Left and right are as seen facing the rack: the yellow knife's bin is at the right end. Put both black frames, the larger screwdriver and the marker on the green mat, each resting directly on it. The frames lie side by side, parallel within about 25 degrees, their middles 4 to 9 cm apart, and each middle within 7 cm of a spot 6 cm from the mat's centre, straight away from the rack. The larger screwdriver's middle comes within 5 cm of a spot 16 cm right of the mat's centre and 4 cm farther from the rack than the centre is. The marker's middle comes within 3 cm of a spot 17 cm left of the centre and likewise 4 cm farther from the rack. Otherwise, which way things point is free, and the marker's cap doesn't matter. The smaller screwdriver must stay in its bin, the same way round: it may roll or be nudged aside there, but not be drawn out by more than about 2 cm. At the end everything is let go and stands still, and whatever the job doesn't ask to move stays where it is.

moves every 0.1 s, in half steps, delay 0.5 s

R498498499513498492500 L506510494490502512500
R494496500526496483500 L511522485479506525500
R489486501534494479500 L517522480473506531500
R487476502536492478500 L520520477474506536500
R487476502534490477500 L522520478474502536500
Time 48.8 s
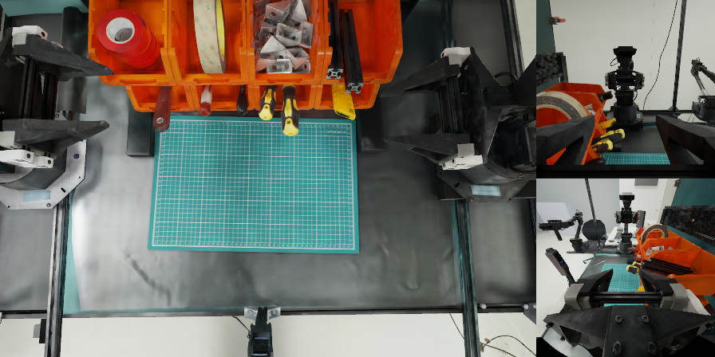C581 R536597285401515500500498600057 L452581286600495499501500600057

R488476505533490477500 L521518481476498536500
R488476505531490476495 L520518483480494536495
R487478506529490476495 L519518485484492537495
R487478508529488476500 L520518490487488536500
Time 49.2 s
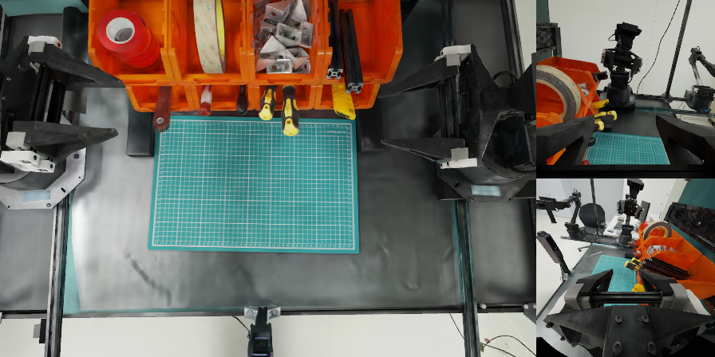C581 R536599285404527500495483598057 L454587284599511497502513599057

R487478508529486474500 L521516492487486536500
R488476511527486475500 L519516493489482534500
R490476512525486474500 L520516496491480535500
R489476513525486474500 L520514498493476534500
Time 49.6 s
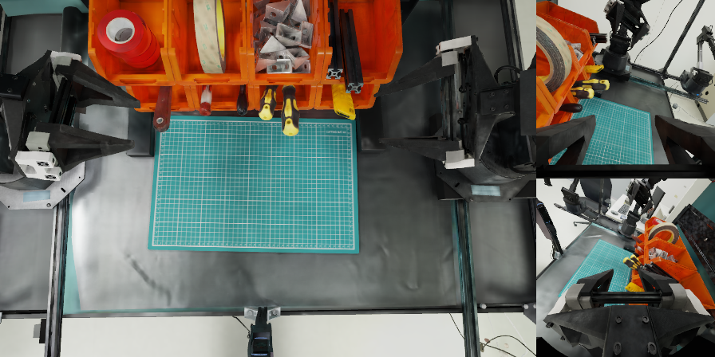C581 R535598285410543500483463591054 L457592281594534495493532595054

R489478513523486474500 L519514500494474532500
R489478515524484472495 L518512502497470529495
R489478515523482474495 L520510504500468527495
R491478516521482473500 L519510506503468524500
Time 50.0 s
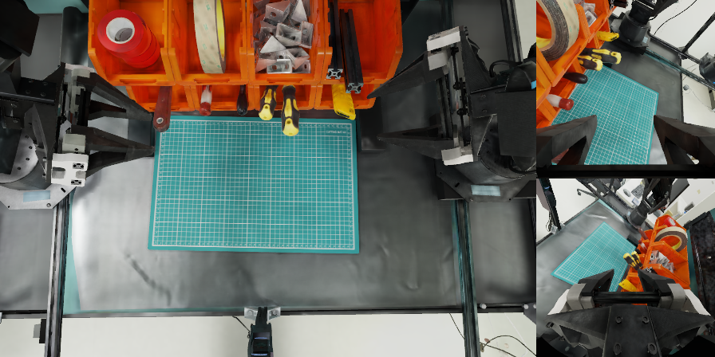C581 R533598286419559500464450579053 L460598280583555500475538589052

R491478516519480473500 L518508508505466523500
R490478518517480472500 L517508512508464519500
R490480518515480471500 L517506512511462518500
R493480517514478471500 L515506513514462515500
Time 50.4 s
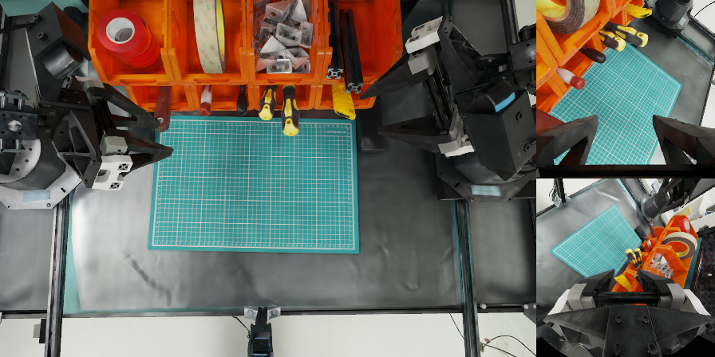C581 R532597287432573501445447565049 L462603281568572511450535580049

R493480517512478470500 L514504515515462513500
R492480518510478470500 L516504516518462510500
R492480518509476471500 L516502516518460508500
R494480519507476471494 L515500518521462507495
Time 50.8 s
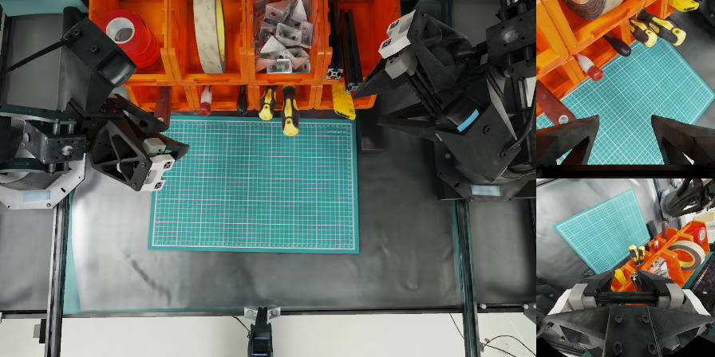C581 R531596289447585502426453548048 L465609282550582526428523566048

R494478519505476472494 L513500519522462505495
R498480514504486482500 L511492512516476501500
R498482514500488485500 L509490511515478499500
R498480514500486485500 L509488511516478497500
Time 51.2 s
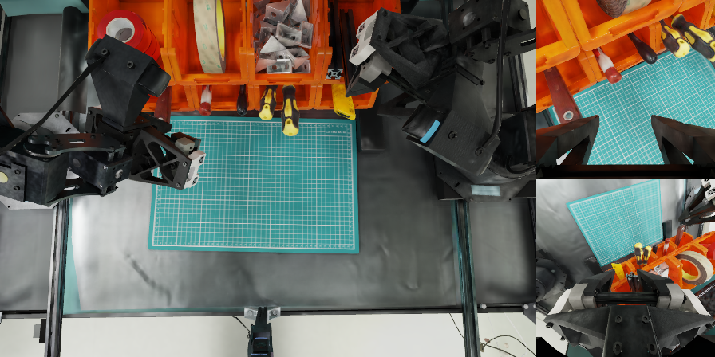C581 R529596291468595502409469528048 L467613285530584546410509543048

R498480514501484484500 L509490511515478499500
R499480516499486485500 L509490511518478497500
R500480515499486485500 L508490513518478497500
R501482517499486483500 L509490511518478497500
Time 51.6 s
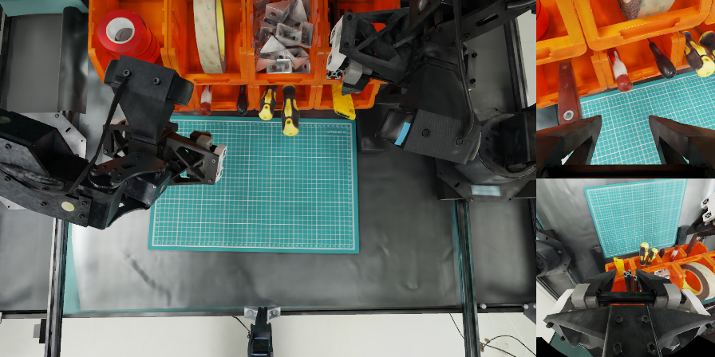C581 R528595293483599502402483514043 L468616288517580558403501526043

R502482513499490489500 L507486511514484496500
R501482509 L504482508508492496500
R501482509 L503478503504498495500
R502482507 L503478503504498495500
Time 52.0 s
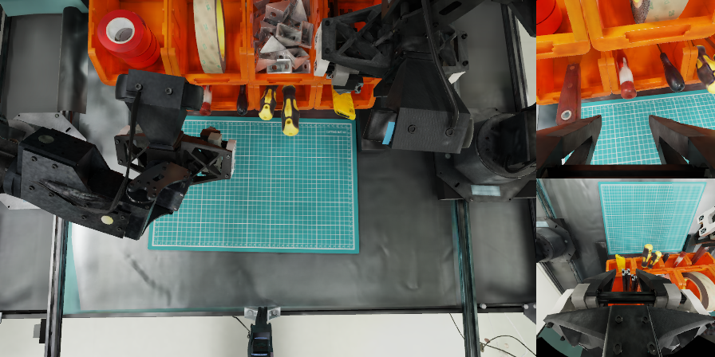C581 R527595295496600500400496503043 L469618290506574567401498511043

R504482508 L501478503504498495500
R504482508 L501478503
R505484506 L501482503
R504488501 L500486500
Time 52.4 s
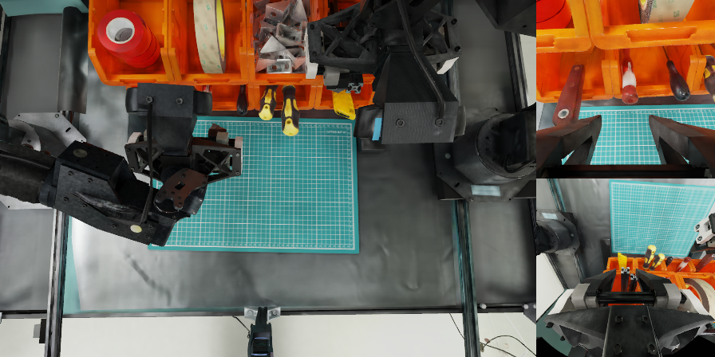C581 R527595295502600500400502498043 L470619291501571571400497504043

R503490499 L500488500
R502492501 L500492500
R502496501 L501496498
hold
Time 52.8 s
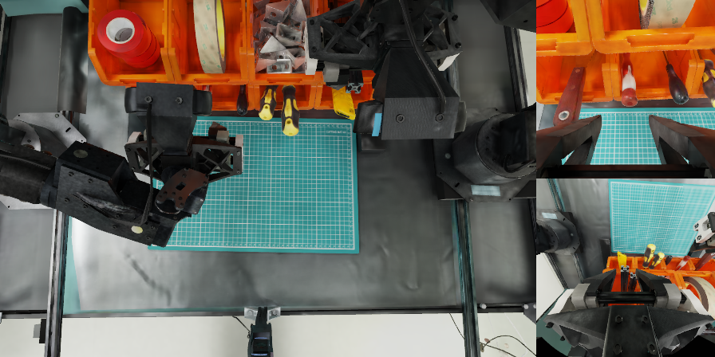C581 R527594296502600500400502499043 L470618291501570572400498503043

hold
hold
hold
hold
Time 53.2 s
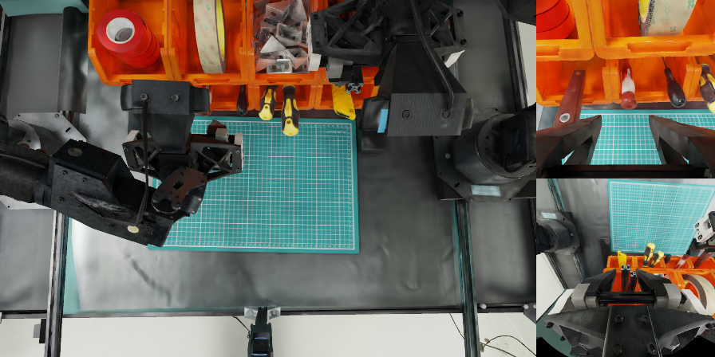C581 R527593296500600500400500499043 L470616291502569572400499503043

R501514504 L500516519500502500500
R501526511499502497500 L502528532
R502532513 L500536540
R504528508 L495528536
R504526508501502498500 L494526532501500503500
R503526505 L493524529
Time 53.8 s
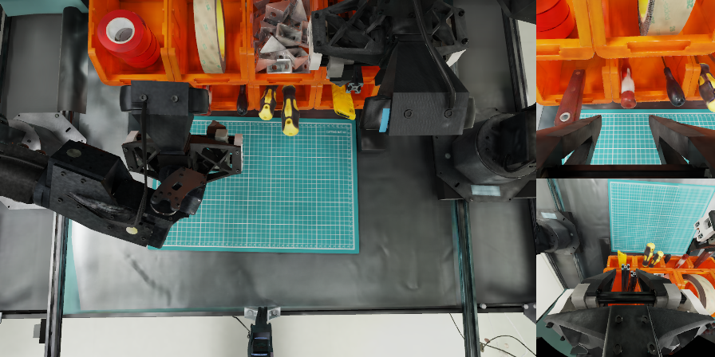C581 R527593297500600500400500498043 L471616291503570572400500504043

R505524506 L493524529
R505520506499502497500 L493522527
R505520506 L494520525
R505520506 L492520525501500504500
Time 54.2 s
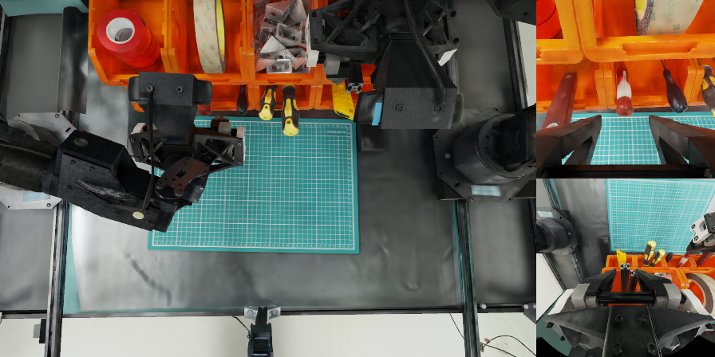C581 R527596299500600500400500500043 L472621295505570571400501506043

R505520504 L492522525
R505518504 L493522523
R504514501 L492516518
R504510499 L491510514
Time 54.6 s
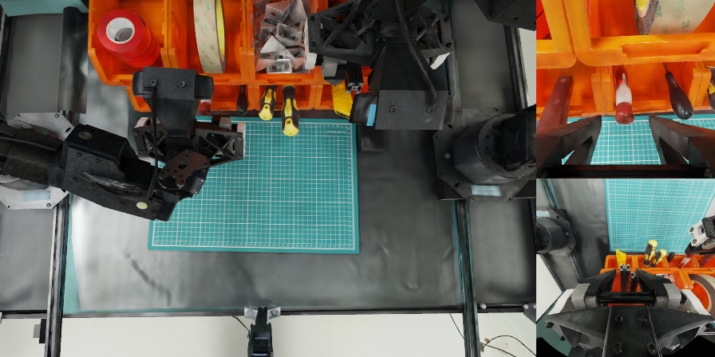C581 R527599300499600500400499501043 L472623298505570571400501506043

R505510497 L492508512
R504510499 L492510512
R504508499 L492510512
R504506499 L492510512
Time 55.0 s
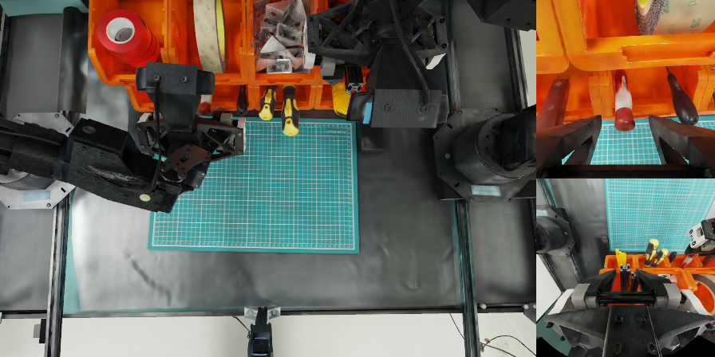C581 R527600300499600500400499501043 L472625300506570571400501507043

R503504499 L495506509
L497504503
L497504501
hold
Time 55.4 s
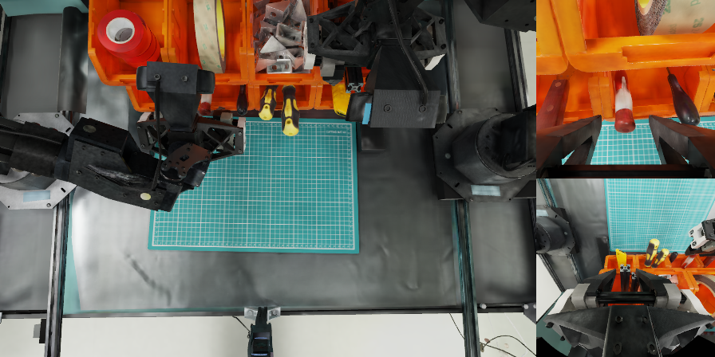C581 R527601300500600499400500501043 L472625301506570571400501507043

hold
hold
hold
hold
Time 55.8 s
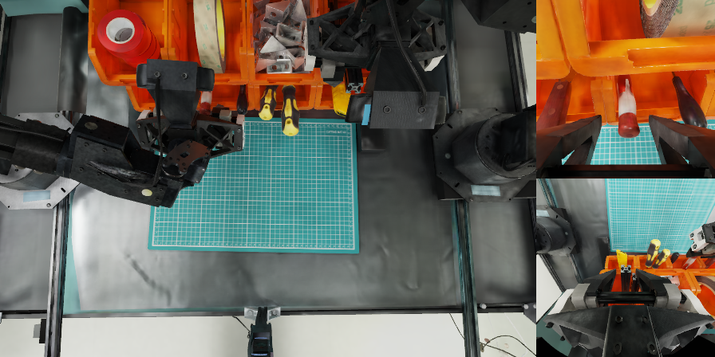C581 R527601300500600499400500501043 L471626302504570572400500506043

R500500500500502500460 L500500500500500500460
R500500500500502500460 L500500500500500500460
R500500500500502500472 L500500500500500500472
R500500500500502500481 L500500500500500500483
R500500500500502500481 L500502500500500500483
R500500500500500500481 L500500500500500500483
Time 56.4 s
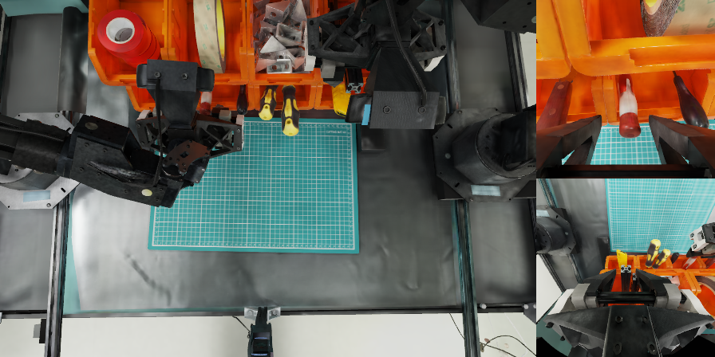C581 R527601300501600499400501501028 L471626302504570572400500506029

R501478471515500499490 L498478472515500499490
R501458444530500499490 L495456442530500499490
R497462444525496500490 L501464444524502497490
R495472469513494504490 L505480459511504497490
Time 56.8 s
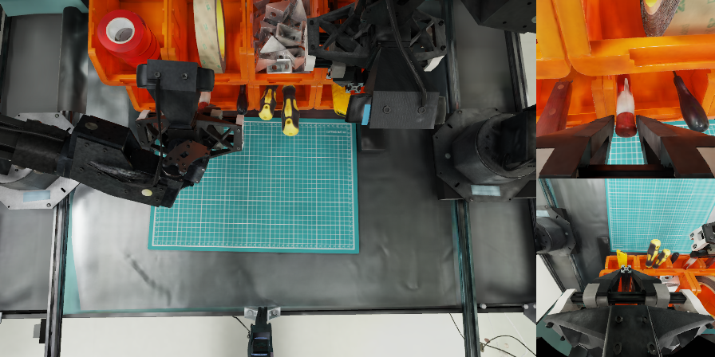C581 R527601300501600499400501501020 L471626302504570572400500506018

R496484501505500504490 L506492487
R494488506 L507494498
R494488505 L507494498
R494488505 L508494496
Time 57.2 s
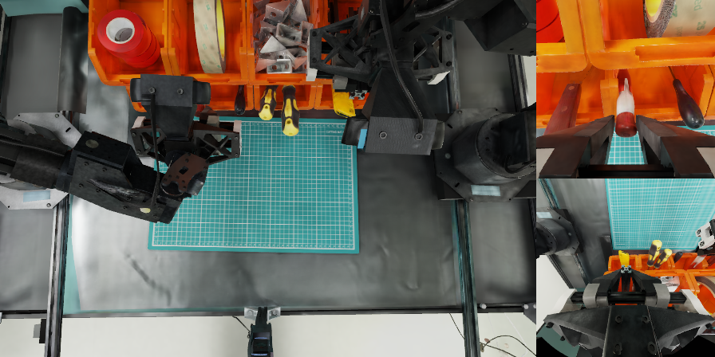C581 R528599295503600508400503503020 L469622298503562578400498506018

R497492503 L505496497
R497494501 L503498497
hold
hold
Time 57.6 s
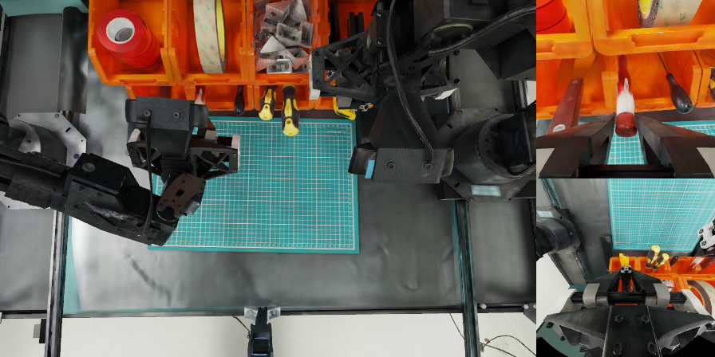C581 R528597293503599512400502502020 L470621295504560580400498507018

hold
hold
R503502471504498499490 L494502479502504501490
R506500441508496501490 L491502457504506499490
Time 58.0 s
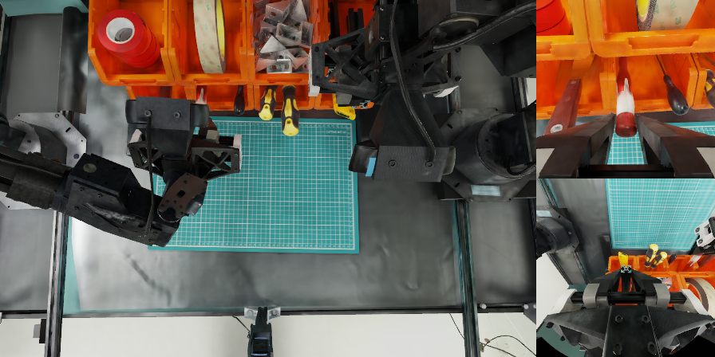C581 R528596293501599513400501502020 L470620295505560580400499506018

R509500419511492499490 L489504442504510499490
R511504411511488499490 L487504437506512500490
R513506414511490497490 L484504438506512500490
R513506414513492498490 L484506438506510502490
R511508440509494497490 L488506458506506502490
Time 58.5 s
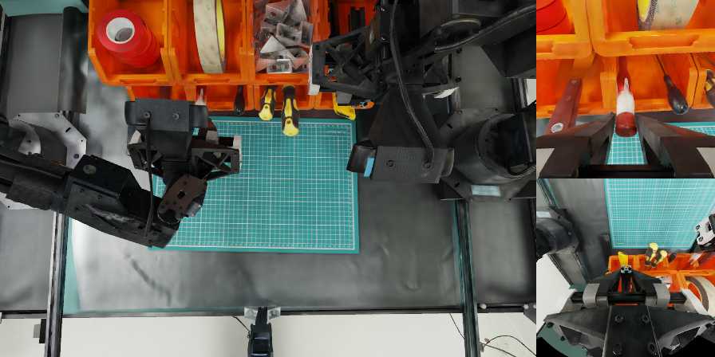C581 R528596292501599514400501504020 L470620294505559580400500506018

R498514441509490497490 L488504458504506501490
R489518436509488497490 L487502450504508501490
R486522420511484497490 L484504438504510501490
R472532422507476498490 L482508431504512499490
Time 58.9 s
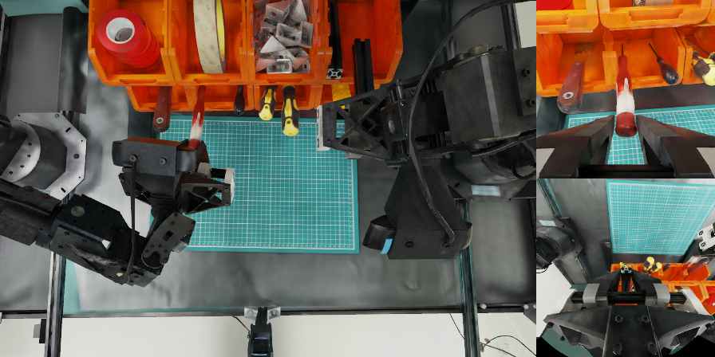C581 R530595276499598521400499500020 L468621282511556582401500513018

R458542434505470497490 L482508431504512499490
R448546446503470499490 L482510438506510500490
R447552456503470499490 L476520444504510501490
R448560458503468499490 L472530451504510501490
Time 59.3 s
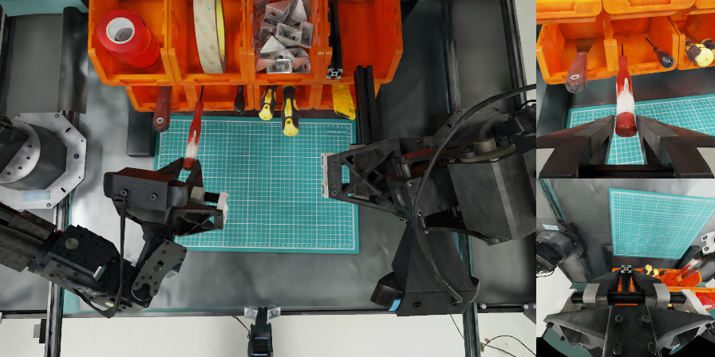C581 R529597265499597526400500494020 L466621274514554583401500517018

R451566463503468499490 L468536456504510501490
R459572472502470501490 L465548472503508503490
R466580481502472501490 L461554483503508503490
R473588487503474497490 L461558492503508505490
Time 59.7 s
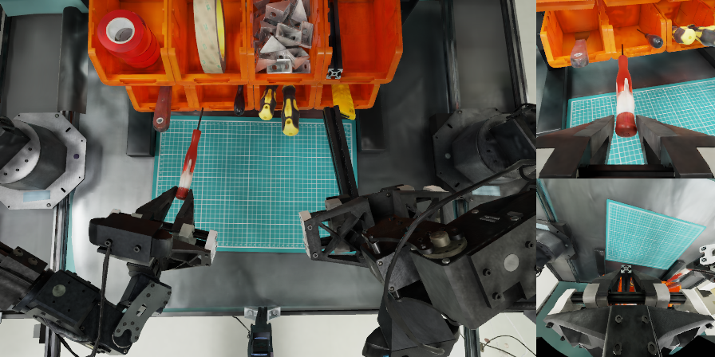C581 R523602256495596527402501480020 L464622264520551584403500523018

R485568493504482495490 L472542495501504504490
R494568500503486497490 L471542497501504504490
R494578506503484497490 L466548500501504503490
R493596510504482495490 L459560497503506505490
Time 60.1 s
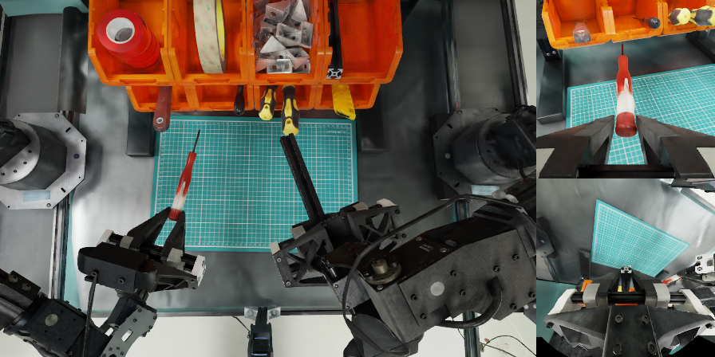C581 R514612251489596526407499464020 L459628257525550583404501528018

R496570511504488495490 L469542499503506505490
R498570512501488496490 L468542500503506505490
R500580513503486497490 L466548502
R498594514504484495490 L460558500503504505490
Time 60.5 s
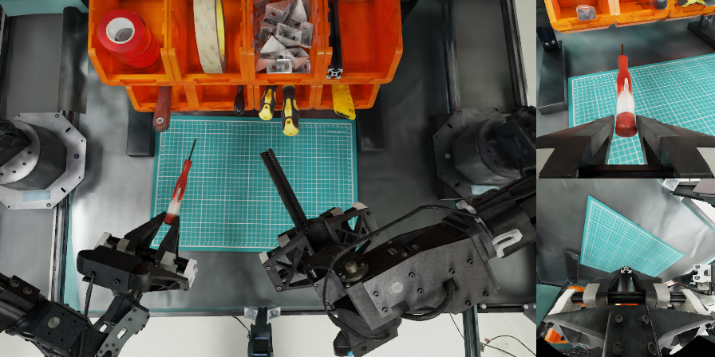C581 R510624250486596524412499453020 L455636255527550582405502530018

R500570513504488495490 L468542500503504505490
R503570511504488495490 L472544504503504503490
R500582513501488496490 L473552506
R502590513501488496490 L471558505503504505490
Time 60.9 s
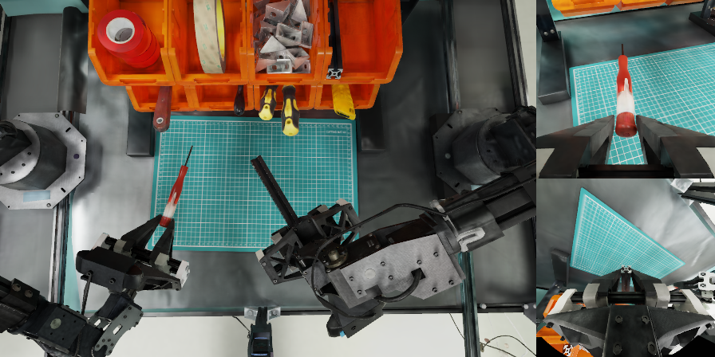C581 R508636251484596523415498447020 L451644254529550582406501533018

R505570512504490495490 L475542505503504505490
R507560511504492495490 L479538506
R509556505503494497490 L483534507
R511554506503496497490 L484534510
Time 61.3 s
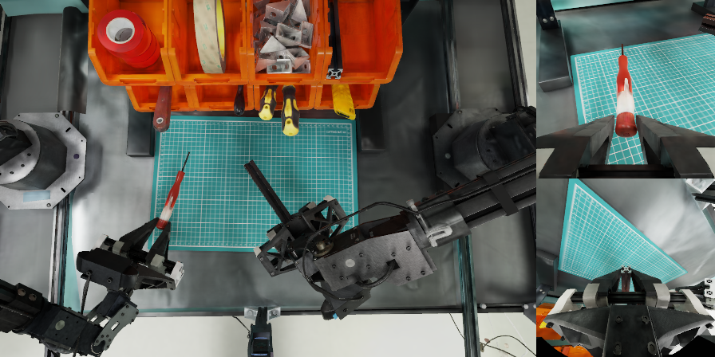C581 R506647252483596522419499442020 L447651254531550581406502534018

R513548506 L484528510
R513540506 L487522508
R513536506502498494490 L487518508
R513534506502498494490 L487516508
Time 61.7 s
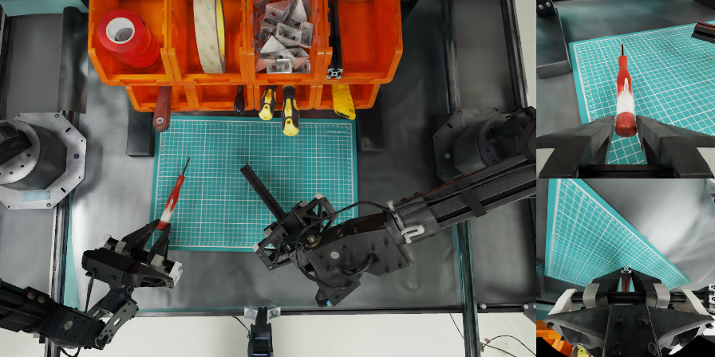C581 R505655253482596522421499439020 L446657253532550581407502536018

R513532506502498494490 L487516508
R513532506 L489516509
R515532507 L489516509
R515526507 L487510506
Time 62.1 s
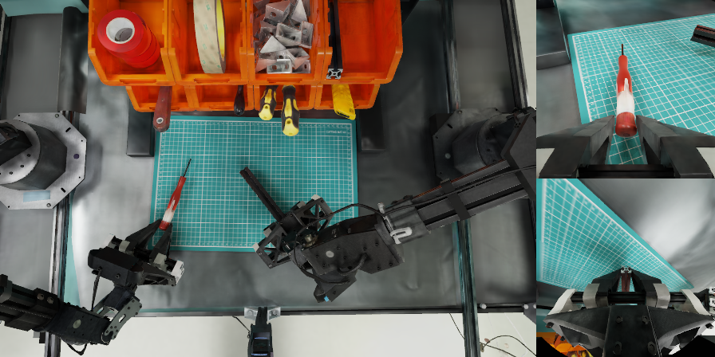C581 R504661254481596522421499438020 L445662253532550581407501536018

R515520507 L487506506
R515516505 L487502506
R515514507 L489502507
R511510504 L489502507
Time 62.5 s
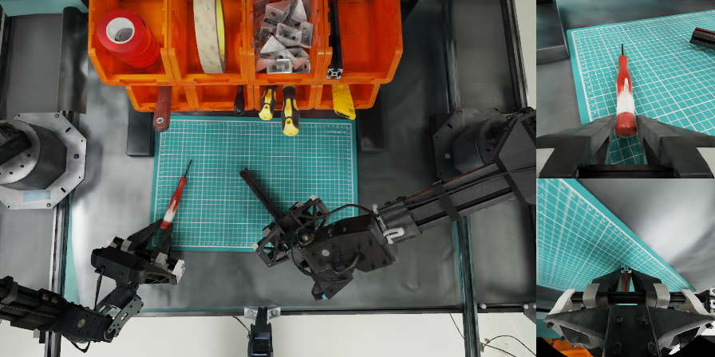C581 R504665254482596521422499438020 L445664253532550581407501536018

R506506502 L491502508
R504504501 L494500506
R504504499 L497500503
R504504499
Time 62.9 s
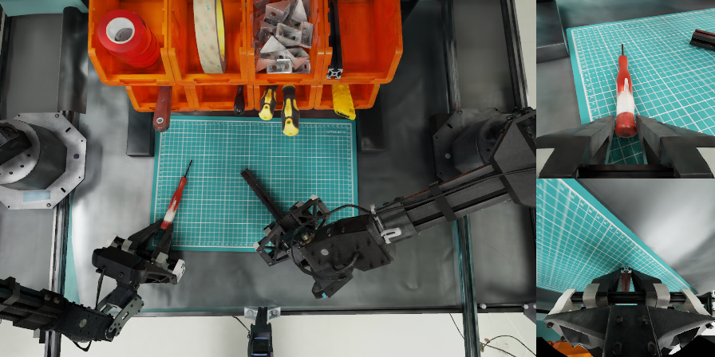C581 R505666254483596522422500438020 L445665253532550581407501536018

R502504501
R504504501
R504504501
R504504501
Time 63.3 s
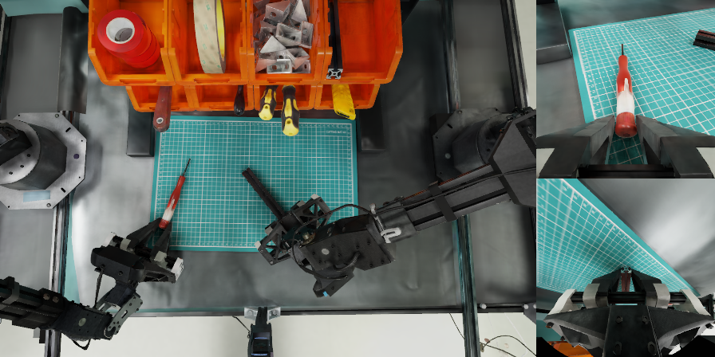C581 R506667254483596522422500438020 L444665254531549581407500536018

hold
hold
hold
R500502500500498500517 L498500499500500500517
R502500501500498500517 L500500500500500500517
R502502501500500500514 L499500502500500500514
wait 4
R500470500 L499490496
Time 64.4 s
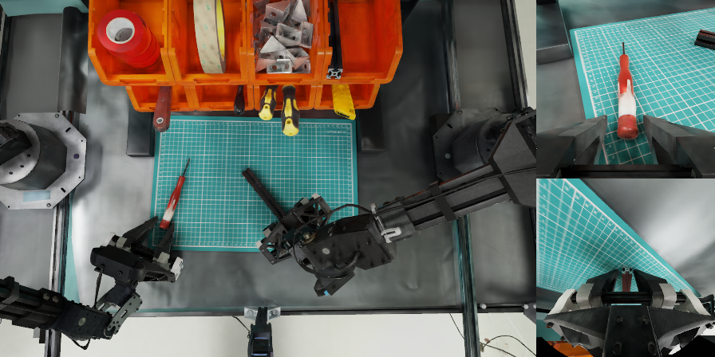C581 R506667255483596523422501437034 L444665254531549581407499536034

R502440501 L497480495
R499416502 L498472493
R498400506499508504500 L499468491
R499394510496512505500 L497466491
R499392516496516507500 L497466489
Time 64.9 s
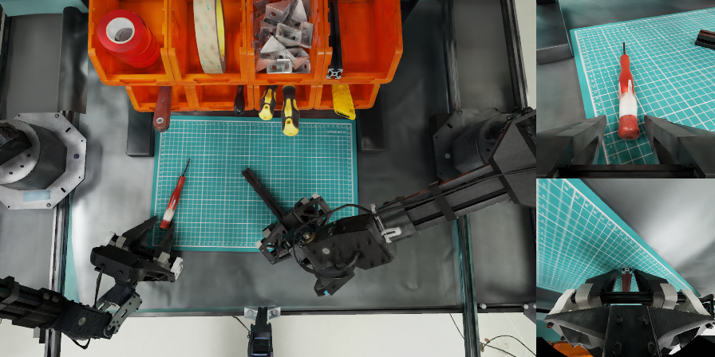C581 R506667255483596522422501438035 L443665254531549581407499536034

R502392521496520507500 L497466489
R506396527496522507500 L498464487
R509396530496524507500 L500464487
R511398531496524507500 L498464487496502499500
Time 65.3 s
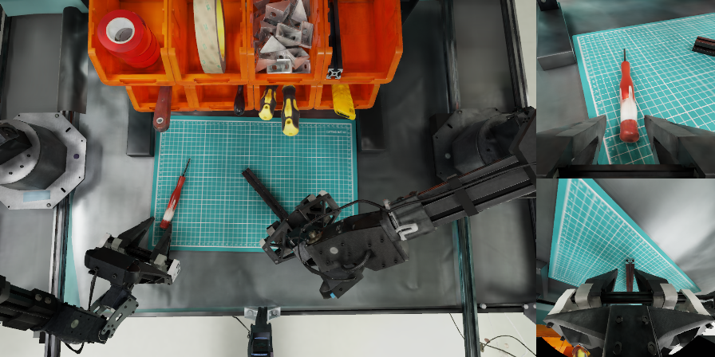C581 R509658256487596524421504439035 L443661254531549582407499536034

R511398531494526506500 L495466490496504501500
R514398530494526506500 L495464490496504501500
R505426518496518507500 L495476494
R506426521496516505500 L494478500497504501500
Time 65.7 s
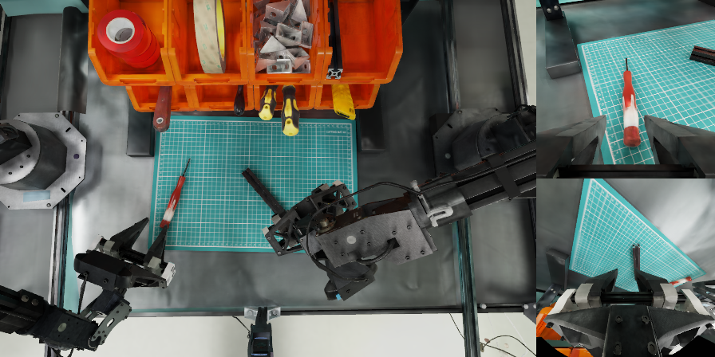C581 R512642261490597524414504450035 L442656253531548582407499536034

R509418524496520505500 L491474501
R512404533496524507500 L489470501497506501500
R514406542496524507496 L486470504497508501500
R515410551496524507500 L484472505496508501500
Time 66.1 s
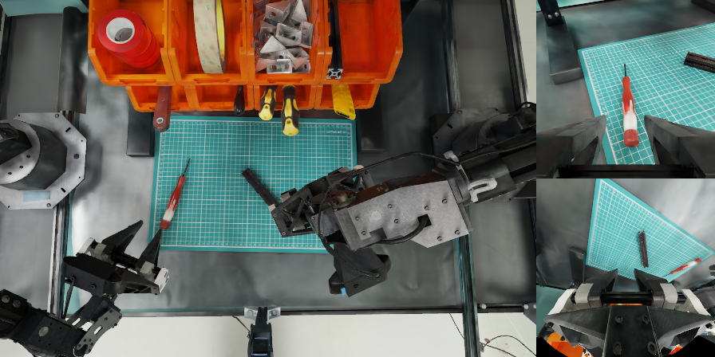C581 R516630266494597524407503462035 L441650251533550580407500538034

R517414554496524505500 L484472505495508503500
R514424561496524507500 L483474507497508503500
R514434567496522505500 L483476507497510503500
R512442567496518505500 L485478508497510503500
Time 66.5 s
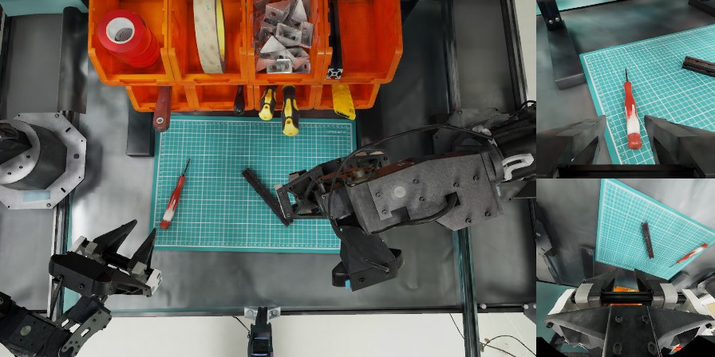C581 R519620270497597524404504472035 L440647252534552579409499540034

R507452551498512506500 L490484505497506501500
R504462541498508506500 L492488504497506501500
R501466536498506506500 L492490504
R503470537498506506500 L493490502497504501500
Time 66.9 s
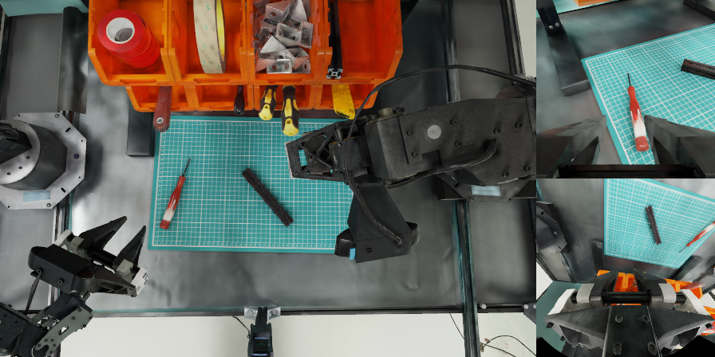C581 R522609281500597522401503487032 L436641253538554575411499545034

R502472534500506506500 L493492502
R499472529500506506500 L494494500499504502500
R499474523500504506500 L496494501
R498474520500502506500 L497494501
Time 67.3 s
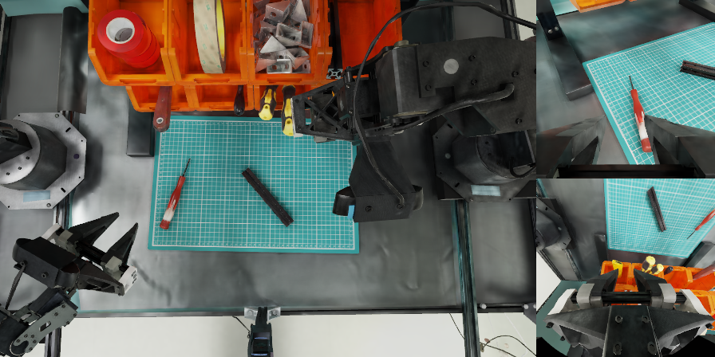C581 R524605289502598521400504493032 L434639254540556573413500549034

R498474520500502506500 L497496501499502502500
R498476518500502506500 L497496501
R498474518500504506500 L496496501499504502500
R498476514498502506500
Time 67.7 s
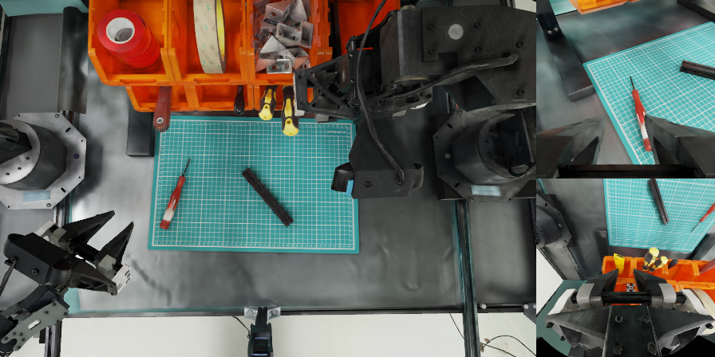C581 R525604294503598521400504497032 L433637255542557571414500550034

R497478510
R497480503
R497480503
R497478503500500506500
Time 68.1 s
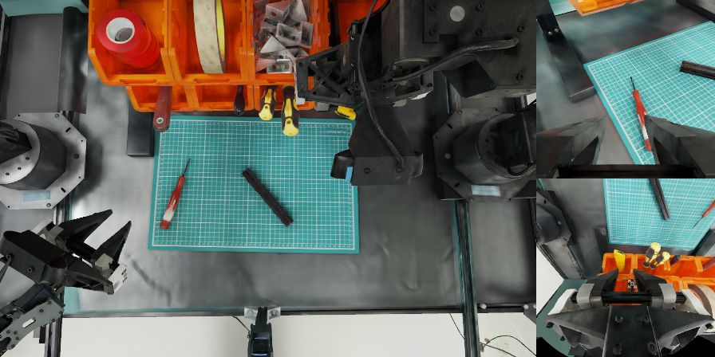C581 R525603297503598521400504498032 L433636255542557570414500551034

R497478503500500506500
R497484501
R497490501
R498496499
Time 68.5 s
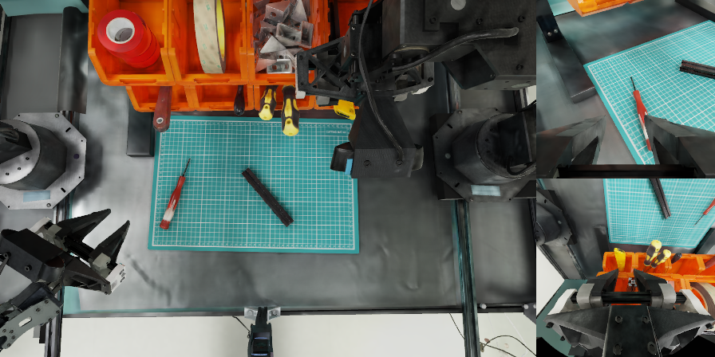C581 R525603298503598520400504498032 L432636255542558570414500552034

hold
hold
hold
hold
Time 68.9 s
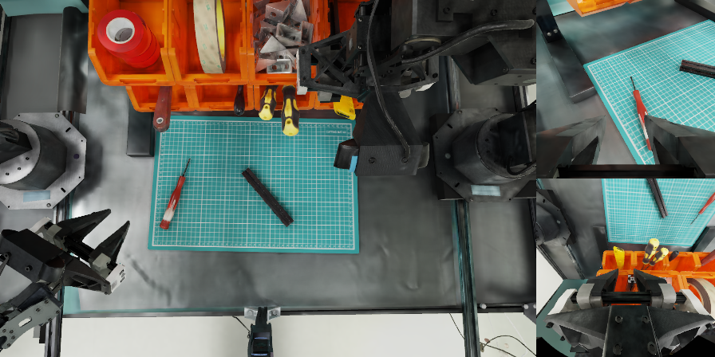C581 R525601298501598520400501498032 L432636255542558570415500552034

hold
R501500515
R504502528
R506502540
R507502544
R516506530
R526506517
R535508515
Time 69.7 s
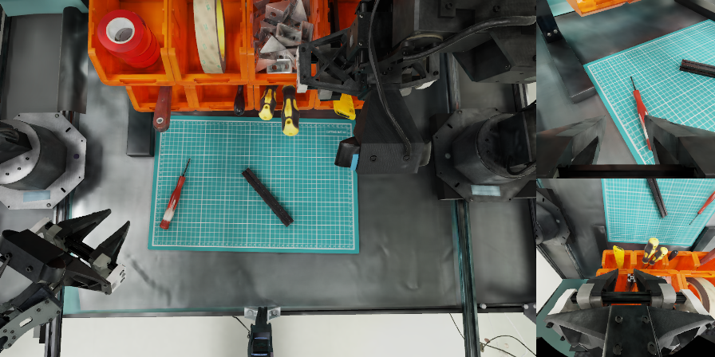C581 R525601300501598520400501498032 L432637255542557570415499552034

R539510515
R539512515504504495500
R541514515504504495500
R529512501502504494500
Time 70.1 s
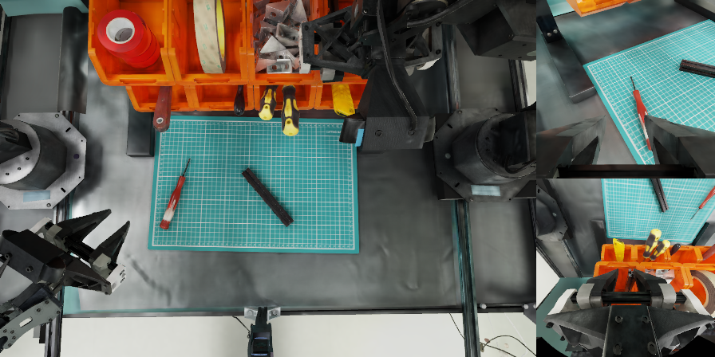C581 R526600304499598519400499497032 L432636255542557570415499552034

R518510489
R510512476
R507512464
R507512471
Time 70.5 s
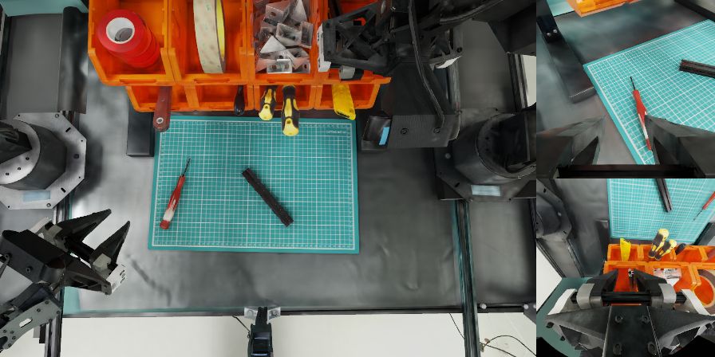C581 R532599304498598519400499497032 L433636255542557570415500552034

R497512489491490495500
R492512504485486495500
R488512511481486494500
R484510512483488495500
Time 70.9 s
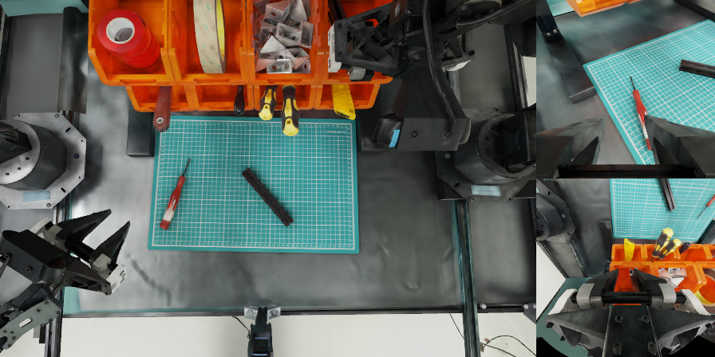C581 R534599302499598520400499499032 L433636255542557570415500552034

R482512509483488495500
R483510507483486495500
R485512508481486494500
R488510505487492496500
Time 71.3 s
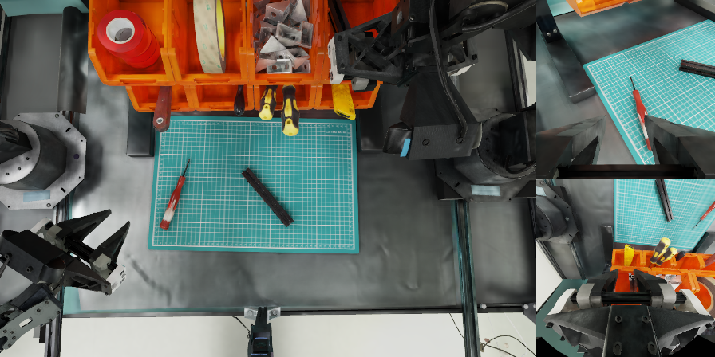C581 R533599301498599513400500491032 L433636255542557570415500552034

R492512504493498496500
R494512498
R496512499
R496510499
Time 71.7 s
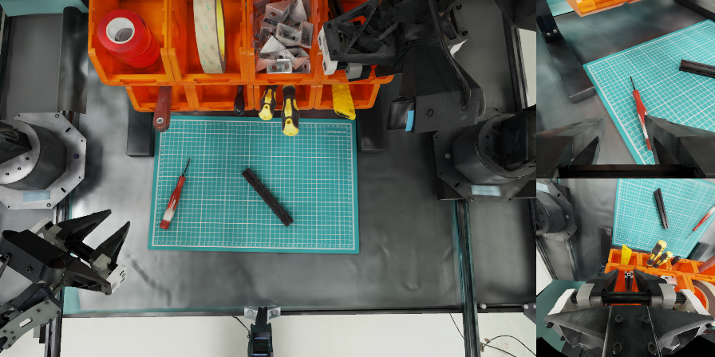C581 R531599302499600503402499482032 L433636255542557570415500552034

R496510499
R498508499
R499506497
hold
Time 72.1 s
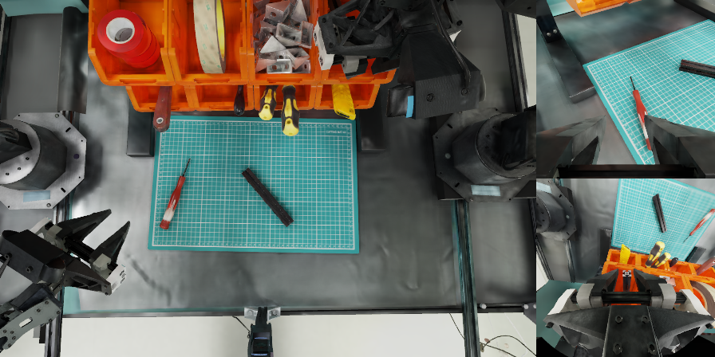C581 R530599303499600501402499481032 L433636255542557570415500552034

hold
hold
hold
hold
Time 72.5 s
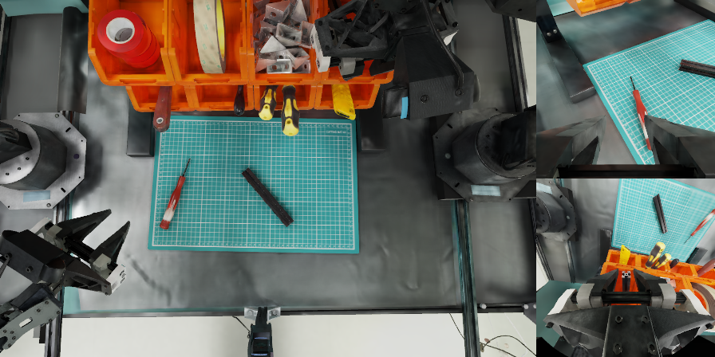C581 R530600303500600500402500481032 L433636255542558570415500552034

R501506511
R498510520
R497512524
R497510522500504500500
R498508518
R499506516
R498508518
R498508518
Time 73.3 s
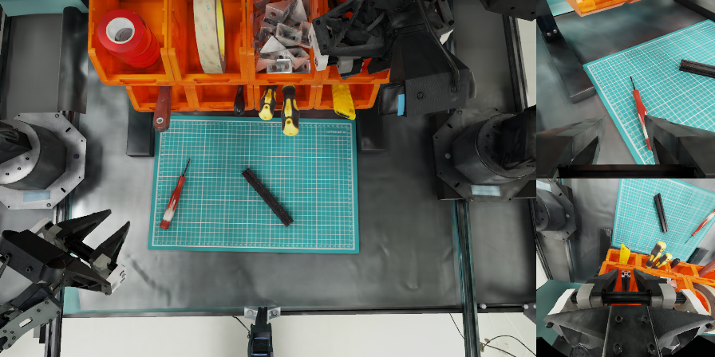C581 R529601305501600500402501481032 L433636255542558570415500552034

R498506512
R499504508
R498504506
R498504506
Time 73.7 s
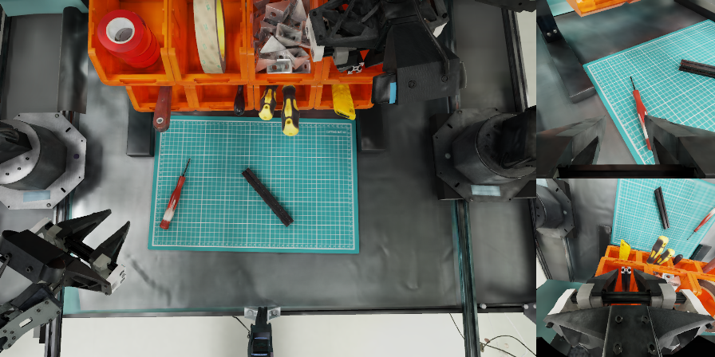C581 R529602307501600500402501482032 L433636255542558570415500552034

R499504504
R498504506
R499502504
R501502504
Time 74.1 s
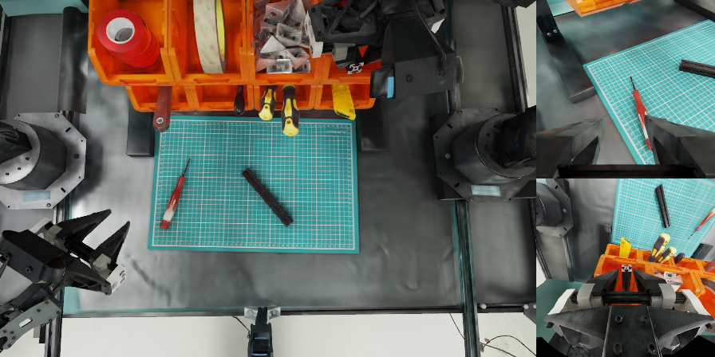C581 R529603309501600500402501482031 L433636255542557570415500552034

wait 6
R500500500500500500469
R498502499500500500469
R503498499500500500481
R503498499500500500481
R503498499500500500481
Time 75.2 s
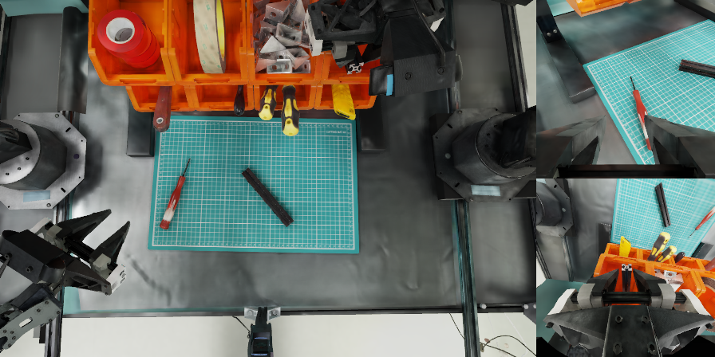C581 R529603309501600500402500482031 L433636255542557570415500552034

R509476471514500502490
R514456442530500505490
R513460447525498506490
R507474464511494504490
R506488494
R506492502
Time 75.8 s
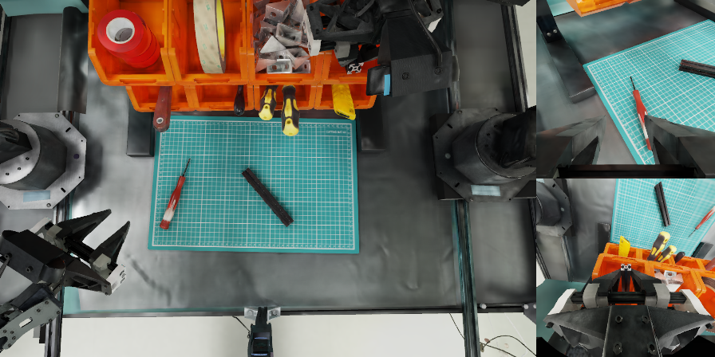C581 R528603309501600501401501483019 L433636255542557570415500552034

R504492499
R504492501
R503492499
R502496501
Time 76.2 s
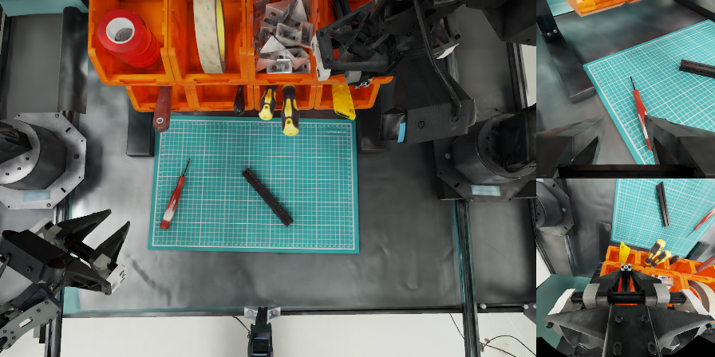C581 R529599302499599512402501481019 L433636255542557570415500552034

hold
hold
hold
hold
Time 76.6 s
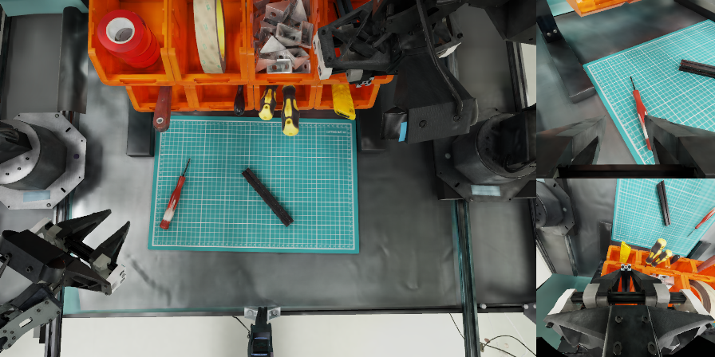C581 R530598302499599512402501482019 L433636255542557570415500552034

hold
R501498469502500501490
R504496440504498501490
R506496416506492502490
R508498408506490500490
R509498413506492500490
R508498414504492499490
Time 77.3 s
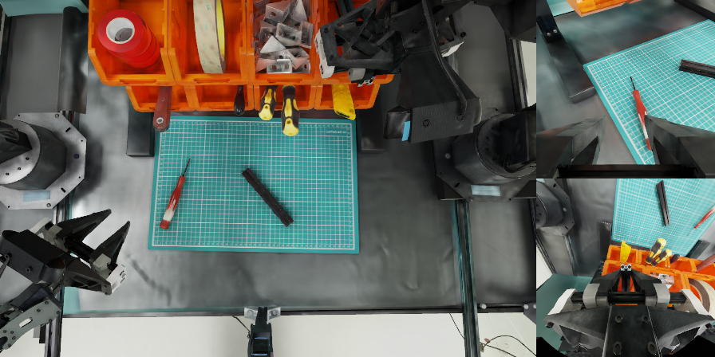C581 R530598302498599513401500484019 L433636255542557570415500552034

R507498439503494499490
R505498439504494499490
R501496431506494500490
R501496412506492500490
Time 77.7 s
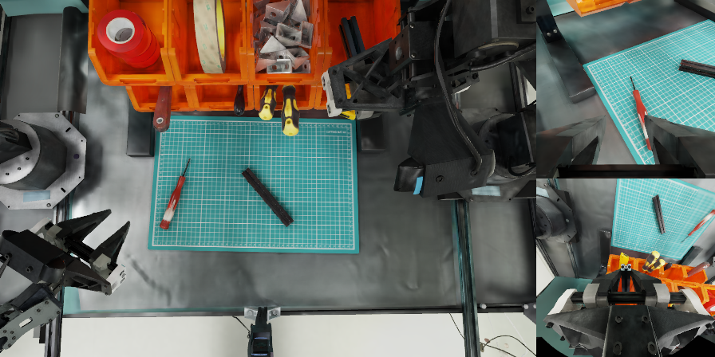C581 R531597288497599516402500481019 L433636255542557570415500552034

R497498432504492501490
R480506439502490501490
R463514440502490501490
R454520429504488501490
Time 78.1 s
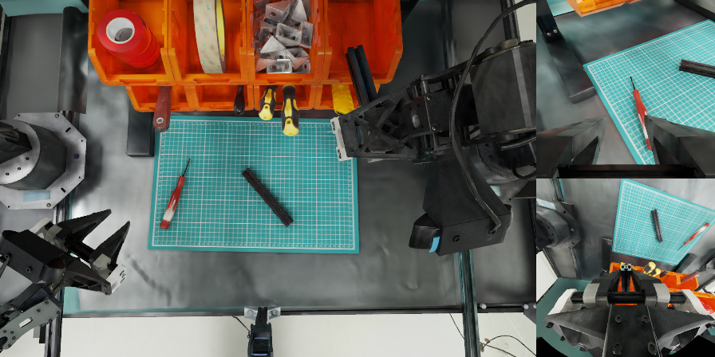C581 R533596277497598519402501480019 L433636255542557570415500552034

R466514443502488501490
R456518454502486501490
R441524460499486502490
R429532459499484502490
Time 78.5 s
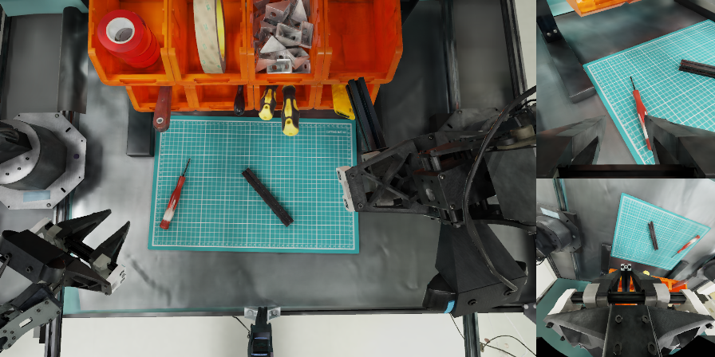C581 R532597266496598521403501475019 L433636255542557570415500552034

R448522467499486502490
R450528467499486502490
R444536463499482502490
R436544458499480502490
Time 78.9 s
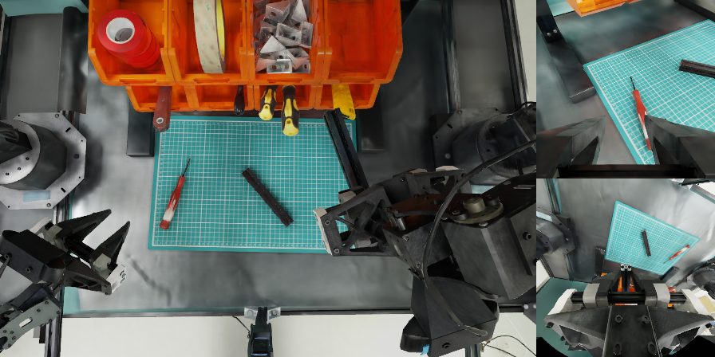C581 R525600258495598521405502469019 L433636255542557570415500552034

R453532468499486502490
R459540472499486502490
R457550476499484502490
R454564473499482502490
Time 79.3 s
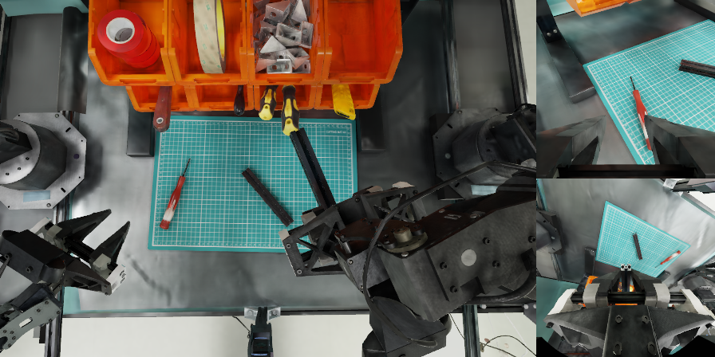C581 R515606253493598521408502462019 L433636255542557570415500552034

R467544479499486502490
R473548485499488502490
R474560490499488502490
R475578492500486500490
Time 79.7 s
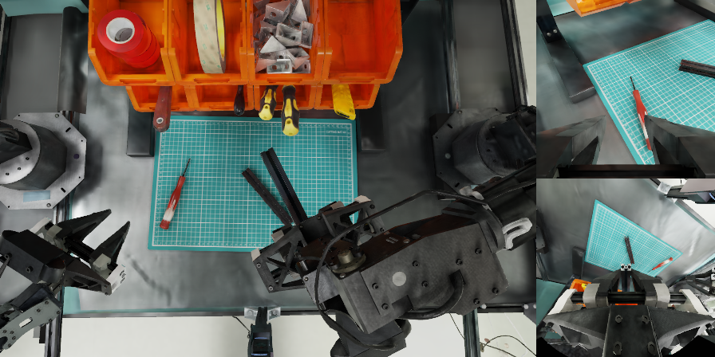C581 R508615250492598520411502455019 L433636255542557570415500552034

R485562495501490498490
R486562498501490498490
R483572501500490500490
R480582502500488500490
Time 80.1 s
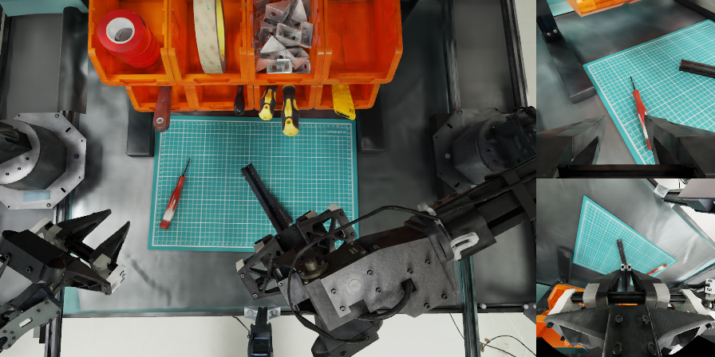C581 R502624247489598519414500449019 L433636255542557570415500552034

R487562502501492498490
R487562500503492499490
R487572500503490499490
R485578500500490500490
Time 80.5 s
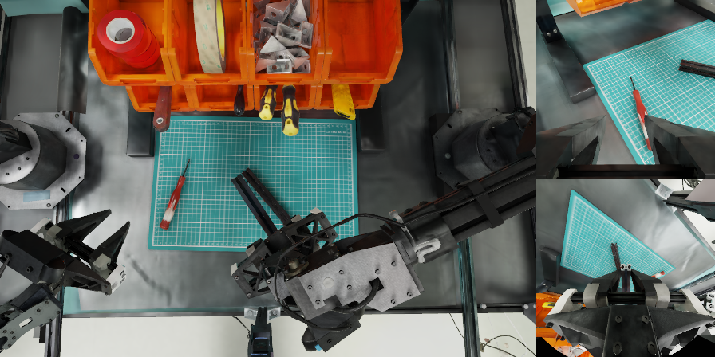C581 R499635246488598518417500444019 L433636255542557570415500552034

R489560501500492500490
R493552502
R497546503
R499546502
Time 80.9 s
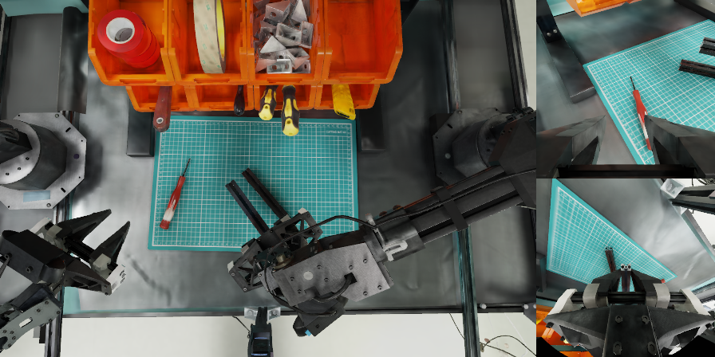C581 R497645246488598518419501441019 L433636255542557570415500552034

R499538502
R501532503
R501526503
R499522502
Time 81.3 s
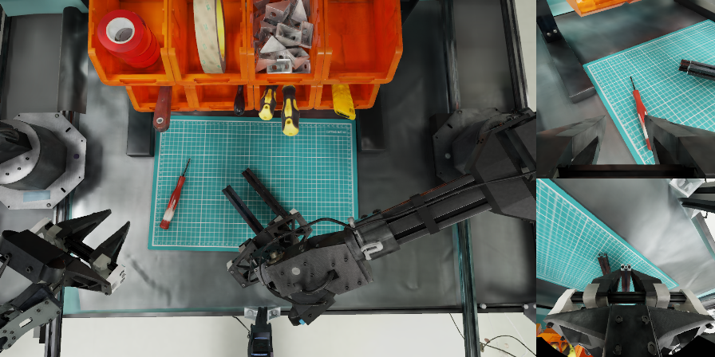C581 R495657246487598517422500438019 L433636255542558570415500552034

R499520502
R501520503500498500490
R501520503
R502516501
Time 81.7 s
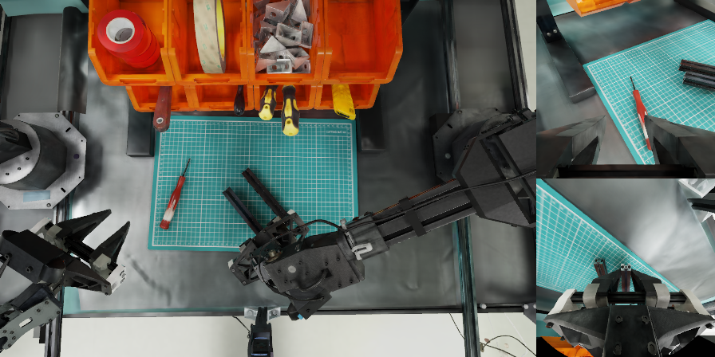C581 R495662246487598517422500437019 L433636255542558570415500552034

R501510503
R501506503
R501504503
R503504503
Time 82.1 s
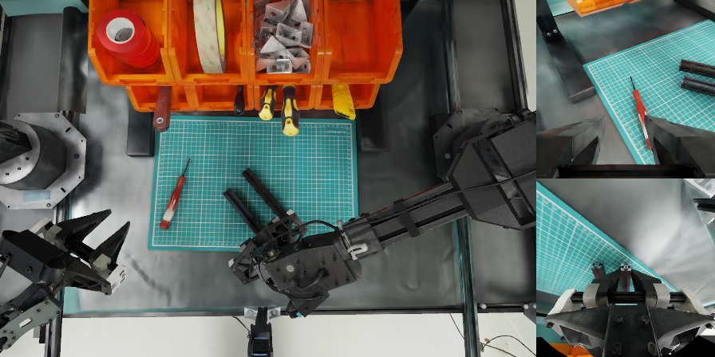C581 R494665246486598517423500437019 L433636255542558570415500552034

R503504503
R502504501
R501504503
R501504503
R501504503
hold
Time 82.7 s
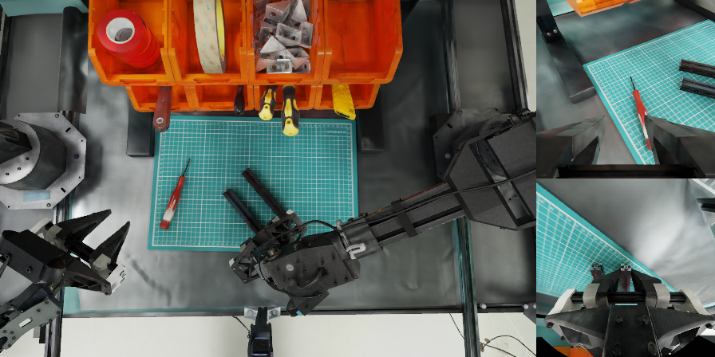C581 R494666246486598517423500437019 L433636255542557570415500552034

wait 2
R502502501501500498517
R502502501501500498517
R500500500500500500514
R499496497
R499496496
R497494495
R499494496
R501452498
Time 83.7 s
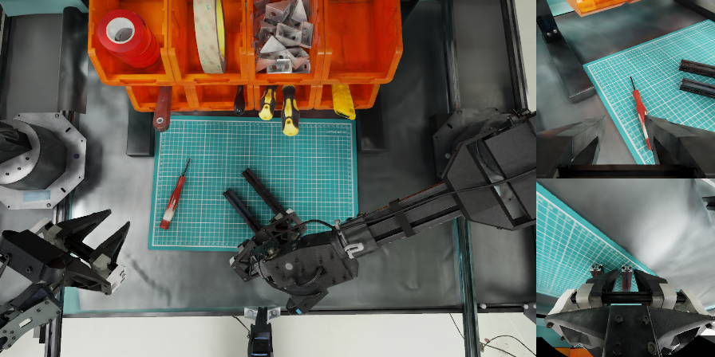C581 R495667247487598518422501437035 L433636255542558570415500552034

R503412499500502500500
R506378514496512501500
R507362525492522504500
R512366542490532505506
R517374554488540505506
R521380559487542502507
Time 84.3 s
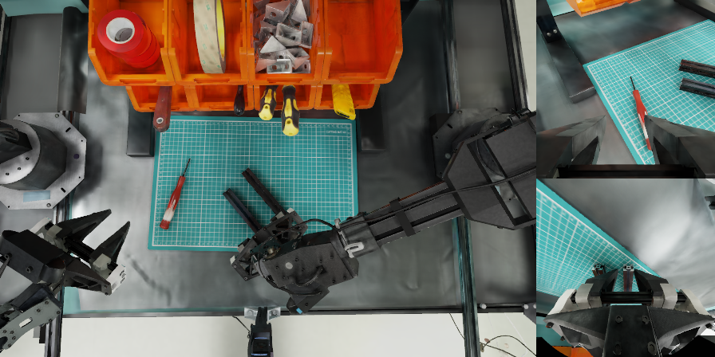C581 R496665247489598519422503437035 L433636255542558570415500552034

R525384560487542502500
R523388566487544502505
R522390568489544503500
R517410573491538503500
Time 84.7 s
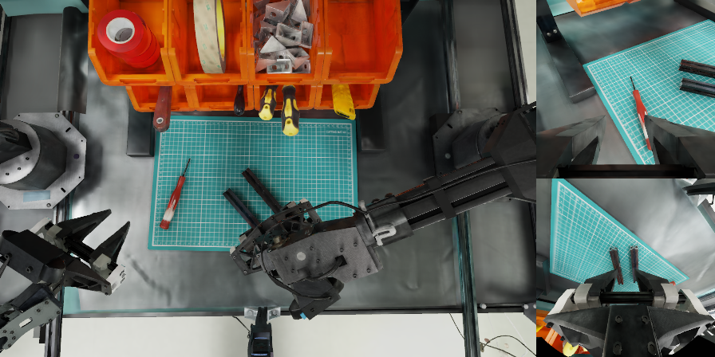C581 R499646252493598517415503448039 L433636255542558570415500552034

R511428571491532503500
R505444564492526504500
R499458542494518505500
R497468535494514505500
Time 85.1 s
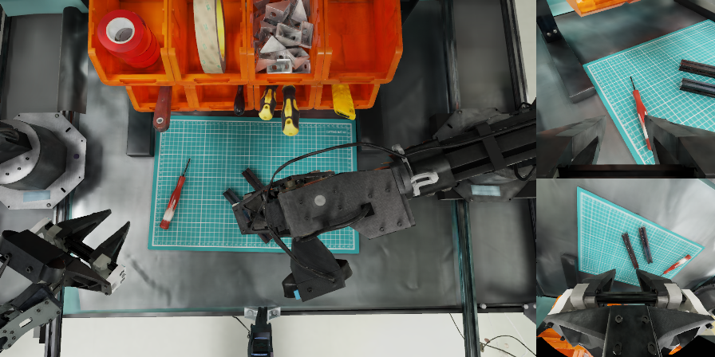C581 R505627265499599512403502474046 L433636255542558570415500552034

R496472532494512505500
R495476534496510505500
R493478534496510505500
R494478525496508505500
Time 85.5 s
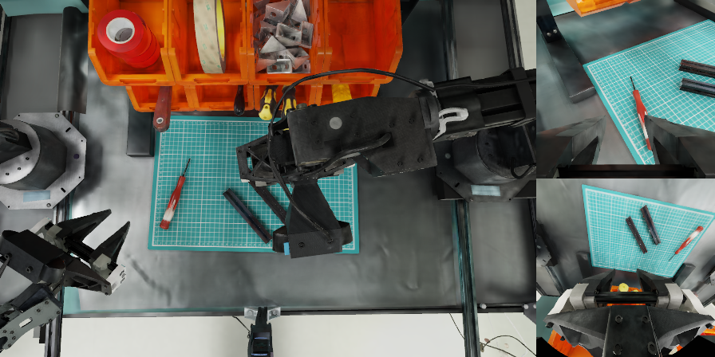C581 R507619276502600509401503489046 L433636255542558570415500552034

R494480519496506505500
R495480517498504506500
R493480515498504506500
R493478515498504506500
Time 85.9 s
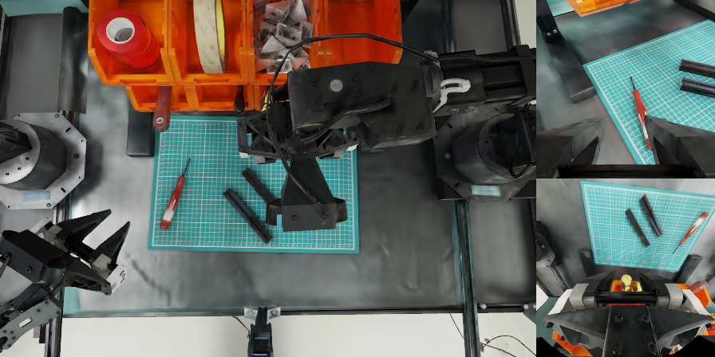C581 R508617283503600507400503496046 L433636255542558570415500552034

R493480515498504506500
R494482511
R494482505
R494482500
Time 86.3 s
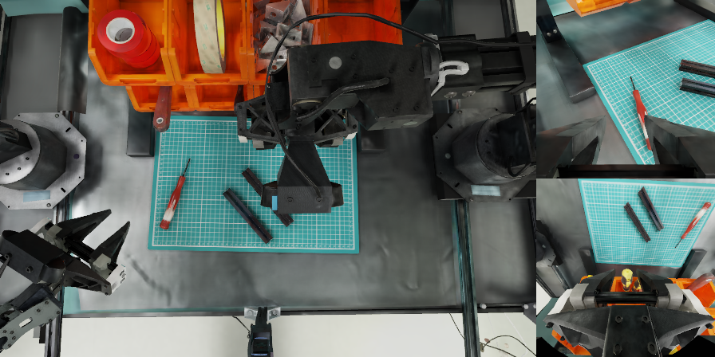C581 R508617286503600506400503499046 L433636255542558570415500552034

R492482498
R494484498
R492484498
R494486498
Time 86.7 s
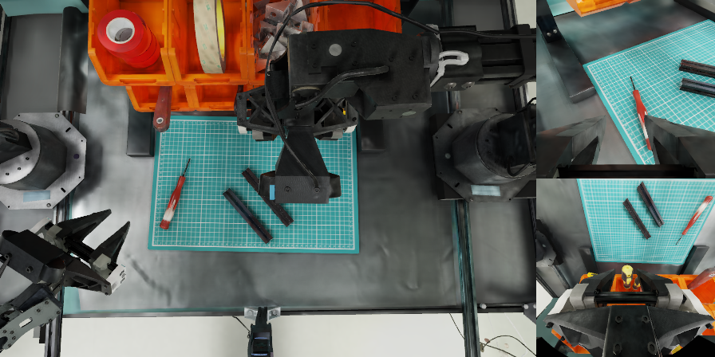C581 R508616288503600506400503501046 L433636255542558570415500552034

R498492499
hold
hold
hold
hold
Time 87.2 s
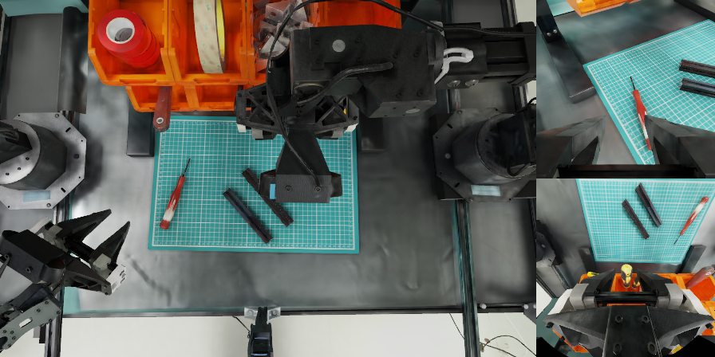C581 R507615288502600505400502501046 L433636255542558570415500552034

R500516506
R499528510
R502536513
R505530510
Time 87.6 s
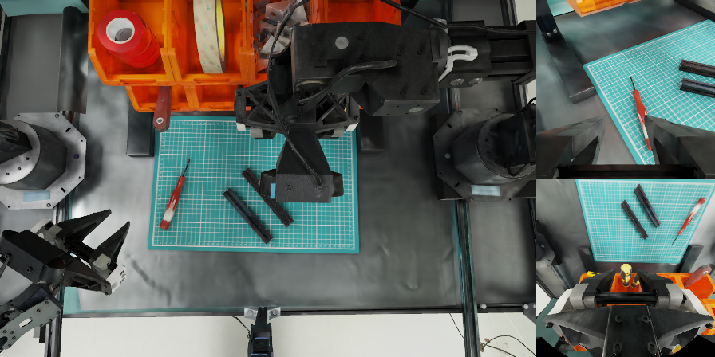C581 R507614288501600505400501501046 L433636255542558570415500552034

R506530506
R507528504
R506530506
R508530507
R508530507
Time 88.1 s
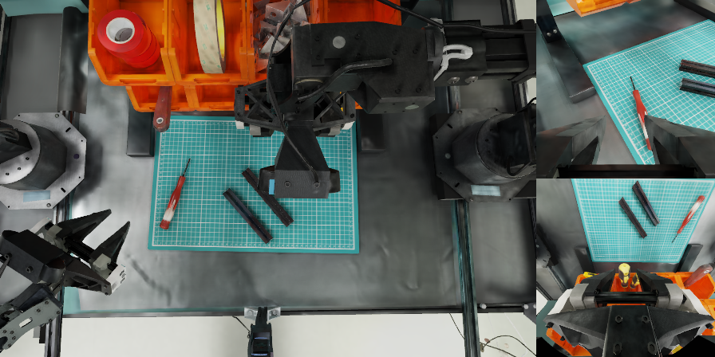C581 R506617289499600505400499501046 L433636255542558570415500552034

R508530507
R507526504
R508522502
R508520501500500494500
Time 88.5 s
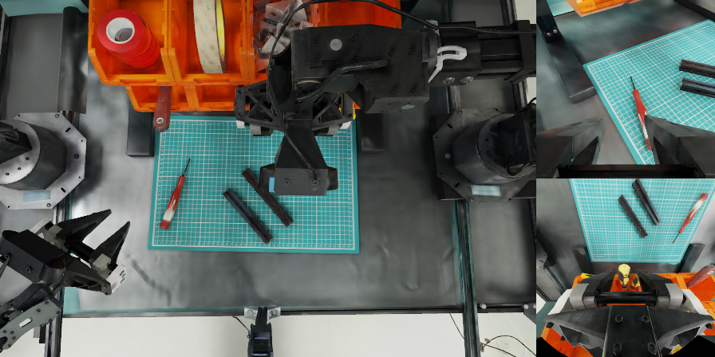C581 R506619290499600505400499501046 L433636255542558570415500552034

R508520501500500494500
R506518500
R506516502
R504512501
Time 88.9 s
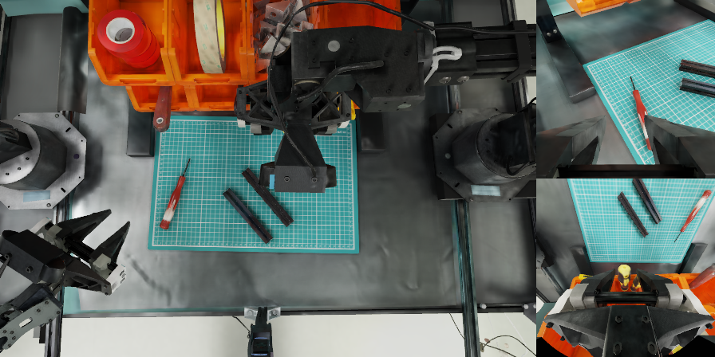C581 R506621291498600505400498501046 L433636255542558570415500552034

R502510501
R500506500
hold
hold
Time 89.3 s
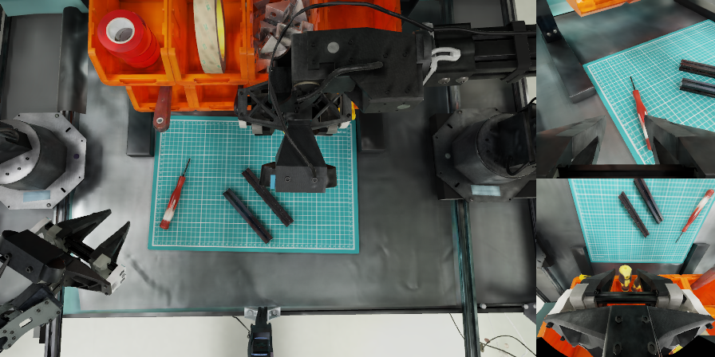C581 R507622291499600505400499501046 L433636255542558570415500552034

hold
R500502500500500500460
R500502500500500500460
R500500500500500500467
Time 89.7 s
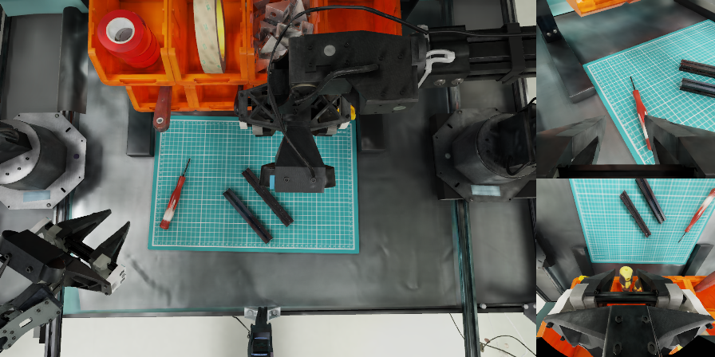C581 R507623291501600505400501501046 L433636255542558570415500552034

R500500500500500500473
R500500500500500500473
R500500500500500500473
R501478471515500500490
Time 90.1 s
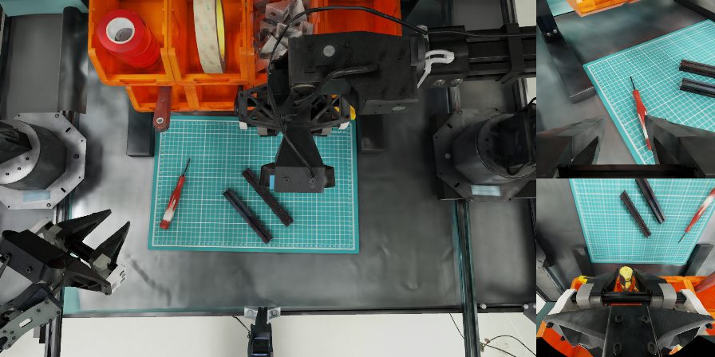C581 R507623291501600505400501501027 L433636255542558570415500552034

R502458442530500499490
R499460443523496499490
R494470460511494504490
R494484494505500504490
R494488506503502505490
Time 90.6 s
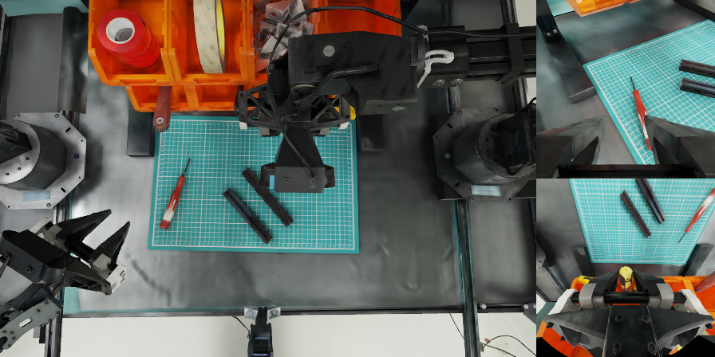C581 R507623292501600507400501503027 L433636255542558570415500552034

R492488504
R493488502
R493488502
R496490501
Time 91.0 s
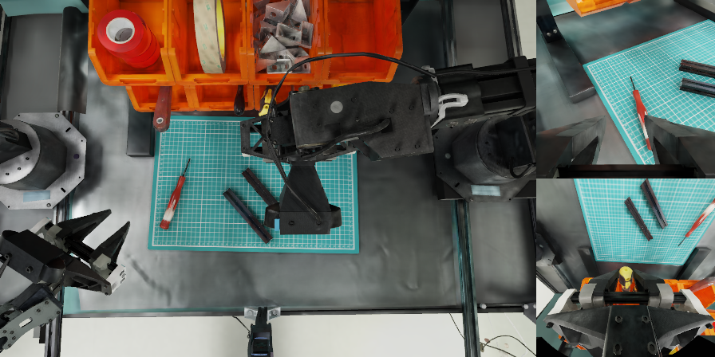C581 R509619283503598517400503500027 L433636255542558570415500552034

R498492499
R500494500
hold
R500496500
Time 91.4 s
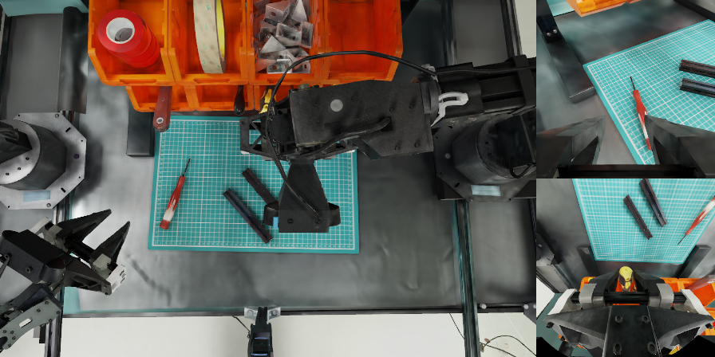C581 R508619284502598517400502500027 L433636255542558570415500552034

hold
R509500471504496501490
R516502442506492500490
R521504427506488500490
R529510417505486497490
R532512420506488495490
R531512422508488496490
R532512420508488496490
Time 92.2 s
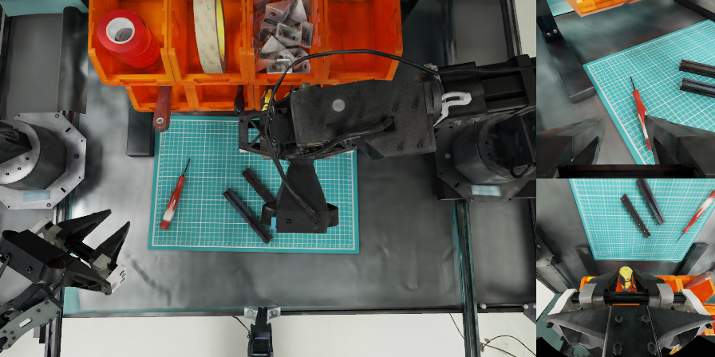C581 R508618282500598520400500501027 L433636255542558570415500552034

R532516420509486497490
R531518422508488496490
R536532427508486496490
R540546433508486494490
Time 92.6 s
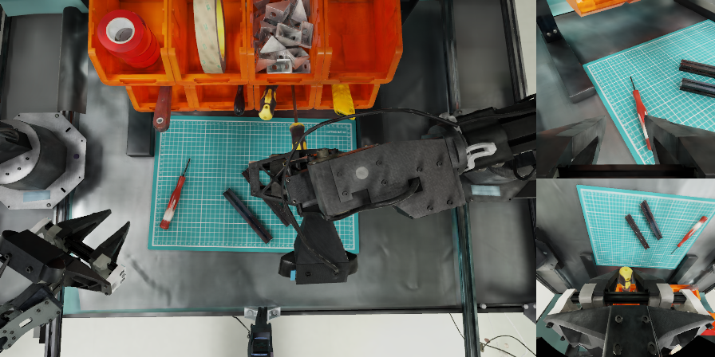C581 R511618268498597522400499495027 L433636255542558570415500552034

R540556441508488494490
R542570461508488494490
R544586480506490494490
R542590492506492495490
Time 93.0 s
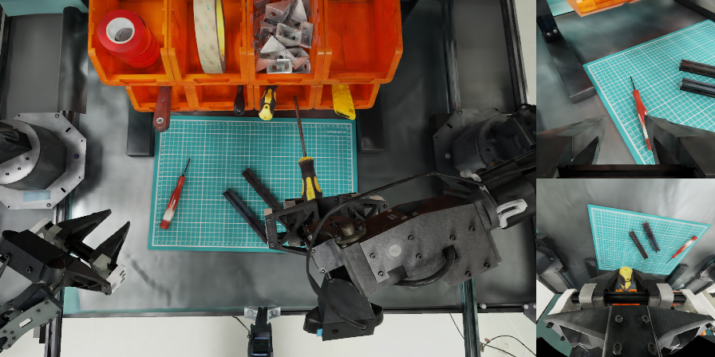C581 R516618254495597525401498488027 L433636255542558570415500552034

R544588499504492495490
R546586500503490497490
R546582500503490497490
R544582501503492497490
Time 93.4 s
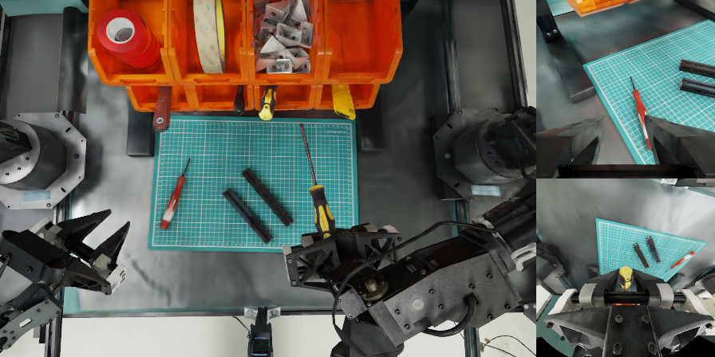C581 R522627246494596527402499482027 L433636255542558570415500552034

R541582503503492497490
R539582504503492497490
R532564504504494495490
R526560504504496493490
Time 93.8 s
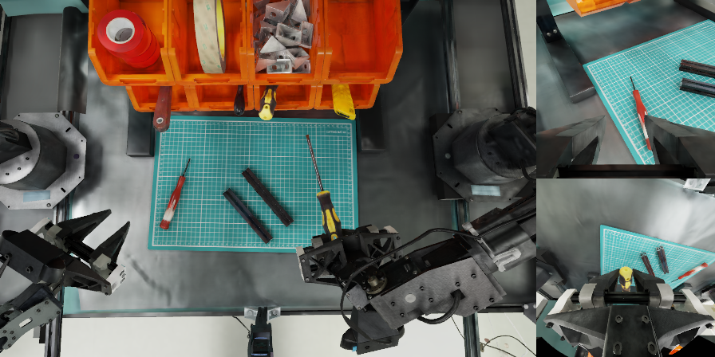C581 R527639246494596528402500479027 L433636255542558570415500552034

R522558505504496493490
R521558507504496493490
R521552507506496494490
R521546507506498494490
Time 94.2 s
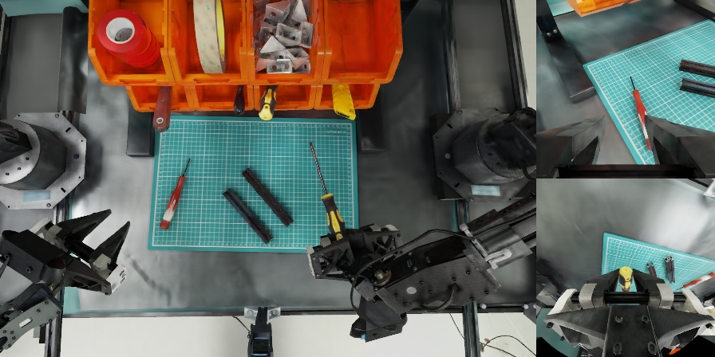C581 R531650246492596527403498477027 L433636255542558570415500552034

R521542507506498494490
R519538506504496493490
R521538507504496493490
R521538507504496493490
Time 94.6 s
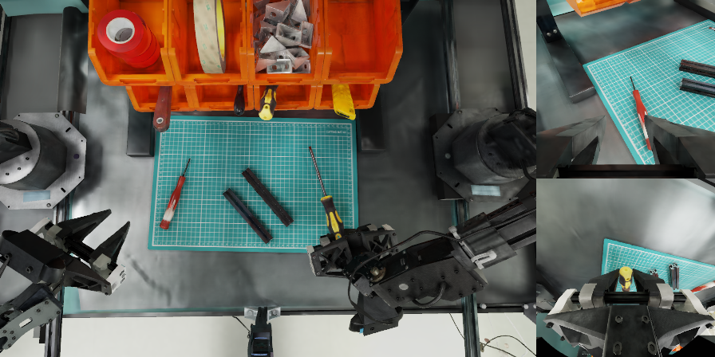C581 R532657246491596527403498476027 L433636255542558570415500552034

R521536507506498494490
R523530507506498494490
R522526509506496494490
R521522507504496493490
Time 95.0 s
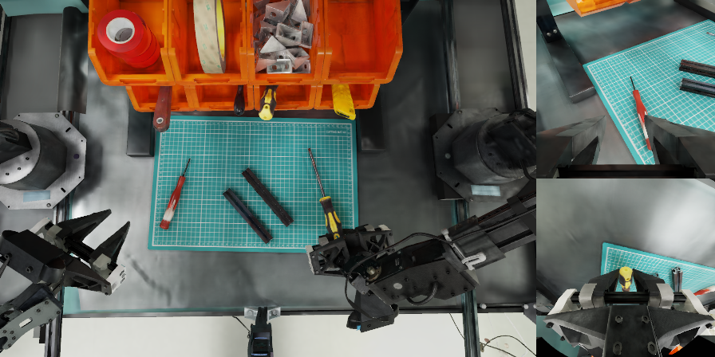C581 R532660246491596527403498476027 L433636255542558570415500552034

R521522507504498493490
R521520507506498494490
R520520509506498494490
R515514505504498495490
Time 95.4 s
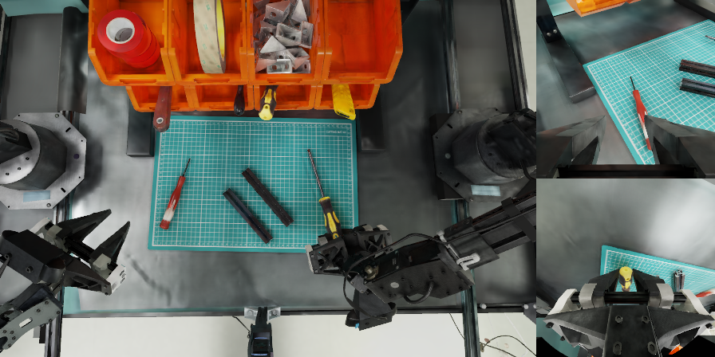C581 R532662246491596527403498476027 L433636255542558570415500552034

R508508502
R505506504
hold
hold
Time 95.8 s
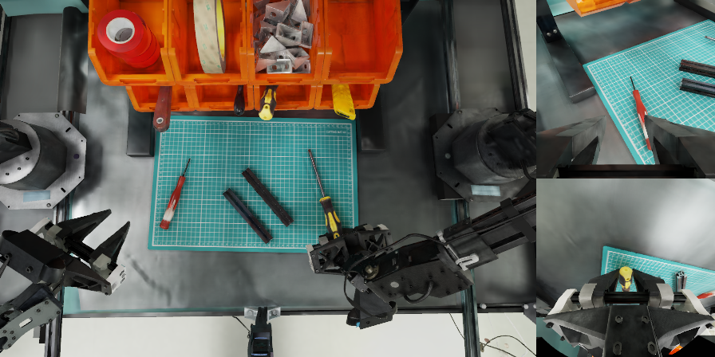C581 R533664246492596528403499475027 L433636255542558570415500552034

hold
hold
R500500500500500500517
R500500500500500500517
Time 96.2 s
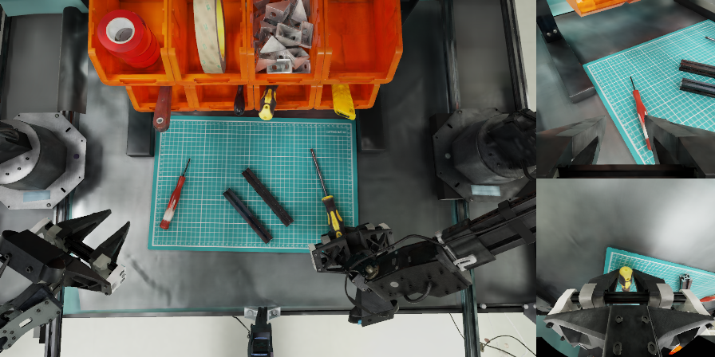C581 R534665247493596529403501475027 L433636255542558570415500552034

R500500500500500500515
hold
hold
hold
hold
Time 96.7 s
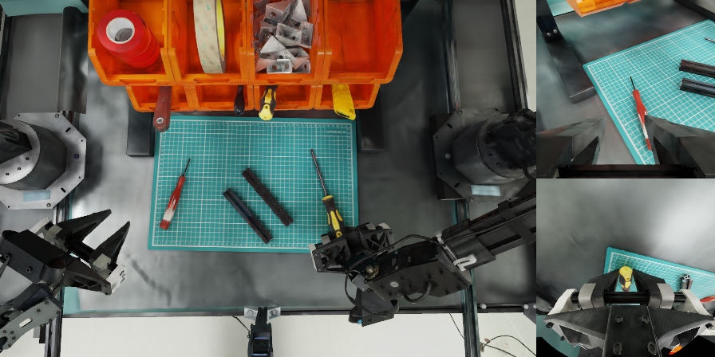C581 R534665247493596529403501475041 L433636255542558570415500552034

R501462498
R502424501
R503388499
R501370496
R508368496494500505500
R513370498494500505500
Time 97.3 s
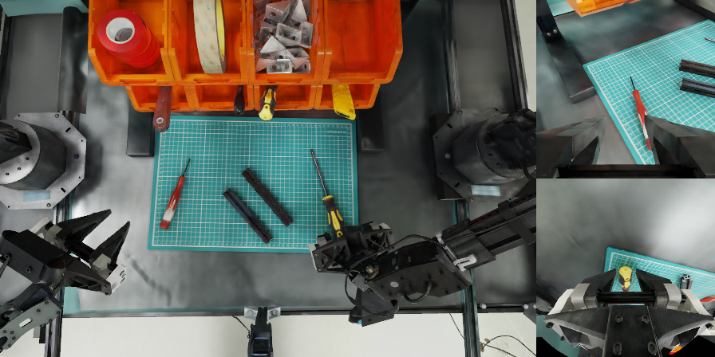C581 R535664247494595530403502475043 L433636255542558570415500552034

R508410496496502505500
R500450494
R494478494
R492482493494500505500
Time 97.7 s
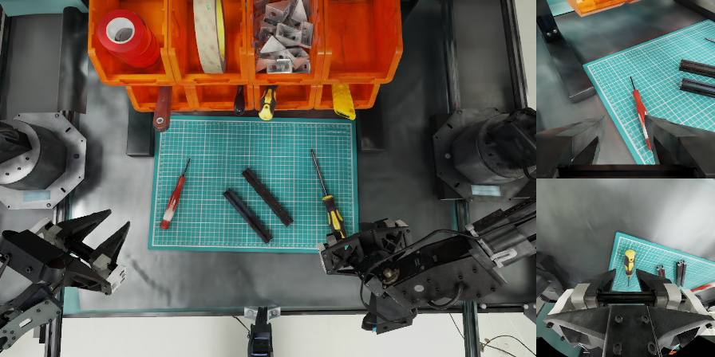C581 R537646249495595531403503474043 L433636255542558570415500552034

R490484493494500505500
R490482493494500505500
R492488493
R495492496
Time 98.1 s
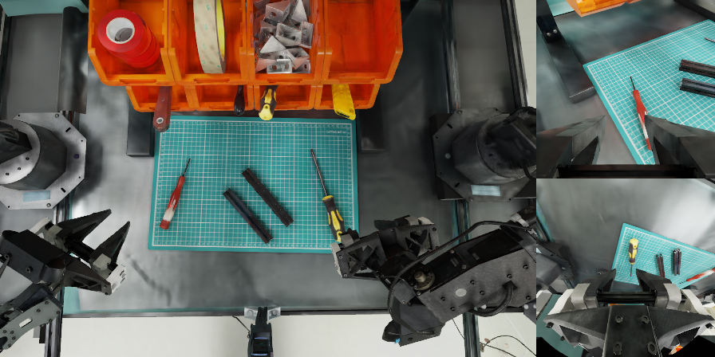C581 R539637249495595531403504474043 L433636255542558570415500552034

R498496499
hold
hold
hold
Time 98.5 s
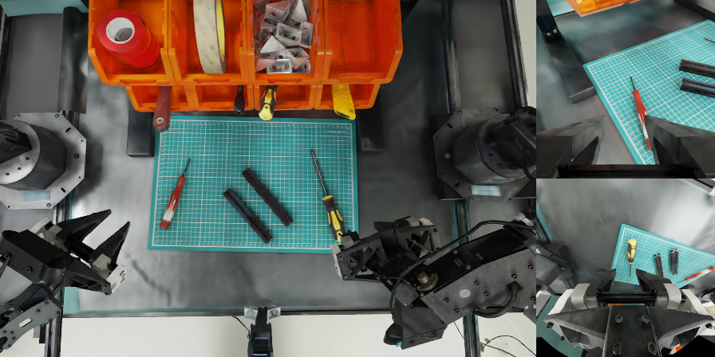C581 R539636248494595529403502474043 L433636255542558570415500552034

hold
hold
hold
hold
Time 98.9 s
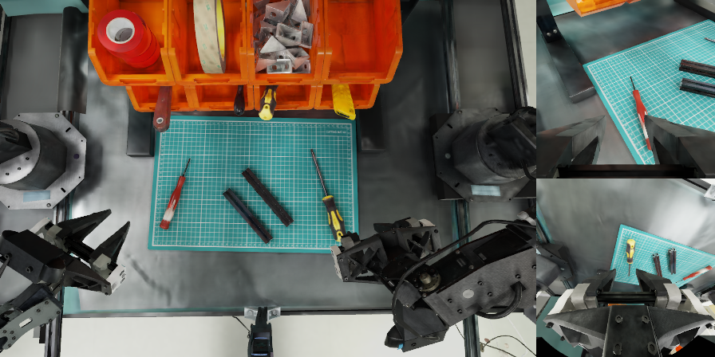C581 R538635248493596528403501474043 L433636255542558570415500552034

hold
hold
hold
hold
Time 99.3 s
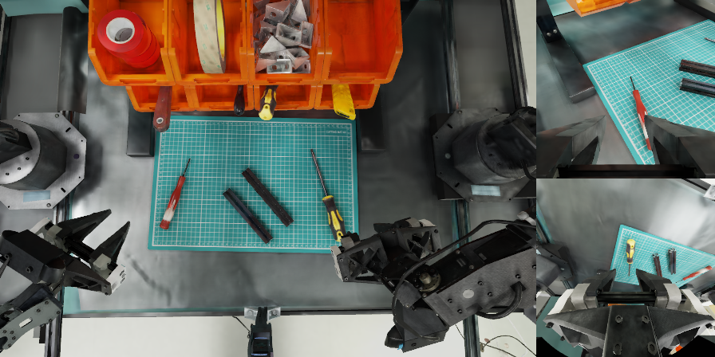C581 R538635248493596528403501474043 L433636255542558570415500552034

hold
hold
hold
hold
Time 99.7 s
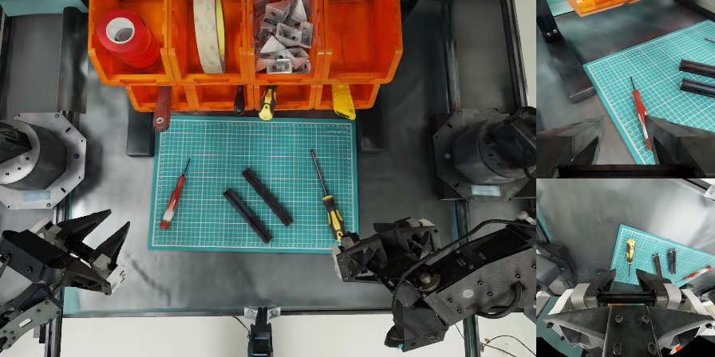C581 R538635248493596528403501474043 L433636255542558570415500552034

done
